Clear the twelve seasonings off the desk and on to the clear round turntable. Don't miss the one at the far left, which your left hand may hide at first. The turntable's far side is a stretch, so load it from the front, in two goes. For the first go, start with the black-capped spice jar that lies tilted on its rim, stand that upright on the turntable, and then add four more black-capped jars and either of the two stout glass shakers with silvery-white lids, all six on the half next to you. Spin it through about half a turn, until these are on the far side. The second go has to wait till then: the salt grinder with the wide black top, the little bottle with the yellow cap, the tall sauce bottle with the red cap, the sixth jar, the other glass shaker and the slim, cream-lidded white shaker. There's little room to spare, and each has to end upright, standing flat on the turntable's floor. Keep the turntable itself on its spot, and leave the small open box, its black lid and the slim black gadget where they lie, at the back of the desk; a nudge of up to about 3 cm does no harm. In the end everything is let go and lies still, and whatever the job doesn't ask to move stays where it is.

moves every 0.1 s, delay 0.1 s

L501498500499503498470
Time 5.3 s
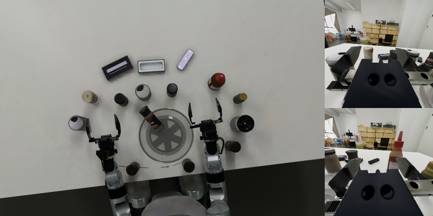C586 R531790281482493598598492517088e545801192 L441785266487478597599500513089e458800178

L502497500499506495470
L505496500498511491482
L506498500497514488500
L509500500496517486500
L511503499495517485500
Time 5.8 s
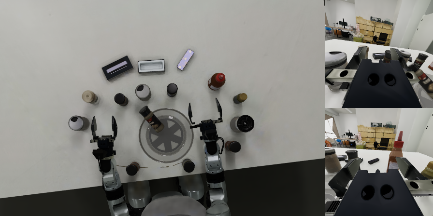C586 R531790281482493598598492517088e545801192 L444784267498481598599489499059e456800178

R498497500498497500474 L512505499494517485500
R496493500496494500474 L512506499494517485500
R492491501493491500485 L513508499493517486500
R491489502492490501500 L513509499493517485500
R489493502491490501500 L513509499492517486500
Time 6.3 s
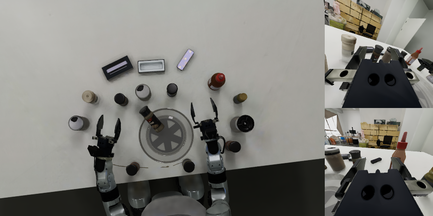C586 R528788282475498597597493524063e547800193 L450787266521488597591466476059e452799178

R488496502491490500500 L513509500491516486500
R487497502491490499500 L514509500490516486500
R487497503491490498500 L514509499489516486500
R486497503491490498500 L514508499489516487500
R486497503490490498500 L514508499488516487500
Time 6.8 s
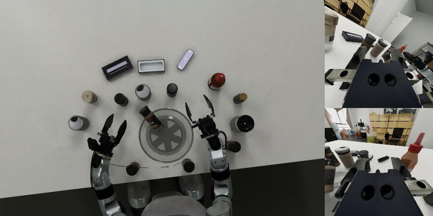C586 R522786283461511591592495540063e549798199 L457791265543495590574445462059e448797181

R485498503490489498500 L515507499488516487500
R485498503490489497500 L515508498487516488500
R486499503490490496500 L516507498486516488500
R486502503490490496500 L516507498485516489500
R488502503491491496500 L515507498486514490500
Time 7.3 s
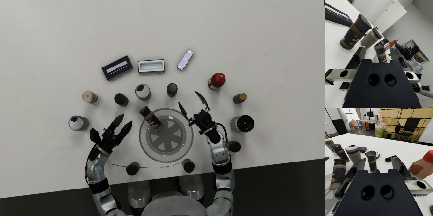C586 R515785284448524582584497554063e551794208 L465794265563502578554426459059e445794186

R490503503492492497500 L513506498487512492500
R492502503493494497500 L510505499489510493500
R496501502495497499500 L505501500493506496500
R497501502496497499500 L504502500494505496500
R497500503496497498500 L504501500494505497500
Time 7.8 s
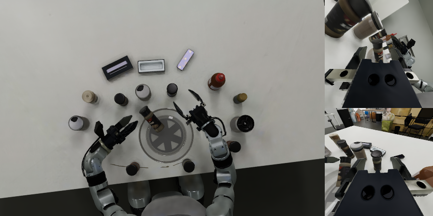C586 R510786285441534573578499563063e551789214 L470797264575508566540415465059e443790193

R496499504496496498500 L505501501493506497500
R496500503496496498500 L505501501493506496500
R497500503497497499500 L504501500494505496500
R499499502 L501500500497503498500
R501498502 L498498501
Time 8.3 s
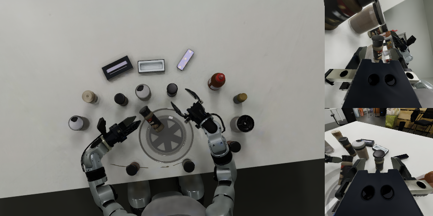C586 R508787285438540568574500567063e551787217 L473799264580511559534411470059e443788196

R502496502 L497496502
R503496502 L497496502
R503496502 L497496502
R502497502 L498496502
R502497502 L498497502
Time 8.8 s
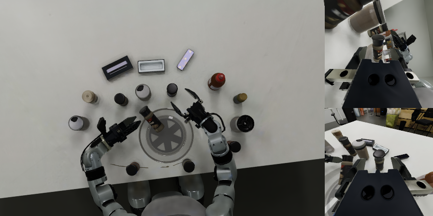C586 R508787285438540568574501567063e551787217 L473799264581511558533410470059e442788197

R501498501 L499498501
hold
hold
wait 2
L510502509
L520504517
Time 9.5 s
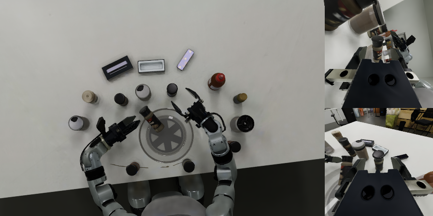C586 R508786286438540568574501567063e551786217 L473798264581510558533410470059e443788198

L524508521
L522510518
L514508511
L509506506
L504505502499500501464
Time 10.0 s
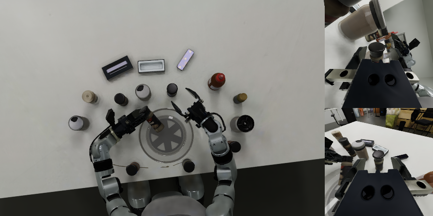C586 R508786286438540568574501567063e551786217 L481799271581509558532410470059e447787203

L504503501499500500464
L503502500500500500477
L503501500500500500488
L502501500500500500488
L502501500500500500488
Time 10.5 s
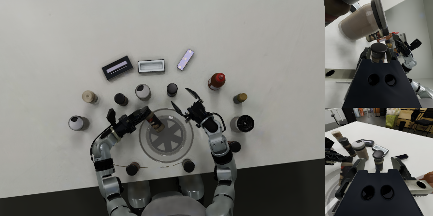C586 R508786286438540568574501567063e551786217 L482799272580510559533410470036e448787203

L502496497504501503490
L503491494508502506490
L505485490513503509490
L506481487516504511490
L508479484518504512490
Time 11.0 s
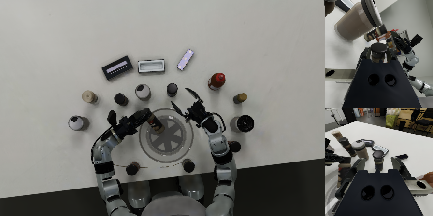C586 R508786286438540568574501567063e551786217 L483797269581510558538416462036e447789201

L509480483519504513490
L511482481520504512490
L511483480520504512490
L512485478520505512490
L512485478520505513490
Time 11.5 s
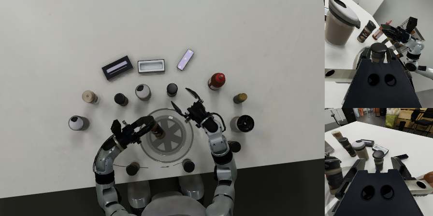C586 R508786286438540568574501567063e551786217 L486791262582510556549437440036e445792194

L513487479519504513490
L513487479519504512490
L514488479519504512490
L513489479519504513490
L509492486513503508490
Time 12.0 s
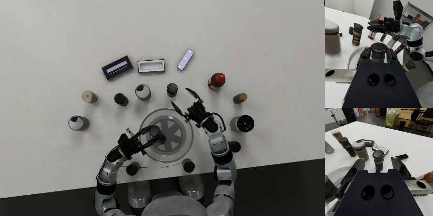C586 R508786286438540568574501567063e551786217 L491786252584511554554465423036e443793187

L508494487512503507490
L508495488511502507490
L508495487512502508490
L505496492508501505490
L503498494507501504490
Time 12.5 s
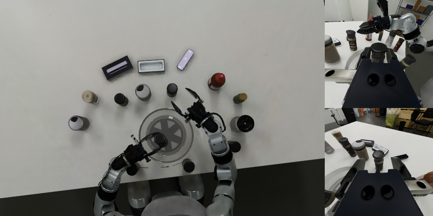C586 R508786286438540568574501567063e551786217 L495784247585511552553484416036e442793184

L503498494506501504490
L504498493507501504490
L504498493507501504490
L504498493507501504490
L503498493506501504490
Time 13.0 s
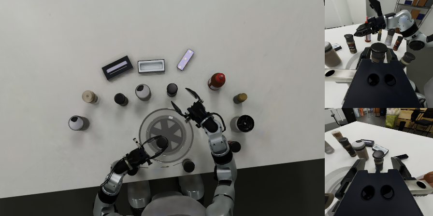C586 R508786286438540568574501567063e551786217 L497783244585511551551495414036e442793182

L502499495504501503490
L500500498
hold
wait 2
R492507509 L500501498501506500490
R484515518 L500502497500513500490
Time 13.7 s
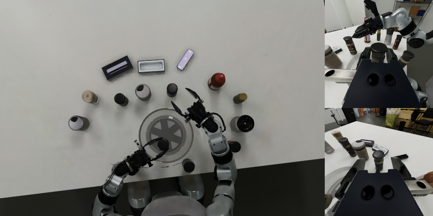C586 R508786286438539568574501567063e550786218 L498782242586511549549500413036e441792182

R481520522 L500504497500517500490
R484521521 L499506497500518500490
R490515514 L500510497499518499490
R495511508 L499514498499518500490
R499506503500500498461 L499516499499512500490
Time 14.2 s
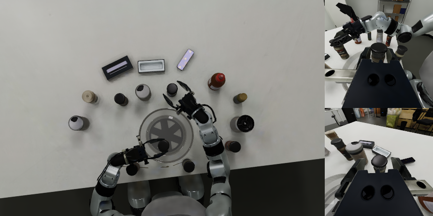C586 R501792293437539567574502568063e544784221 L498784241596511525526501403036e440790187

R498503501500500499461 L499516500500505500490
R498501500500500499474 L500514500
R498501500500500499488 L500512501
R499501500500500499488 L500508501
R499501500500500499488 L499505501
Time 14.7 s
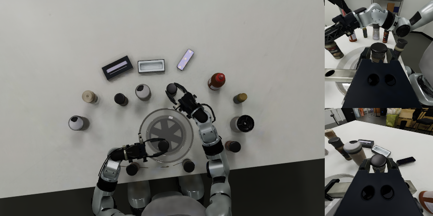C586 R501793294438539567574502567036e544784221 L498790240598511518518501402036e441791188

R501488496500496499490 L499503500499500499514
R502474491500492499490 L499503501499500500507
R503465481501487500490 L500502501
R501462473501485502490
R502470474501487502490
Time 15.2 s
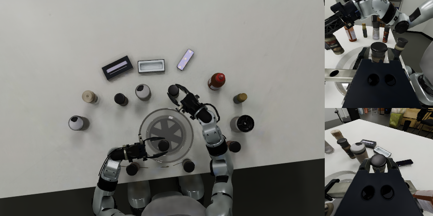C586 R502786290433542562568500573036e548782222 L498791240598511518518501402043e441791188

R503477470500487502490 L496495500
R505482465500487502490 L493489499
R506486466500488502490 L492485499
R505488464501488502490 L490484497499499500500
R506491461501488502490 L486485494499498502500
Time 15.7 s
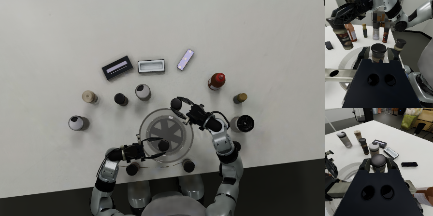C586 R504778277423541548553501585036e555781220 L496788240598512518518500402043e440789187

R507493465501489502490 L486487494499497503500
R505493463501489502490 L479490488498496505520
R505493462501489502490 L472491482498495506520
R505495464501490501490 L472492482498495506512
R504496465501490501490 L472493481499496505500
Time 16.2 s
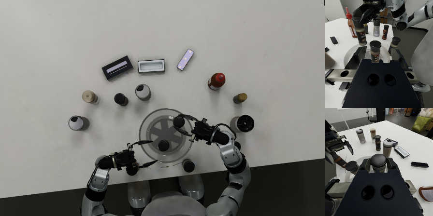C586 R506777260415540535538501592036e562783213 L487785235595520522523499403061e433785181

R503499463500489501490 L470496479499496505500
R503500464500490501490 L469498479499496506500
R500501464500490501490 L469497480501496506500
R497503465501490501490 L469498481501495506500
R495504467500490501490 L470499482501495505500
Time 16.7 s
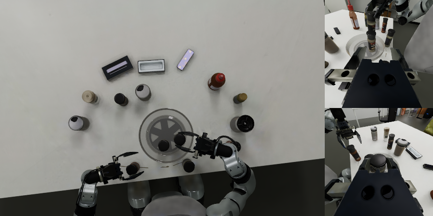C586 R506777245411540521523501597036e566785207 L475785225592530526528498404062e430778168

R497502478501494501490 L480498489501497504500
R494501485500495501490 L483499491501498504500
R492502488500495501490 L483502491500497504500
R490503488499495500490 L482503491499497504500
R491503489499495500490 L484502493500497503500e499487488
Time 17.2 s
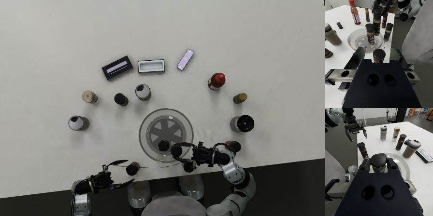C586 R503778236409539512513500599036e566787204 L467786219589534529532499405062e430775160

R493503491499496500490 L487502494500497503500e498487490
R494503493498497501490 L489501495
R495502494 L490499497
R495502494499498501490e504498498 L490500496499498501500
R496502493e505497499 L490501495499497502500e499489493
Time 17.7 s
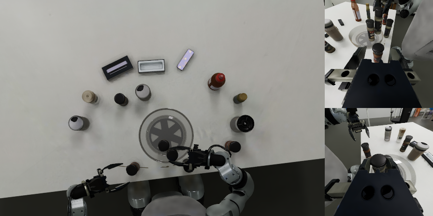C586 R499779233408539508508500600036e565787205 L463787216588537531533500406062e430772157

R496502494499498500490 L491501497499497502500e498488494
R498501497 L494500499
L496499501
L496500501
L496500500
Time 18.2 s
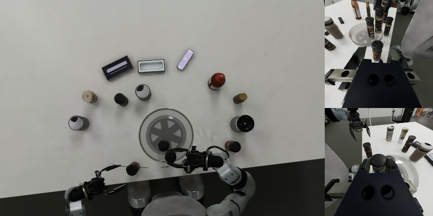C586 R498780231408540506506500600036e566786205 L461787215587539531534501406062e430769155

L497500500
L498499500
hold
hold
hold
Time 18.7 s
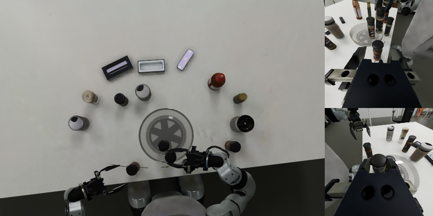C586 R498780231408539505506501600036e566787204 L460787215586539532535500406062e430769155

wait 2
R501504499 L510508505
R502509497 L520516510
R502514498 L526520510
R501517498 L525520508
R500516499 L518514504
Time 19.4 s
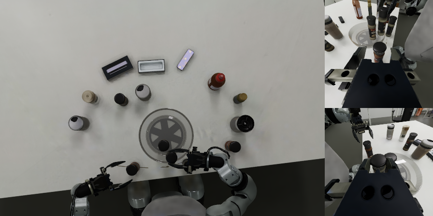C586 R499783230408539506507502600036e567787201 L466791219586539534536501407062e430771157

R500515499 L512509501
R499511499 L506505499500501500462
R499508499 L504503500500501500462
R499504499501499500514 L503501500500501500474
R499503499500499500507e504497500 L503501500500501500488
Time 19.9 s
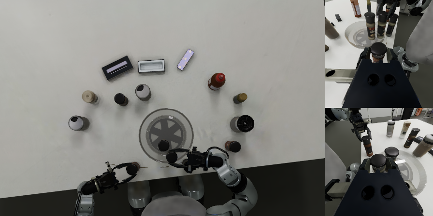C586 R499788230408539506507501600038e568789197 L469794219586539533536500407037e430773158

R499501499e504496501 L502501499500501500488
R499501498 L502501499500501500488
R502492498 L506493501
R507486498 L510485503
R519482499501502500500 L513477504
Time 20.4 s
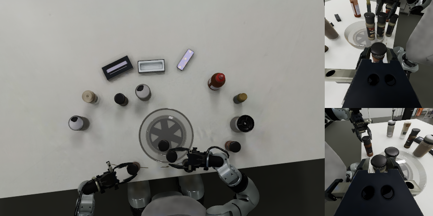C586 R500787230408539506507501600043e570787196 L470793220586540532536499407037e429773159

R529483498501505501500 L514473505
R537488500501509500519 L513476504
R540490501502510501519 L512480503501499499490
R541493502503511500511 L510482503
R527495502503507500500e509490477 L507487502
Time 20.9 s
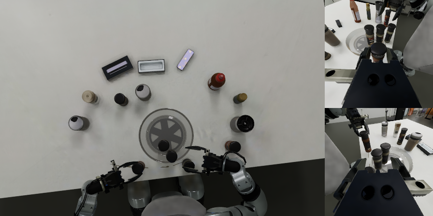C586 R514783230409538516518502598061e575784188 L475785221586540532536499407037e427769162

R528497504502508499500e507490478 L507488503
R533500503501509500500 L509488504
R541502504500512500500 L512486505
R529501504502509500500 L509490503
R530502504501509499500 L510495504
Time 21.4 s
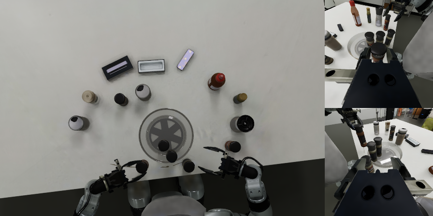C586 R528782231412538528531501595061e576781176 L479780223585540533536500407037e425767165

R535504503500510499500 L512497506e496492510
R543506503500513498500 L515497507e496491514
R531503503500510499500 L511498504
R531502502500510498500 L511499505
R535502502499512498500 L512501507500499498490
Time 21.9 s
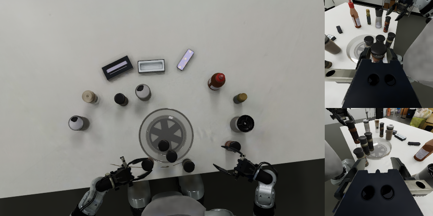C586 R542783233417538541544500590061e576780170 L484779225585540533536500407037e424765170

R540503502498514498500 L514502508
R530502502498510499500e503490491 L510503505
R525503501498508499500e504489492 L508503504
R521502501499507499500 L507502504
R520502502500508500500 L508501504
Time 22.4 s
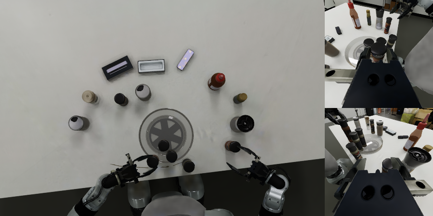C586 R554784233424540551556500583061e576777167 L488781227585540533537500407037e424766175

R518501501499507499500 L506501504
R515502500498506499500 L505501503e500498506
R513503499498505499500 L504500503e499497505
R512503500498504499500 L503499504
R511503499498504498500e503491496 L504497504
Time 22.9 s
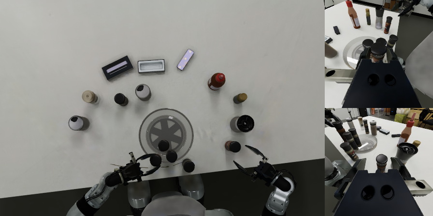C586 R561784234429540558563500578061e576777166 L491782228585541533536499407037e424766178

R511503499498504498500e504490495 L504498504
R509501500499503499500 L503498503
R505500500 L502498502
R503501499 L501498502
L501497502
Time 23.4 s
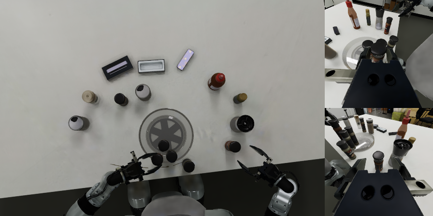C586 R564785234431541560566500575061e577775165 L492782229585540533536499407037e424767180

L501497502
L500496502
L500497502
L500498502
L500498501
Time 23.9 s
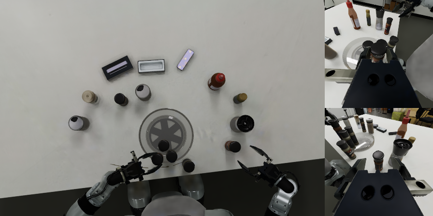C586 R564785234432541560566500575061e577775165 L492782229586540533537499407037e424767180

hold
hold
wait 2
R491508508 L502501503
R482516516 L504502505
R477521518 L503507505
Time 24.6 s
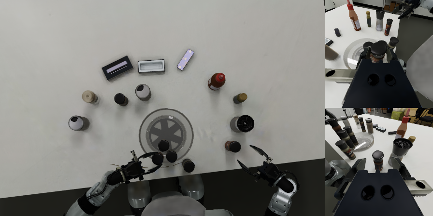C586 R563786236432541560567501575062e577775166 L492781230586538533536500407037e424768180

R478522515 L501513502
R485516510 L499518500
R490510505 L500519499
R495506502500499500462 L500518499
R496503501500499500462 L500515499
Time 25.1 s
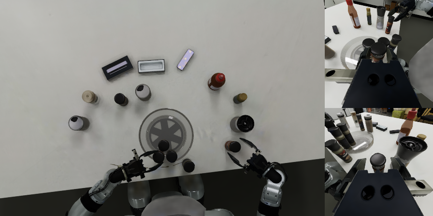C586 R557792241432542560566502575055e576778169 L493787231586539534537499407037e425771180

R497502501501499500475 L500511499
R498502501500500500488 L500507499
R498501501500500500488 L501504499501500501514
R498501500500500500488 L501503498500500501507
R490495501500497499490 L501502498
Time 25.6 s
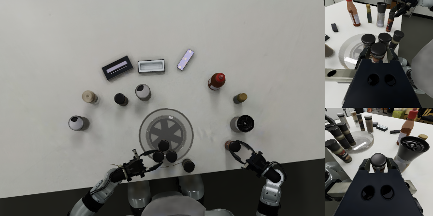C586 R556793241431541560566501575037e576779170 L493790231586539534537500407042e426772179

R482489503500494499490 L501502498
R475483504500491500490 L497495496
R472479504501490501490 L493488495
R471479503501491501490 L482483499501497499500
R471479502500491501490 L474482503502494497500
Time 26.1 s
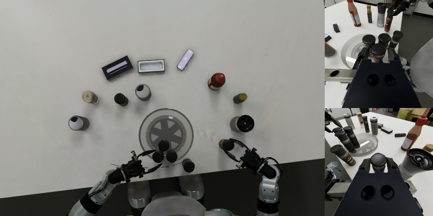C586 R549788243427543553559501581037e578777173 L491788230585540535538500408044e425770178

R473482502500492501490 L466487510504492496533e496481479
R476485502500493501490 L462491516505492497533e498487484
R479488501500494501490 L462495517505493497521
R479488501501494501490 L462499518505493498505
R478489501500493501490 L461503518504493499500
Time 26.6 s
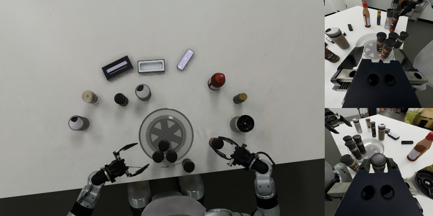C586 R538782244422543546551501586037e580775180 L476785234582534545548501412076e424765170

R478490501500493501490 L461505518503493499500
R478493500500494500490 L459506516502492500500
R478494500500494500490 L458505516502492500500
R477494500500494500490 L459504515502492501500
R477495501500494501490 L459502515501492501500
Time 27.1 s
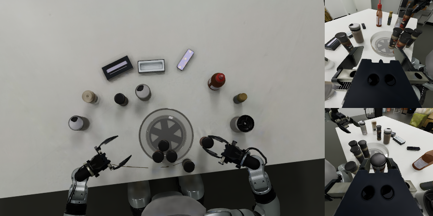C586 R529778244418543539543500590037e581773186 L460787241578531555557503418076e425767170

R477498500500494501490 L458502513500491501500
R478499500500494501490 L458502512500491501500
R477499500500494500490 L458500511499491501500
R477500500500495500490 L457498510498491502500
R478500500500495500490 L458498509497491502500
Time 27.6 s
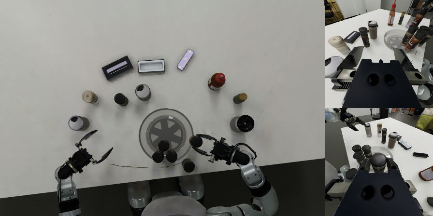C586 R520778245415542532535500594037e580773194 L443787247570531564567504425076e425768174

R478501499499495500490 L456498508496490502500
R477501500500494501490 L457498508496490502500
R479502499500495501490 L460499506495490502500
R485502500500497501490 L471501503496493501500
R489502502500498500490 L476503503495493501500
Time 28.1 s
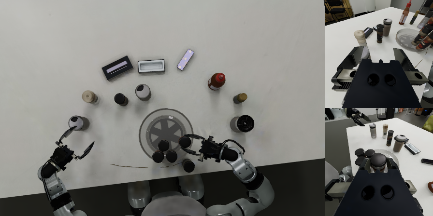C586 R510779244413542525528502596037e577774201 L426786251561534572576503435076e424767180

R489501502 L479504504496494501500
R490500503501498500490 L481505504496494500500
R492500503 L483505502496495500500
R493499503502498500490 L486504502497495500500
R494499502 L488503502497496500500
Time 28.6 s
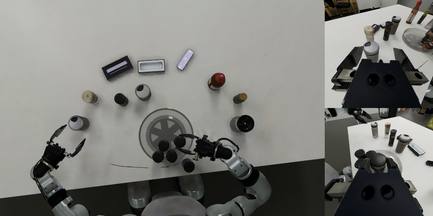C586 R506780244412543522525502597037e575775204 L418787253554538575581501441076e424766184

R495498503 L490503501498497500500
R494497503 L491502501498497501500
R494496503502499501490 L491502501498497501500
R495496503 L493501502
R497496503 L495500501
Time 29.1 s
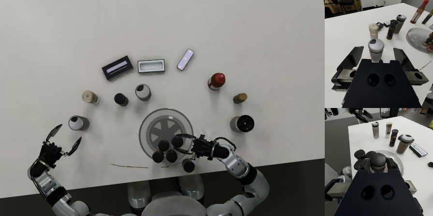C586 R504781244412543520524502597037e574776205 L414787254551539577583500445077e425766187

R498496502 L498501500
R499496502 L499500499
R499495502
R499495502
R499496502
R500497502
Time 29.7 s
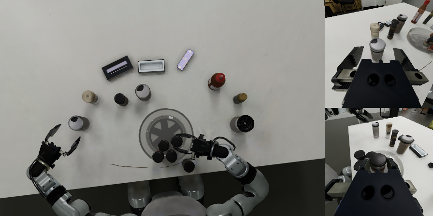C586 R504781245412543520523502597037e574776206 L414788254551540577584500445077e425766188

R500498501
hold
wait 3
R498504499 L505507510
R497509499 L509514519
R497515498 L512518522
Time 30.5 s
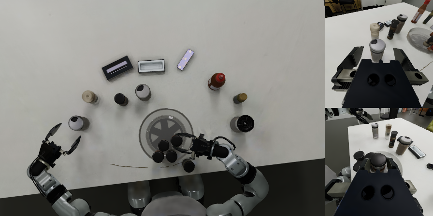C586 R504780245412542521524501597037e573777206 L415788255551540576583500445077e425766189

R497519497 L510519518
R498519498 L507513511
R499518499 L504509507
R500514499 L502505503499500500461
R500510498 L503503502500500500461
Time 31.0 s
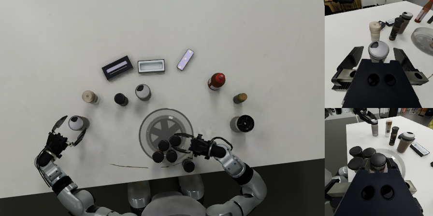C586 R503787245412542522524500597037e573780203 L417793261550540577584500445070e428768195

R500506498499499500514 L503502501500500500474
R499505498499499500507 L503501501500501500485
R499504498 L502501501500500499485
R500504498 L501502500500500499485
R504496497 L511497499500505499490
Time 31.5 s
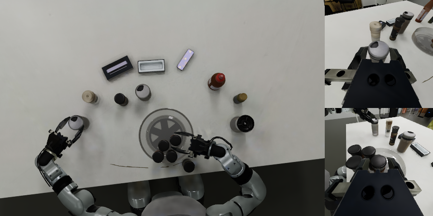C586 R503788245412541522524499597044e573780203 L418793262550541577584500445054e428768195

R508489496 L520493497500510499490
R512485491 L532488495500515499490
R513485487 L538483495501518500490
R510490488 L532483497502514500490
R510492487499498501500 L532483497502514500490
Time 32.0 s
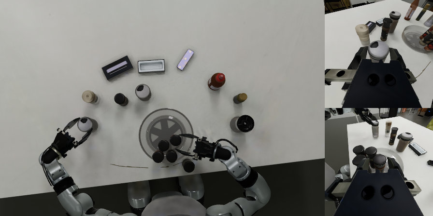C586 R507784243412542522524500597044e576777200 L428791260562542567574498432054e427768192

R511495484 L534483496502515500490
R510496485 L531483497502514500490
R509496485500498501519 L533483496502515499490
R510497484500498501519 L535482495502516499490
R510499485500499500511 L532483495503514499490
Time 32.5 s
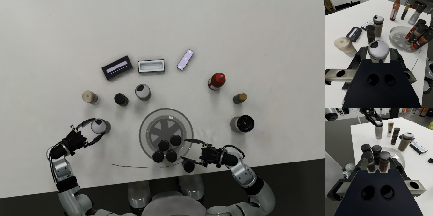C586 R511782238411541520523501597056e579775194 L441787258575542552558498419054e427767192

R509499485501498500500 L533484494502514500490
R510500483 L536484493502515500490e499492503
R510501485 L534485493502514499490
R510501486501498500500 L535487490502514499490
R510502486 L537488489502514498490
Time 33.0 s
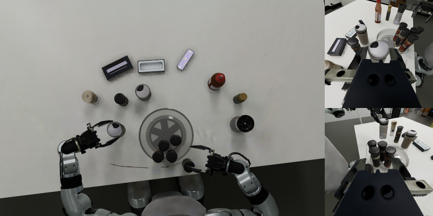C586 R516782231411541519521502598062e580774185 L456783254584542535539498408054e427765193

R510504486 L538487488503515499490
R510504486501498500500e501494480 L538490486503514499490
R510504487e501494481 L537493485502513499490
R510505488 L534494485502512498490
R508504492500499500500 L526494489502509498490
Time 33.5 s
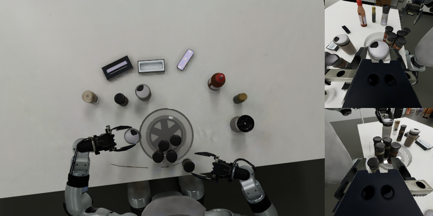C586 R520783225410540517519501598062e580773176 L471781248589542517520498402054e427766194

R507504493 L520495490503508498490
R506505493 L517496491502507499490
R506505493499499500500 L516497492502506499490
R505505494 L513498494502505499490
R505505495 L511497495503504498490
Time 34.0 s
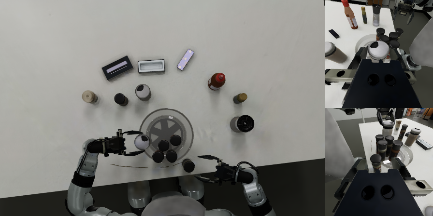C586 R523784222409539516517499599062e579774172 L479782243591542507509497400054e428767195

R504505495 L509497496503503498490
R504504495e501494495 L508497496503503499490
R503504495e501493495 L508497497502503499490e500497502
R503504495 L508497497502503499490
R502503497 L506496498502503498490
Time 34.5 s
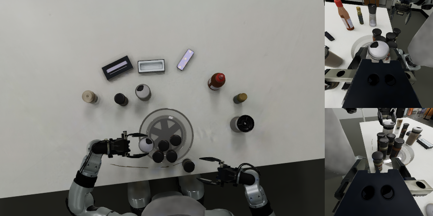C586 R524785221409539516516499599062e579773170 L482783241591542503505498400054e428768195

R502503498 L504494499502502498490
R501503498 L503493501503501498490
R501503498 L502493502503500498490
R501503498 L502493502503500498490
R501502498 L502493502502500498490
R500502498 L501494502
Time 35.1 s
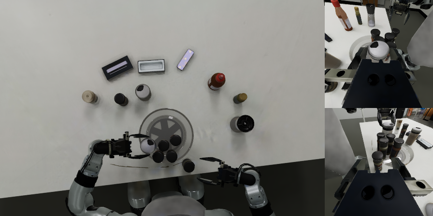C586 R525786221409539516517499599062e579772170 L483783240591541502503498400054e428767195

L501496501
L500498501
hold
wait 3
R488507501 L502504499
R477514502 L503509498
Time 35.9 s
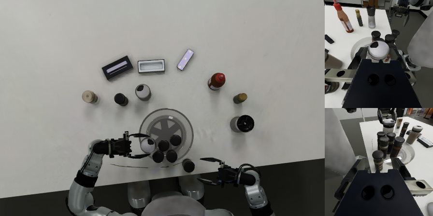C586 R524786220409540516517500599062e579773170 L484782241592540502503499400054e428767196

R472517503 L502515497
R474517502 L501520496
R482512500 L499520497
R489508499 L498519498
R495503499499499500462 L498515499
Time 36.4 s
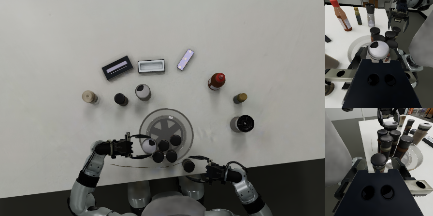C586 R515792221410540515517501599062e578777174 L484787240592539503503500400054e428770195

R497501500500499501462 L499512498
R498500500500499501475 L500508498500501501514
R499500501501500500487e503494503 L500506498500501501506
R500500501501500500487e504493503 L500505498
R500500501500500500488 L499505498
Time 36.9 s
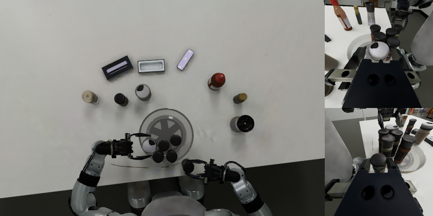C586 R514793221409540514515500599037e579777175 L484789240592538503503501400061e429771194

R503492502 L495498498
R506485502 L491491498
R507477503501501500490 L488486509498496502500
R505473502 L488485520498493503500
R505472503 L489497528497491503460
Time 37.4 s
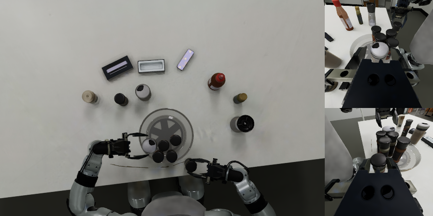C586 R516789222410541516518502598037e580773176 L482786242591540505504501400060e428769195

R505472505502500501490 L491509530497490504460
R503474508501501501490 L494520525497492504460
R500476510501502501490e506481511 L494522519498493504472
R495483515502503501490e506483517 L495522515498494504486
R491490520502504501490 L496521513499495504500
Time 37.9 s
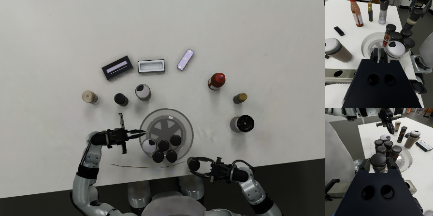C586 R518780225410541517519502598037e583768179 L479788252589543514515499401000e431770200

R488496522502504502490 L498524513499494504500
R488502519500503501490 L498525512499494504500
R492503513499503501490 L498520508499496503500
R494503509 L497519506499497503500
R495501507 L498517505499497503500
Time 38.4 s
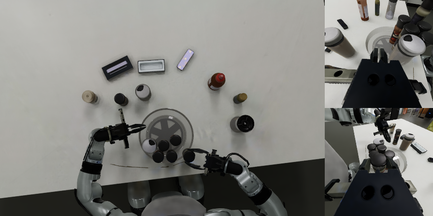C586 R514779232411541521524501597037e583765187 L479796257587545520522500403000e434773202

R496499508 L499517505499497503500
R497499507 L498515503499497503500
R498499507501502501490 L498514503499498503500
R497499506 L499513502499498502500
R497498506 L500513502498498502500
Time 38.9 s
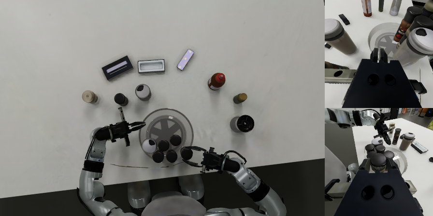C586 R512781234411540522524502597037e583765190 L479801260585547523527500404000e435774203

R497497507 L499512502499498502500
R499498506 L499510501
R500497505 L499507500
R500497503 L500506499
R500496503 L500505498
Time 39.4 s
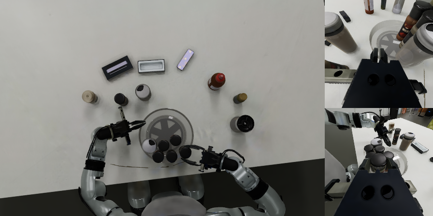C586 R511781235411540522525503597037e582766191 L478803261584548525529500404000e436775204

R500496503 L500504498
R500496503 L500504498
R500496503 L500503498
R500497502 L500502499
R501498502
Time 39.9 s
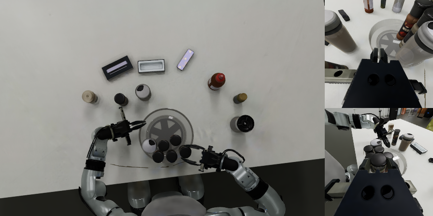C586 R511780236411539523525501597037e582766192 L479804261584549525528500404000e436775204

hold
hold
hold
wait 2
R496501501
R492502502
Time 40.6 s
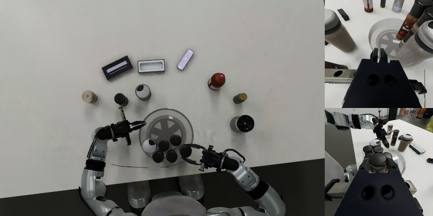C586 R511780236411539523526500597037e582766192 L479804260584549525528500404000e436775204

R492508501
R495514499
R499518498
R501520498
R501518497
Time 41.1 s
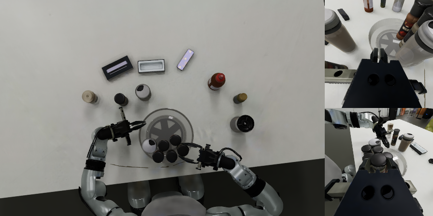C586 R509783237411539524526500597037e581769193 L479804260584549525528500404000e436775204

R500516497
R499511497
R499509497
R499505497499499500514
R499503497499500500506
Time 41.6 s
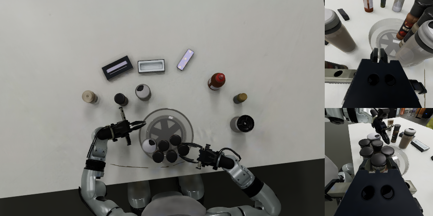C586 R510788237411540524526499596038e581771192 L479804260584549525528500404000e436775204

R498502497
R499502497
R502495496
R507487495
R516478496498502498500
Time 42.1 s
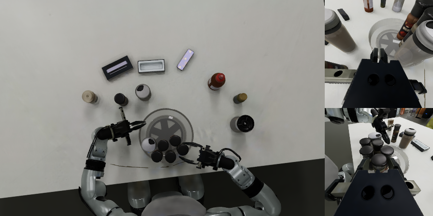C586 R510788237412540524526499596043e581770191 L479804260584549525528500404000e436775204

R521472498498506497500
R529473499499507497540
R534474500501508499540
R534478502503507499528
R537483505504508499508
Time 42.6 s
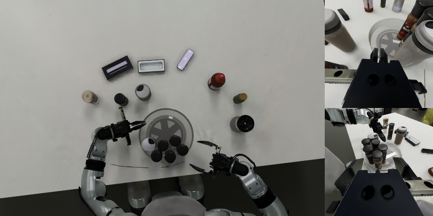C586 R522780235416545530534502594079e584762182 L479804260584549525528500404000e436775204

R540490506503508499500
R541495506503508499500
R541498509502508500500
R542500512502509501500
R540502513501509501500
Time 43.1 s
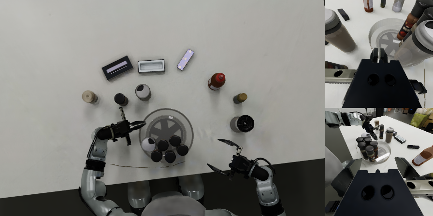C586 R537776237419543540544499590083e583764174 L479804260584549525528500404000e436775204

R539504515501510501500
R540506516501510502500
R537506516501510502500
R538508517500509503500
R536508518500509503500
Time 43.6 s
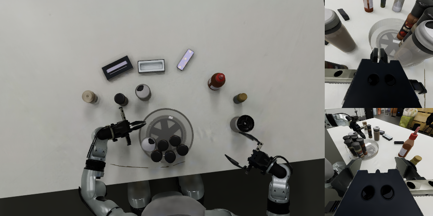C586 R554777243424539552555498583083e583766175 L479804260584549525528500404000e436775204

R535509517500509502500
R523508510499506501500
R518506509499504500500
R515504510499503500500
R516504511499504501500
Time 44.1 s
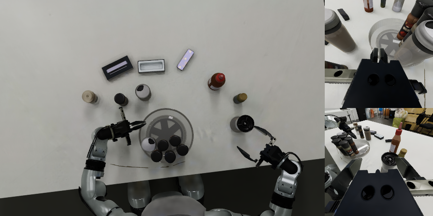C586 R565780250428537559563499578083e583768179 L479804260584549525528500404000e436775204

R514504509499504501500
R512504507499503500500
R509503506
R508502505499502500500
R508502505
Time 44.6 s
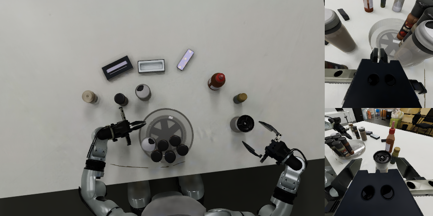C586 R570781253430535562566500575083e583768183 L479804260584549525528500404000e436775204

R508502505
R507502504499502499500
R505502502
R502500500
hold
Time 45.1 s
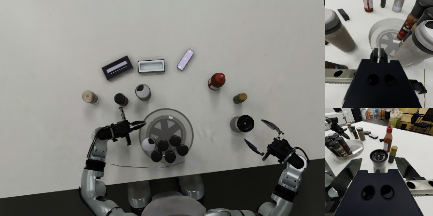C586 R572782255431535563567501574083e583768185 L479804260584549525528500404000e436775204

hold
R501498501
hold
hold
hold
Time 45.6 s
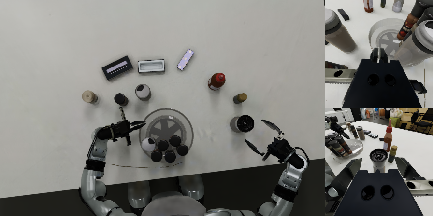C586 R572782255431536563567501574083e583768185 L479804260584549525528500404000e436776204

hold
L500511500
L500521500
L498519495
L495510489500499501500
L490510476497496502500
L489509467496493501500
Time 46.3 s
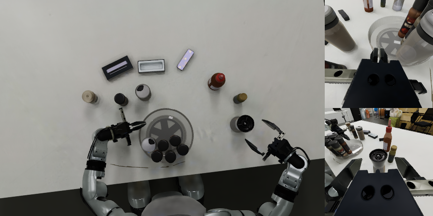C586 R572782255431537563568501574083e583768185 L478807259584547527529503404000e436777201

L493509460496492501500
L498509456495492501500
L501509462495494501500
L508509462495495501500
L512509463495493501500
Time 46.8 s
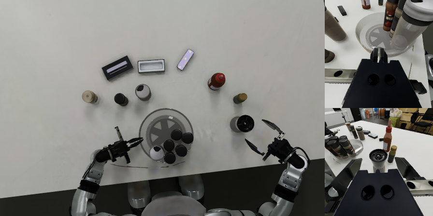C586 R572781255431536563568501574083e583768185 L476807245581546536538504408000e428775185

L514509460495494501500
L520509463495493501500
L522509469496493502500
L523509472496494502500
L514509480496496502500
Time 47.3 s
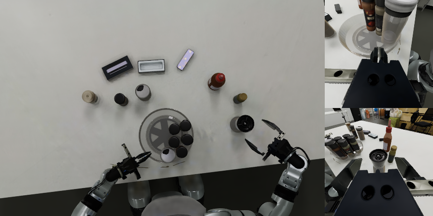C586 R572781255431536563568501574083e583768185 L484807232578546543548502412000e426773175

L513510484496497502500
L513510487496497502500
L514510487495497502500
L511510488495498502500
L509510489495498502500
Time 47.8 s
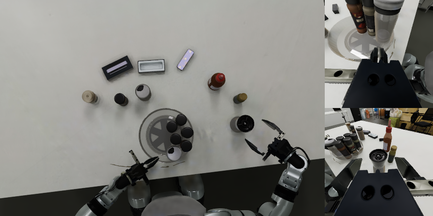C586 R572781255431536563568501574083e583768185 L491807228575546547552502414000e427775173

L507510489496499502500
L507510490496499502500
L507510491496499502500
L508510492495499502500
L506510492495499502500
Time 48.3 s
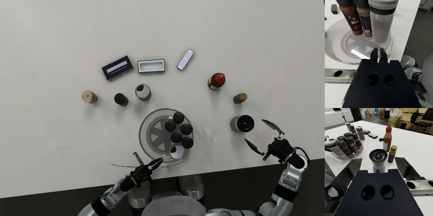C586 R572781255431536563568501574083e583768185 L494807227574546549554502416000e428777174

L503510492496499502500
L500510493496500502500
L500510493496500502500
L499510493495500502500
L499510493496500502500
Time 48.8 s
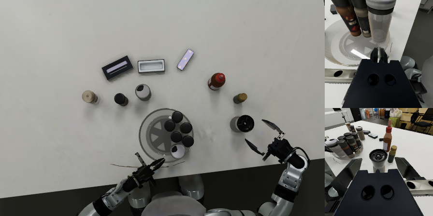C586 R572781255431536563568501574083e583768185 L496807227574546549554502416000e429779174

L499509493496500502500
L499509494496500502500
L498509494496500502500
L498504493496500502500
L498498493496500502500
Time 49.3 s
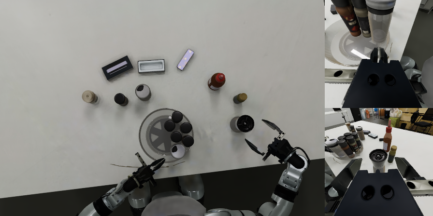C586 R572781255431536563568501574083e583768185 L496807227574546550555503416000e429778174

L490493493496502501500
L484488495497503500500
L474487505499505499500
L471487514500506497500
L470490518501506497500
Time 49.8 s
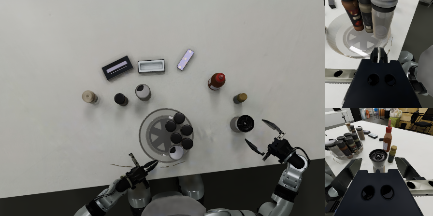C586 R572781255431536563568501574083e583768185 L488805226573552544551501414000e426771174

L473492524501506497500
L475494531502506497500
L477496534501506498500
L482500535500506499500
L486502536500506500500
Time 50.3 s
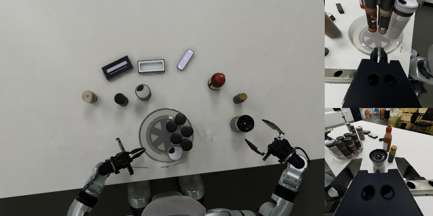C586 R572781255431536563568501574083e583768185 L477803238579549537542500409000e426770180

L489503535499506500500
L495508534499505500500
L501510536499506500500
L502509524500504501500
L500511513
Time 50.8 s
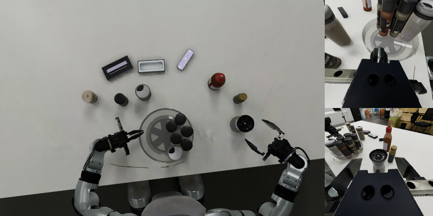C586 R572781255431536563568501574083e583768185 L477804254583548528533499406000e431776195

L501512505500501501500
L504510505
L501510503
L498510495
L496509489498498501500
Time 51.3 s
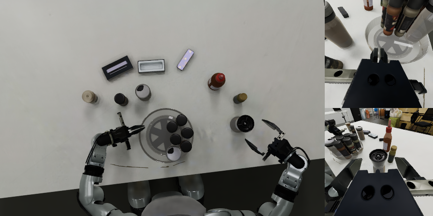C586 R572781255431536563568501574083e583768185 L477807257584547528531501405000e434777198

L494509476498496501500
L494509467497494501500
L499508459496494501500
L504507457496493501500
L504507467496494501500
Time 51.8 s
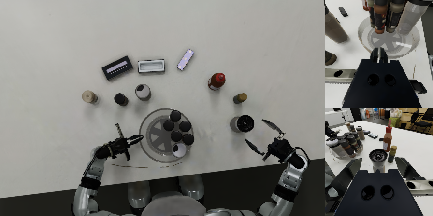C586 R572781255431536563568501574083e583768185 L477807246582546535537504407000e429776187

L509507470496494502500
L511508473496493502500
L512508471496494502500
L513508476496496502500
L510509482496496503500
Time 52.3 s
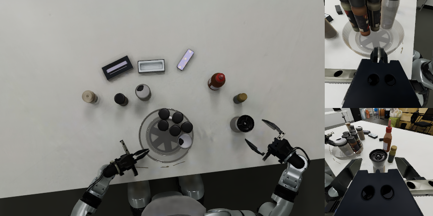C586 R572781255431536563568501574083e583768185 L482807235579545541545502411000e426774176

L509509486496497503500
L507509487496497502500
L505509488496498502500
L504509490496498502500
L505509490496499502500
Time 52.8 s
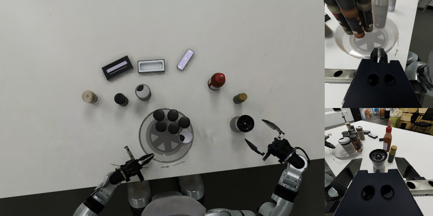C586 R572781255431536563568501574083e583768185 L486807231577546544549502413000e427774174

L505509491496498502500
L506509491496498502500
L504509492496499502500
L502509493496499502500
L499509494496499502500
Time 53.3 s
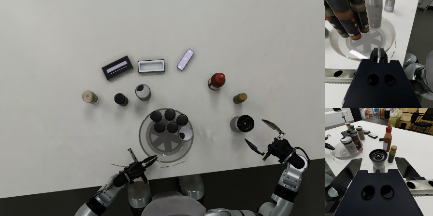C586 R572781255431536563568501574083e583768185 L489807229576546545550502413000e427775174

L498509495496500502500
L498509495497500502500
L498509495497500502500
L498509495497500502500
L498509495496499502500
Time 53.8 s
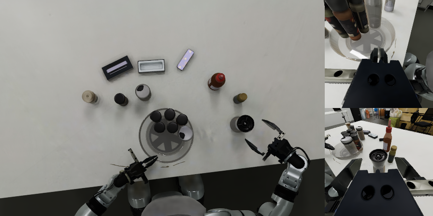C586 R572781255431536563568501574083e583768185 L489807229576546545550503413000e427775174

L498509495496499502500
L503509492496498502500
L507509490496498501500
L509509489496498501500
L505509491496499502500
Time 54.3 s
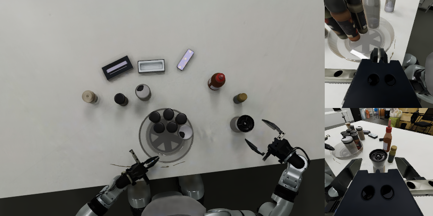C586 R572781255431536563568501574083e583768185 L491807228575546547552502414000e427776173

L504509491496499502500
L505509491496499502500
L507509491496499502500
L507509491496499502500
L506509491496499502500
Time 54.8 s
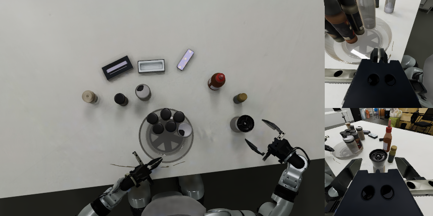C586 R572781255431536563568501574083e583768185 L494807227574546549554502416000e428778173

L503509492496499502500
L501508493496500502500
L500508493496501502500
L499508493496501502500
L499508493496501502500
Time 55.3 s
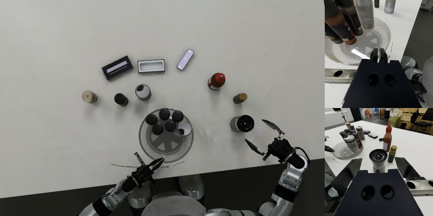C586 R572781255431536563568501574083e583768185 L495807227573546550555503417000e429779174

L499508493496501501500
L500509493496501501500
L500509493496501501500
L499509493496500502500
L499508494496500502500
R491507507 L499502494496500502500
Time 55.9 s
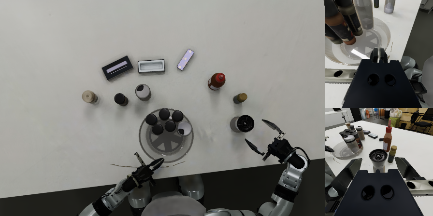C586 R572781255431536563568501574083e583768186 L495807227574546550555503416000e429779174

R483513514 L499497493496500502500
R479517516 L499492493496501501500
R481519514 L500486495
R488515509 L498482505501502496500
R492510505 L495480513504503494500
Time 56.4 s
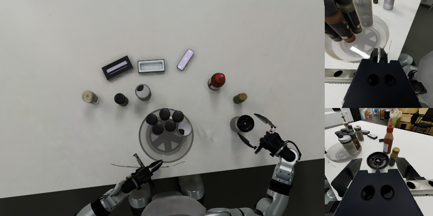C586 R566785261431536563568500574083e582771188 L494805225572551547554501416000e428776175

R496506501499500500462 L490481521505502494500
R497503500500499500462 L487481526505500495500
R498502500500499500475 L486482528503499496540
R498502500500499500485 L485483528503498496540
R499502500500500500485 L484483528502498497540
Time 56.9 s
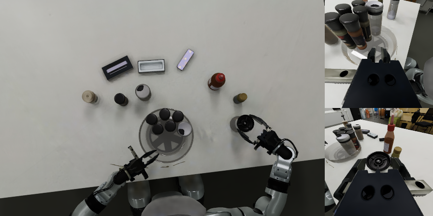C586 R565787261431536563568501574060e581772189 L489799235575544548553503415020e426774178

R499502500500500501485 L484484528502498498532
R491492497500498501490 L483484529502498498520
R482482493499496500490 L482486529501497498508
R472476487500494500490 L482487526501497498500
R466471485503492501490 L484489523501497498500
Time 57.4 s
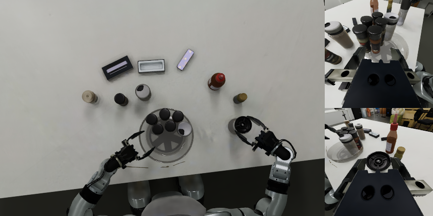C586 R562786259430539560566503575061e582771188 L482793247575543551555503417062e426772184

R466472485504492501490 L485490519501498498500
R465475484504492501490 L485490519501498498500
R464478482503492501490 L484490519502498498500
R465481482503492501490 L485490519502497498500
R465483481503492501490 L484491518502497499500
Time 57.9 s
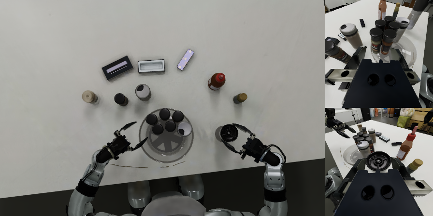C586 R547779252424538552557502582061e583768183 L476791255574542553558501418062e427771188

R464484480503492501490 L483490519502497499500
R465486480502493501490 L483492518502498499500
R464487481502493501490 L482493517502498499500
R463489481501493501490 L481494517502498499500
R464490482501493501490 L482493516502497499500
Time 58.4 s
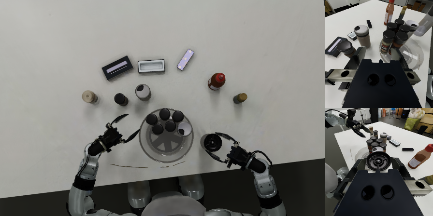C586 R532774244419537544548501588061e583767181 L468789262572541555561501420062e428770192

R462491484501494501490 L482493516501497499500
R461494486501494501490 L481494516
R461496486500494502490 L481494516501498499500
R461501493499496502490 L480495516501497500500
R461503499499498502490 L481495516502497500500
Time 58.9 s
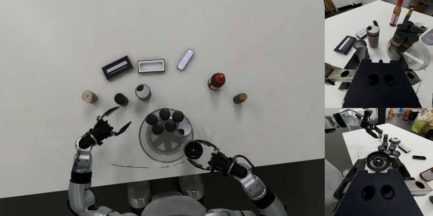C586 R516771238415537538540499592061e583764187 L461788268570542558564499423062e429769196

R464505502 L483495515
R477508501496500502490 L488496510
R483509503495501502490 L490496509501499500500
R485507507496501502490 L492496508
R484504509498501501490 L493496509
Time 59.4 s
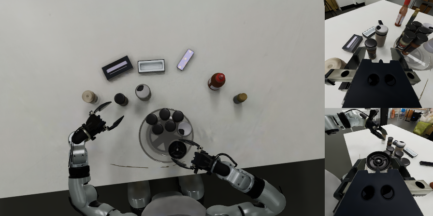C586 R503772238414536536538498593061e581763198 L455788273569542559566499425062e431768200

R488506509498502500490 L493496507
R491505507 L495496506502500500500
R493503506 L496495505
R493500507 L497495505
R492499507500502501490 L497495506
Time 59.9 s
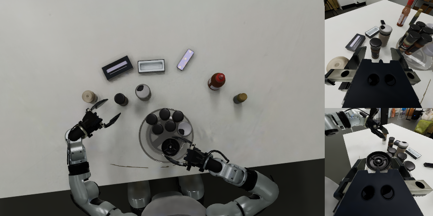C586 R498775241414538535538501593061e578767205 L452788275568542560567498425062e432768203

R492499507 L497495506502500500500
R494499505 L498496504
R497498504 L500495503
R498497503 L502495502
R498496503 L502494502
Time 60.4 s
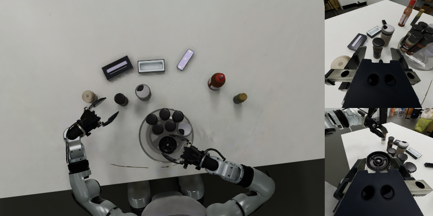C586 R496776242415538536540501592061e576768208 L450789276568542560567498426062e433767205

R498495502 L502494502
R499495502 L502494502
R499496502 L502496501
R499496502 L502497501
R499497501 L501498501
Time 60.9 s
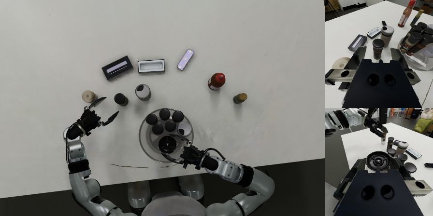C586 R496775243415538536540501592061e575768209 L451788277568542560567499426062e433767205

hold
hold
hold
hold
R500504502 L508507508
R500508505 L516515516
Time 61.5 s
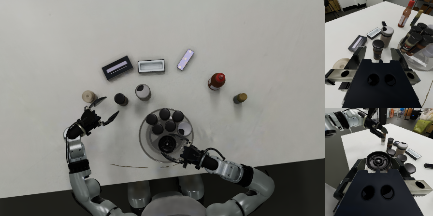C586 R496775243415537537540501592061e575769209 L451787277568541561566500425062e434767206

R500515506 L519519519
R501520504 L514520516
R501520502 L507515510
R501518501 L503510505
R500513499 L499505501500499501462
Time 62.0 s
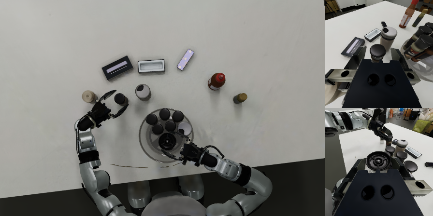C586 R496780245415536538541501591061e575772207 L458793283569540560566499425062e440769212

R500510498 L501503500500500501462
R499506498500499500514 L501502500500500501475
R500505498499499500506 L501502500499500500487
R500504498 L501502500499501500487
R501507498498500498500 L501502499499501500487
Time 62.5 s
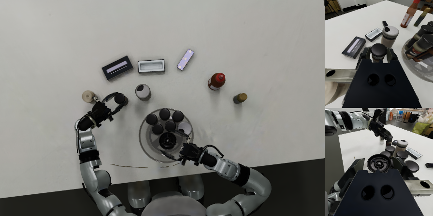C586 R496781246414534538540499591068e575774206 L458794284568540561567500426037e440769212

R505500496498500498500 L503493491500503501490
R509493494498500498500 L506483483500505501490
R518488497498502499500 L512476474500507500490
R524488502498504501500 L521471471501508498490
R521491504499504502500 L518476478502506497490
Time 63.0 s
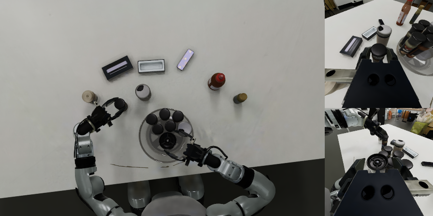C586 R500779246416535540543499590066e577770204 L459791277570544557563500422037e435769206

R523495509501503502484 L518478480502506497490
R530500515501504502484 L516480480502505497490
R536504520502505501491 L513480477502504498490
R536504522503505501500 L516480475502505498490
R536506523504504500500 L516480475502505498490
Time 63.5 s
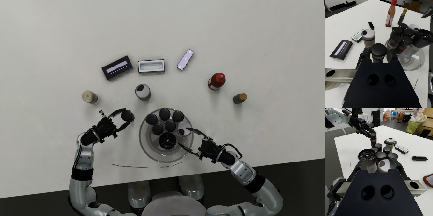C586 R512778250417532545548501588051e581767196 L466785267575543550556499417037e429768198

R536508522503504499500 L516482475502505498490
R537509521502504499500 L516484475502504498490
R537510520501504500500 L516485475502504498490
R537510520501505500500 L516486475502504498490
R538510519500506499500 L516488475502505498490
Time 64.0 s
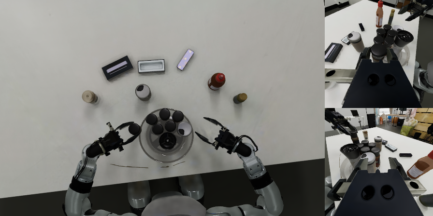C586 R527781260419529551553498585051e581768194 L473781255579543544550499413037e426766191

R540509519499506499500 L516490475502505498490
R539507518499506499500 L516491476502504498490
R540506517499507499500 L516493475503504498490
R541506515498507498500 L516495475503504499490e498504486
R540505515497507498500 L516495476503504499490e499504488
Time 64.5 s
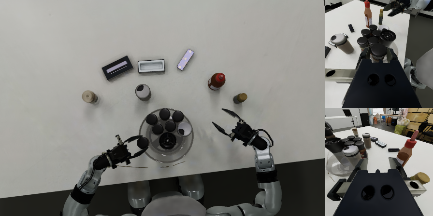C586 R543784268424529558560497580051e581770195 L481780242582543538543498410037e424764185

R541504514496508498500 L518496478503504499490
R541505512495509498500 L518499478502504499490
R539506510495509498500 L517500480501504499490
R528504507496506498500 L511499487501503498490
R523505506495506498500 L510499493500502498490
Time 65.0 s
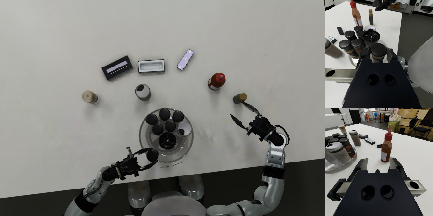C586 R559784274431532565568498573051e580769199 L489780232585542532536500407037e424766182

R519506505495505498500 L511500497500501499490
R519506505495505499500 L512502497500502499490
R517506504496505499500 L510503497
R514506503496504499500 L507503499
R511504503496503499500 L505502500500500500490
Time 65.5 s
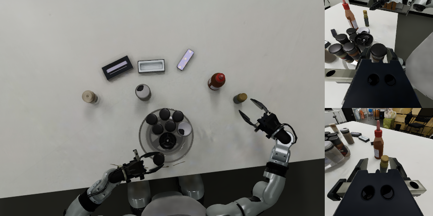C586 R567786277437536569573499568051e579768203 L494781229586541529532500405037e425768184

R510503503497503500500 L504501500
R510505502496503500500 L504501500500501499490
R510505501496503500500 L505501500
R508504501497502499500 L504501501
R505503499 L501500502
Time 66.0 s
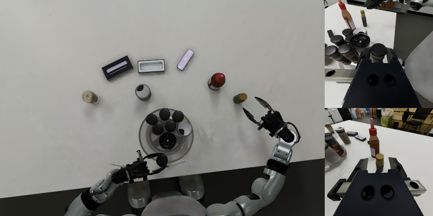C586 R570786278440538570576500565051e578767205 L497781228587541527530500405037e425769185

R502503499 L500500503
R501501499 L499499503
R501501499 L499499503
R501501499 L499499503
R502501499 L499499503
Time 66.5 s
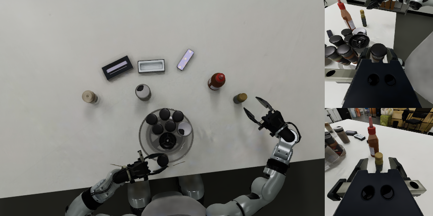C586 R571787279440539570576500565051e577767206 L497782228587541527530500405037e426769186

L499499502
hold
hold
hold
hold
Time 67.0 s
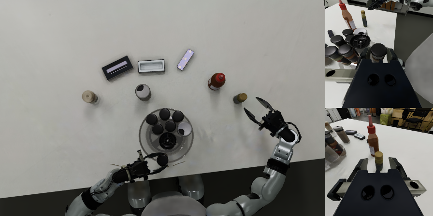C586 R571787278440540570576501565051e577767206 L497781229587541528531500405037e426770186

hold
R493507508 L503501502
R486514517 L506502505
R483519520 L505507504
R485522517 L502513501
R492516510 L500517499
R495511506 L501518497
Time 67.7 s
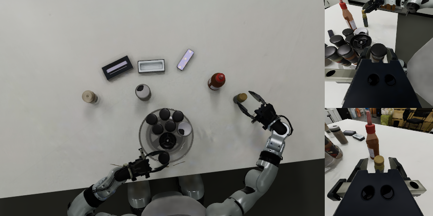C586 R566791285439538570576501565051e573769212 L498784230587540529532500405037e427772187

R498506502499500499461 L501517497
R496504501500499500461 L501515497
R496503501500499500474 L501510498
R496503501500499500485 L501507498
R496503501500499500485 L501503498500501500514
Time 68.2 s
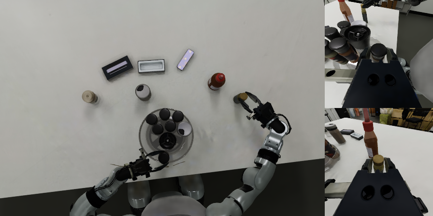C586 R566793286441539570577501564027e571770214 L498790230587540529532500405037e427775184

R496502500500499500485 L502502498499501500506
R489497493499494500490 L502502497
R481491485499490500490 L501502497
R474485478499486500490 L498497496
R469479476501484501490 L495491495
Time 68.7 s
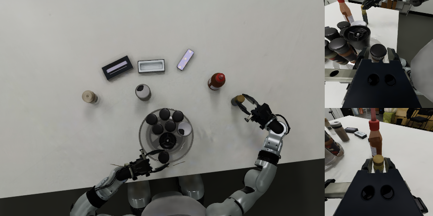C586 R562793282436541565572501570027e573770211 L498790230587540529532501405043e427774184

R469476479503485502490 L494487495e493483497
R470476478503485502490 L490486499499499499500e493482495
R470477476503485502490 L487484504499498498500
R470476475503485502490 L484482507499496497500
R469478474503486502490 L483487518500495497534
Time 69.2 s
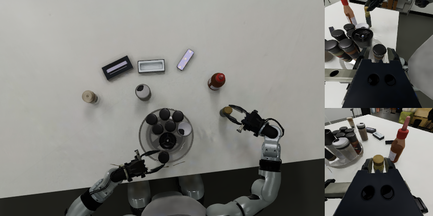C586 R549787271423542548553502585027e578768204 L493785230586541530533500406043e425769183

R469479473502487502490 L482491528500495497534
R469481472502487502490 L482493536501494497522
R479483482503492502490 L486499526500495499505
R479486482503493502490 L487502526499495500500
R477487479503492502490 L486502531499495501500
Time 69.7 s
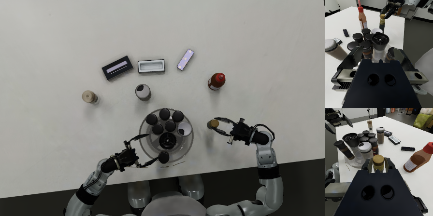C586 R537782260415541533537502593027e581765199 L487781241585536537540499408076e425768186

R471486472502490501490 L484502538499494501500
R480487481503493501490 L487505527499495501500
R480489480502494501490 L487505527498494501500
R477491478502494502490 L486503531499493501500
R472492472502492501490 L484501539499492501500
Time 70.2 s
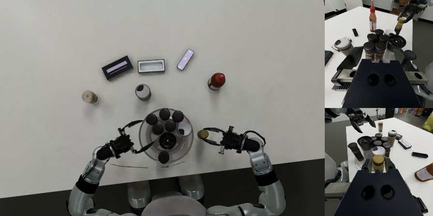C586 R527780250411541522525502597027e582764196 L482781254583536543547499412076e428770193

R480492481503494501490 L487504527498494501500
R480493481502494501490 L487505527498494502500
R477495479501494501490 L487505531498493502500
R473497474501493501490 L486503536499493502500
R480498480501495501490 L487504527499494502500
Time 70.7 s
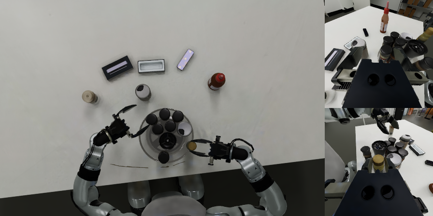C586 R516778239409540513515501599027e582763195 L477782268578538550555498416076e432770201

R483500486501496501490 L489506522499495502500
R485501491500497501490 L492506519500496502500
R485502492500497501490 L494505519500497502500
R488503493 L494504516501497502500
R491503494500499501490 L496503513
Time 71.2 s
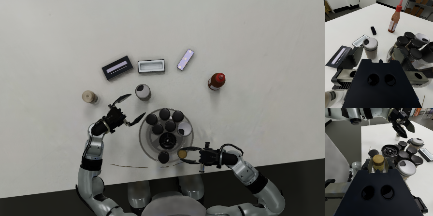C586 R508779233408539507508501600027e582765196 L473786278573540555561498421076e436769207

R493502496 L497501510
R494501497501499501490 L498499509501499501500
R494501498 L498499509
R494501498501499500490 L499499509501499501500
R494501498 L499499509
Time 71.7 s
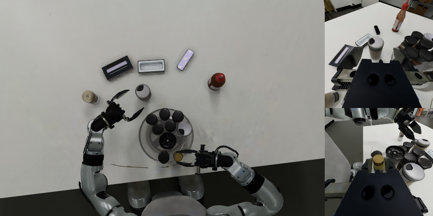C586 R505780231408539505505501600027e581766198 L471788282571541557563498422076e438769210

R496500499 L500498506
L501496503
L502495501
R500498501 L502494501
R500498501 L502495501
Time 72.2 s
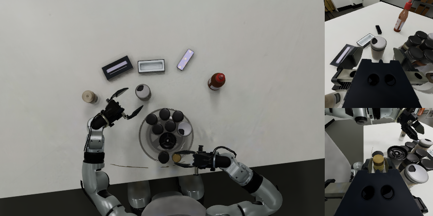C586 R504781230408540504505501600027e580767198 L471789283571541558564498423076e440769211

R500498501 L502495501
R500498501 L501496501
L501497501
hold
hold
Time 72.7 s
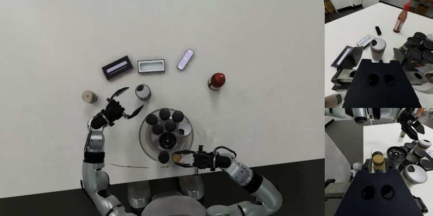C586 R504780230408539505505500600027e580767198 L471788283571541557563499422076e440769212

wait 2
R499501501 L507507507
R497502501 L515514514
R497507501 L519518517
R499512500 L515518515
R501517500 L507513510
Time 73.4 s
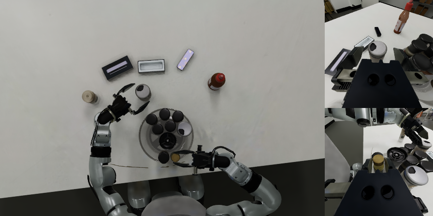C586 R503781230408538505505500600027e580768199 L477791288572540557563499422076e446769216

R501519500 L503508505
R501518500 L500504502500499501462
R501516499 L503502500500500501462
R501512499 L504501500500501501474
R500508499 L503502500500501501485
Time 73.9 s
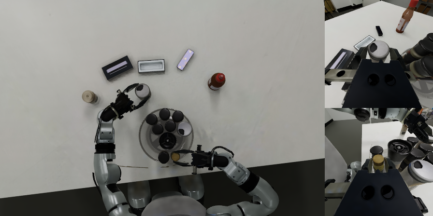C586 R503788230408539506506500600027e579772197 L478794290571541558564500423054e449769218

R500505499499499500514 L502502499500501500485
R500504499499499500506 L502501499500500500485
R500502499 L500491493500502500490
R501502499 L497481487499504500490
R505495499 L494474480500506499490
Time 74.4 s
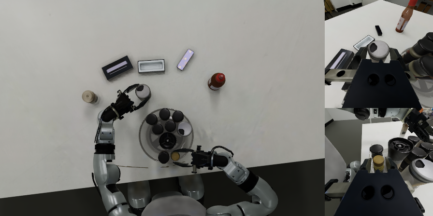C586 R503789230408538505505499600033e579772197 L477793289570543557563500422054e448769217

R509488499 L496471476501507498490
R515482509500502501500 L493474473501508498490
R518480518501505503500 L491475471502508497490
R522485530502508503521 L492479474502508497490
R524491535503509502521 L493482477502507497490
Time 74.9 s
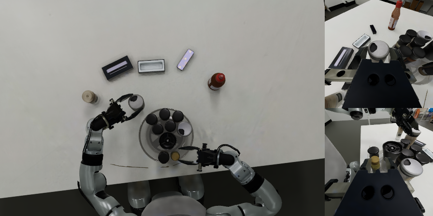C586 R508783234408537509509498600037e581769196 L472785278575544550555499417054e437767210

R525496537503509501512 L495483479502506497490
R517498526502506501500 L495487487502503497490
R517500527502507500500 L498488486502504497490
R519502531502507500500 L499488483502505497490
R523503537502509500500 L498488479502505498490
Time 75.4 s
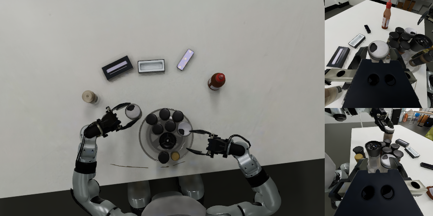C586 R516781247408534520520495598053e580769197 L470782269579543543549499413054e432766204

R517505526501506499500 L499488485503504498490
R517505526501507499500 L502488485503504498490
R519504530501508499500 L503489483503504498490
R523503537501510499500 L504489479502505498490
R518504526500507499500 L503490486502504498490
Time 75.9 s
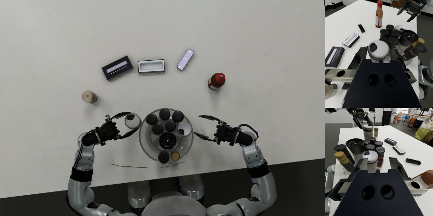C586 R524782261411532532531492595053e578772202 L471781261582543537542499409054e429765199

R519503526499508498500 L505490486502504498490
R521501529499510498500 L506492484502504498490
R524500536499512499500 L508492480502504498490
R518502525498509499500 L506492487503503498490
R520500525497511499500 L508492486503503498490
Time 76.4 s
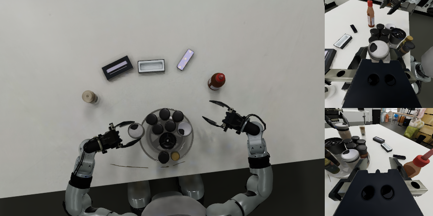C586 R532782274416533544544491590053e575771208 L474780253585543531535498406054e427764194

R522496527496514499500 L510493484502504498490
R522495529496514499500 L511493482502504498490
R522496526495515499500 L512494482502504498490
R520496523495515499500 L511496483502504498490
R518495519495514500500 L511497485502504498490e499505492
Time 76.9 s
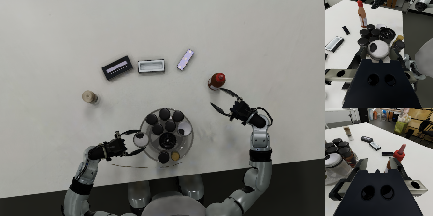C586 R541780285426535557559495580053e572769213 L479780245587543525529498404054e425764190

R513495514496510500500 L508495490503502498490
R511496512496508500500 L507497493503501499490
R509496511497507500500 L505499495
R508497509497507500500 L505500495
R507498508497506499500 L504500496501500499490
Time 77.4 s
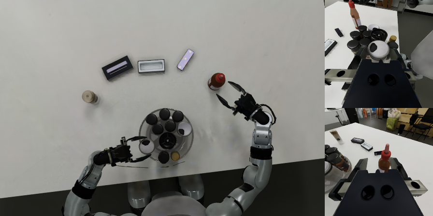C586 R546778291434538565570499571053e571767216 L483781240588542521524499403054e425766188

R506496507498506499500 L504499497
R506496508498506500500 L504499497
R506496507498505500500 L504501496
R504495506499504500500 L503500497501500498490
R503498503 L501498499
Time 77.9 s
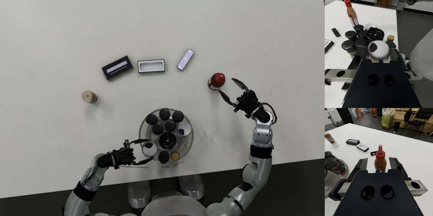C586 R549777294440539569576501565053e570766217 L485782237588542521523499403054e425766187

L500497501
R499498501 L499498501
R499498501 L499498502
R499498501 L499498502
L499497502
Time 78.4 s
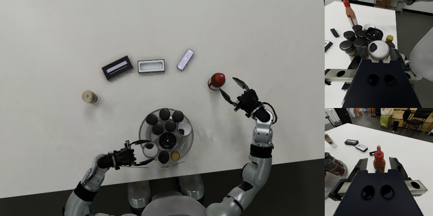C586 R549777294441540570577501564053e570765217 L486782237589541520523499403054e425767187

L498498502
L499499502
hold
hold
hold
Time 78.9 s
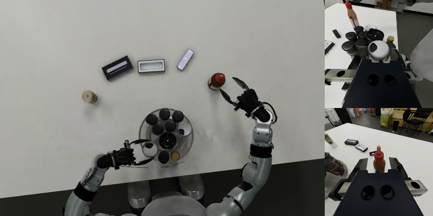C586 R549777294441540570577501564053e569765218 L486782237589540521523500403054e425767187

R494507508 L502501499
R488515517 L505502498
R486519520 L505506498
R489520517 L504511498
R494514510 L501516498
R497509506 L500519498
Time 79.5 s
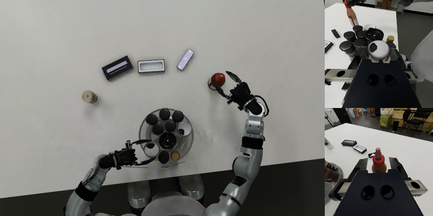C586 R544782301441540570577502563053e563765223 L487784237589540522524500403054e426768187

R499504502500500499462 L499518498
R497503501500499499462 L500515498
R497501500500499499475 L500510498
R497501500500499499485 L501508498
R497501500500499500485 L501505498499501501514
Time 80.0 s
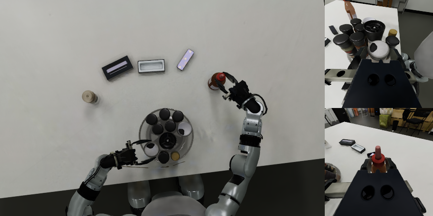C586 R544784302442540571578501563031e561765225 L486790237589540522524500403054e426771186

R498501499500499500485 L501503498499501500506
R495492491500498500490 L501502498
R491483482500496500490 L500502498
R488478471500495501490 L497496497
R483474466502493502490 L493488496
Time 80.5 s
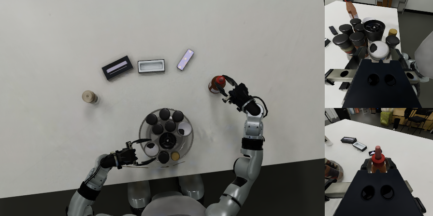C586 R543783298441543569576501565031e565766221 L486790237589540522524501403060e426771185

R486478476503495502490 L494488497
R487478475503495503490 L487488503499496499500
R489480471502496503490 L479487510500491498500
R494483475502497502490 L481490510500492499500
R491481478503497502490 L479493516501491498507
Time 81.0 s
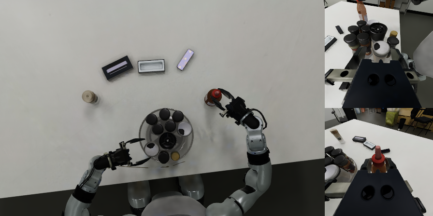C586 R538778285436543564571501570031e573768212 L481785238588540527529500404060e425767184

R493483478503497502490 L474498521501489498507
R494485474502497501490 L469499526501487498505
R493484473502496502490 L468502527500487499500
R493484473503496502490 L468504529500487500500
R493484473503496502490 L468506529501487500500
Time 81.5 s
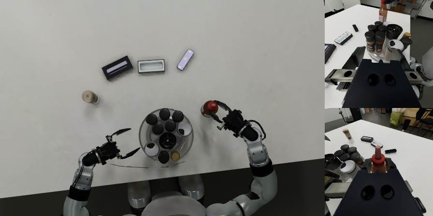C586 R534775274432543560567502574031e577767205 L470784248583537541544501410067e425767184

R493484473503495502490 L467508528500487500500
R494484472503495501490 L465508527500486500500
R494486473503495501490 L465507526499486501500
R494486472503494501490 L465506524499485501500
R493486470503493501490 L464505524499484501500
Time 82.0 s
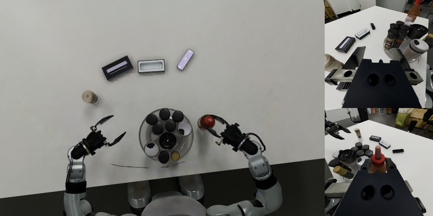C586 R531772262427542554561502579031e581766198 L456786260573536558561501421067e426769188

R495488473502493501490 L467504520499485501500
R492489471502491501490 L466503519498484501500
R491491468502490501490 L463502518498483501500
R492493474502492500490 L470502514498486501500
R487495478502492501490 L471502512498486501500
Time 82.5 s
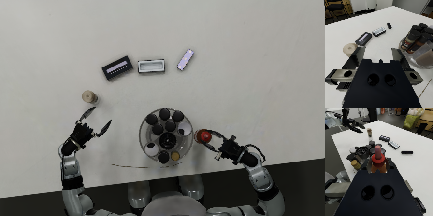C586 R527769249421541545550501587031e582767192 L441787269558537573578501437067e427769192

R484497481501492501490 L474500511498487501500
R483501481500492501490 L474500511498487500500
R490501488499495501490 L482500507498491500500
R490502494499497501490 L486501506498492500500
R490502498 L489501505499493501500
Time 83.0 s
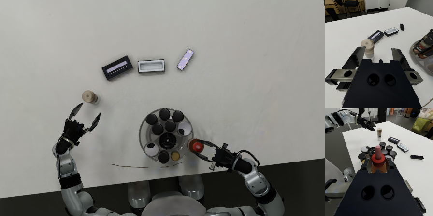C586 R520769241416540536539500592031e582767191 L432787273545539581587500451067e428768194

R489503498500498501490 L489501506499493501500
R491504499499498500490 L491500505499494501500
R492503499 L492500504499495500500
R493503500499499500490 L493500503499496500500
R493502499 L493500504499496500500
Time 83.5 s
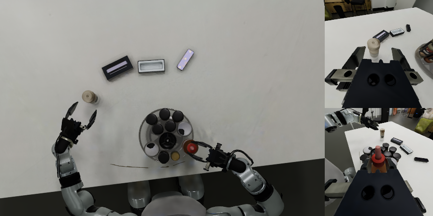C586 R515770240414540532535500594031e582767193 L428788275538540584591499459067e428768195

R494502500500499501490 L493499504499496501500
R496501500 L495500503499497501500
L497501501
R501500502
R502499502
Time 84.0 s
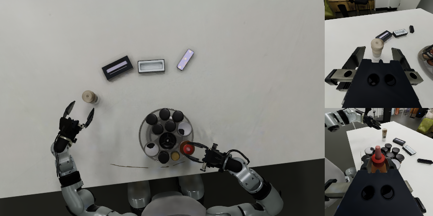C586 R513771239414540530533500594031e581767195 L426788276534540585593499463067e428768196

R502499502
R502499502
R501499502
hold
hold
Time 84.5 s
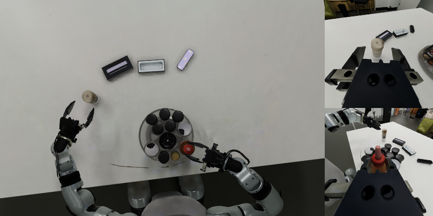C586 R513771239414540531534500594031e581767195 L426788276534541585593499463067e428768196

hold
hold
R497501502 L502506512
R493502505 L505513523
R493507503 L506519526
R496512501 L503522520
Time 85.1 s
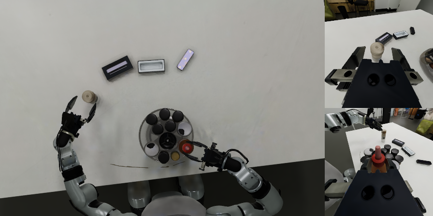C586 R512770240413539531534499594031e581768196 L428789282534539585593499463067e431768201

R499516500 L501517511
R500518499 L500512505
R499517498 L499506501499500501462
R499515498 L502503501500500500462
R498510498 L502502501500501500475
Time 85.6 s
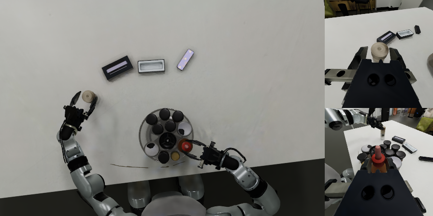C586 R512777241414539532536501593031e580771194 L428793286533541585594499465049e436768208

R499507498 L504502501500501500486
R499504498500499499514 L502502500499501500486
R499503498499499499506 L503502500499501501486
R499502498 L510497494499505501490
R499502498 L520491488500509500490
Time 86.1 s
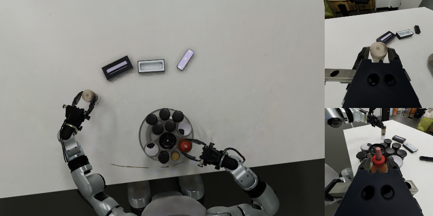C586 R511779241414539532535500594038e580772194 L428794286533541585593500464044e436768208

R502496497 L531485484500514499490
R505491496 L539480484501516498490
R506487496 L534478487502515498490
R511488498501500503500 L534478486502515498490
R517488500502501505500 L534479484502515498490
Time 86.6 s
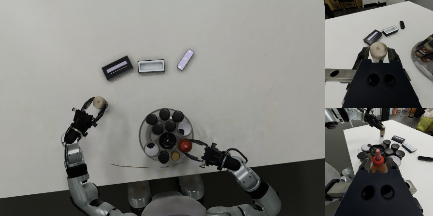C586 R513776240414540532535500594037e581770193 L440790279549543576584500446044e431769201

R519489503503502506500e503497484 L531482484502514498490
R522490509504502505509e502499488 L532482484502515498490
R524493512504502505509 L533481483502516498490
R524495513504502505506 L530483483502514498490
R525497514503502504500 L531486481502514498490
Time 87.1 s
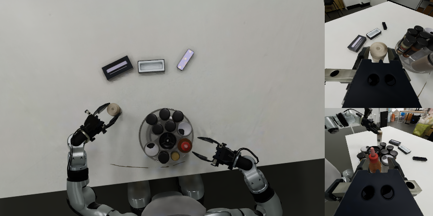C586 R522773243412531535537501593045e582771187 L454784272565542563570500428044e429767198

R525498515502502504500 L532488478501515498490
R524499515502502503500 L530487479502514499490
R523497514502502503500 L529490478502514499490
R521496513 L528493477501514498490
R519496513500501502500 L526495478501513498490
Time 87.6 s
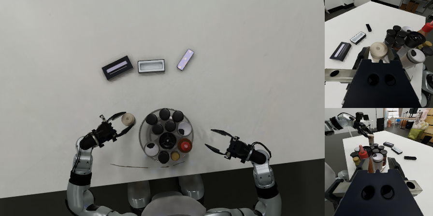C586 R533772249411525539540500591045e581772188 L468781263577542547552500415044e428767196

R514497509 L519495484501509498490
R512497508 L514497487501507499490
R510497507500500500500 L511498489501506499490
R509497507 L510499489501506499490
R508498505 L508499491501505498490
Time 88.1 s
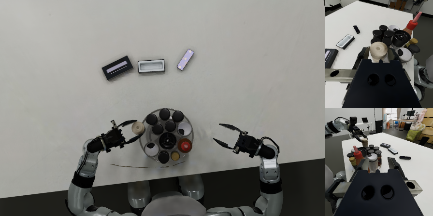C586 R539770253411523540542501591045e581771190 L476782256583542536540499408044e428767195

R507497504500499500500 L507498493502504498490
R506497504 L506498495502503498490
R505497504 L506497495502503499490
R505498503 L506498495501503499490
R504498503501500500500 L505498496501503499490
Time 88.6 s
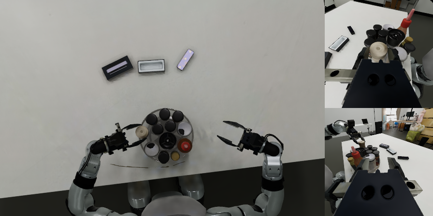C586 R542769255411522540542502591045e581771192 L479782252586542531534499406044e428768195

R502498502 L502498498
R500498500 L501497500
L500496501
L500496501
L499496502
L499496502
L499497502
L499497501
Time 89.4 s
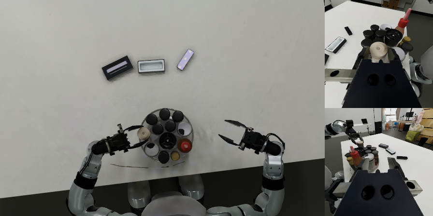C586 R543769256411522541542501591045e581770193 L480782251586541528532499405044e428768195

L499498501
hold
hold
hold
hold
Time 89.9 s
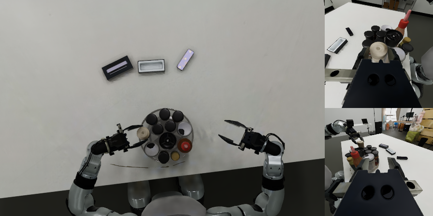C586 R542769256411522541542501591045e581770193 L480782251587541529532500405044e428768195

L504501500
L507502501
L507507500
L504511500
L501516499
L499519500
L499519500
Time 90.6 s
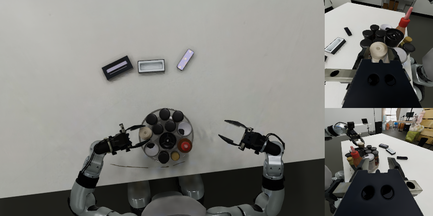C586 R542769256411522541542501591045e581770193 L481785251587540529532499405044e429770195

L499516500
L500512499
L500509499
L501505499500501500514
L501504499500501500506
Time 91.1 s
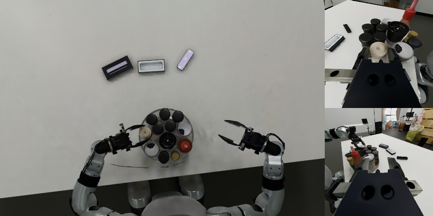C586 R542769256411522541542501591045e581770193 L481790252587540530532500405045e429773194

L500504499
L500503498
L497496497
L493488496
L484480498500499499500
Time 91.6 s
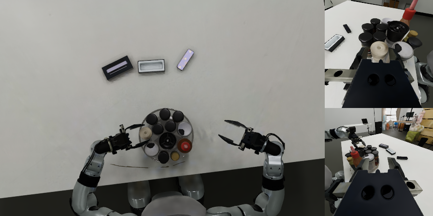C586 R542769256411522541542501591045e581770193 L480790251587540529532500405050e429772194

L477475500501499497500
L469476502502498496509
L464478503502497495509
L471483503502498496506
L471483500502497496500
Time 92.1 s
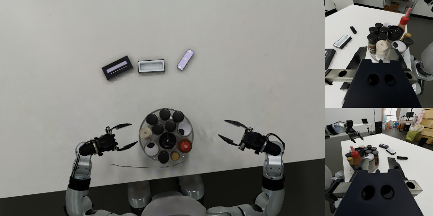C586 R542769256411522541542501591045e581770193 L469782251587537531534500406057e427768191

L471483498502497497500
L471482498502497497500
L482488499501498498500
L485490498
L486489497501499499500
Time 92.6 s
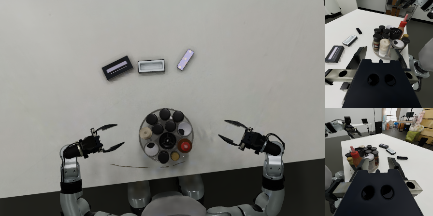C586 R542769256411522541542501591045e581770193 L459777251588534534537499407058e425765189

L486489497501498499500
L488490497
L490492497
L491493498501498499500
L491493498
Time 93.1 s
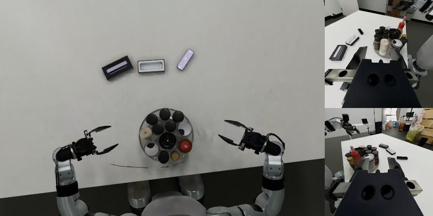C586 R542769256411522541542501591045e581770193 L454774249587533536538500407058e425763188

L491493498
L491493499
L494495499
L496495500
L498496500
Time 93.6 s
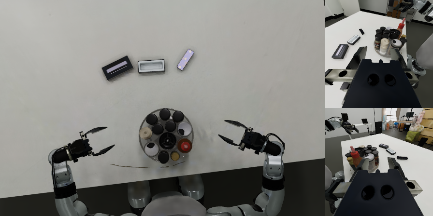C586 R542769256411522541542501591045e581770193 L452772249587532537539499408058e424762188

L498497500
L499497500
L499497500
L499498500
hold
hold
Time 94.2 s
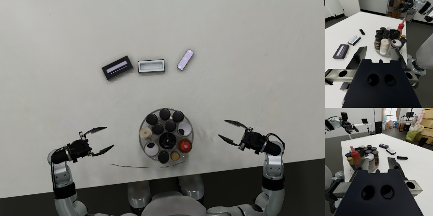C586 R542769256411522541542501591045e581770193 L451771249587532537539500408058e424762187

hold
hold
hold
hold
hold
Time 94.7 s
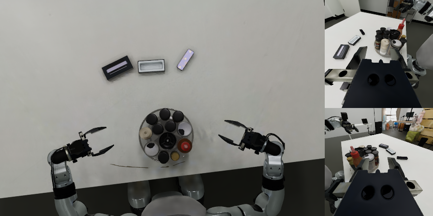C586 R542769256411522541542501591045e581770193 L451771249587532537539500408058e424762187

hold
hold
hold
hold
hold
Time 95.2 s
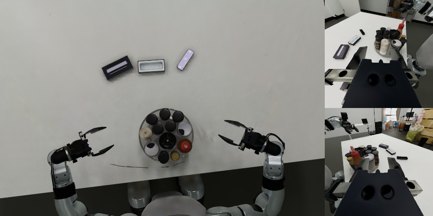C586 R542769256411522541542501591045e581770193 L451771249587532537539500408058e424762187

done
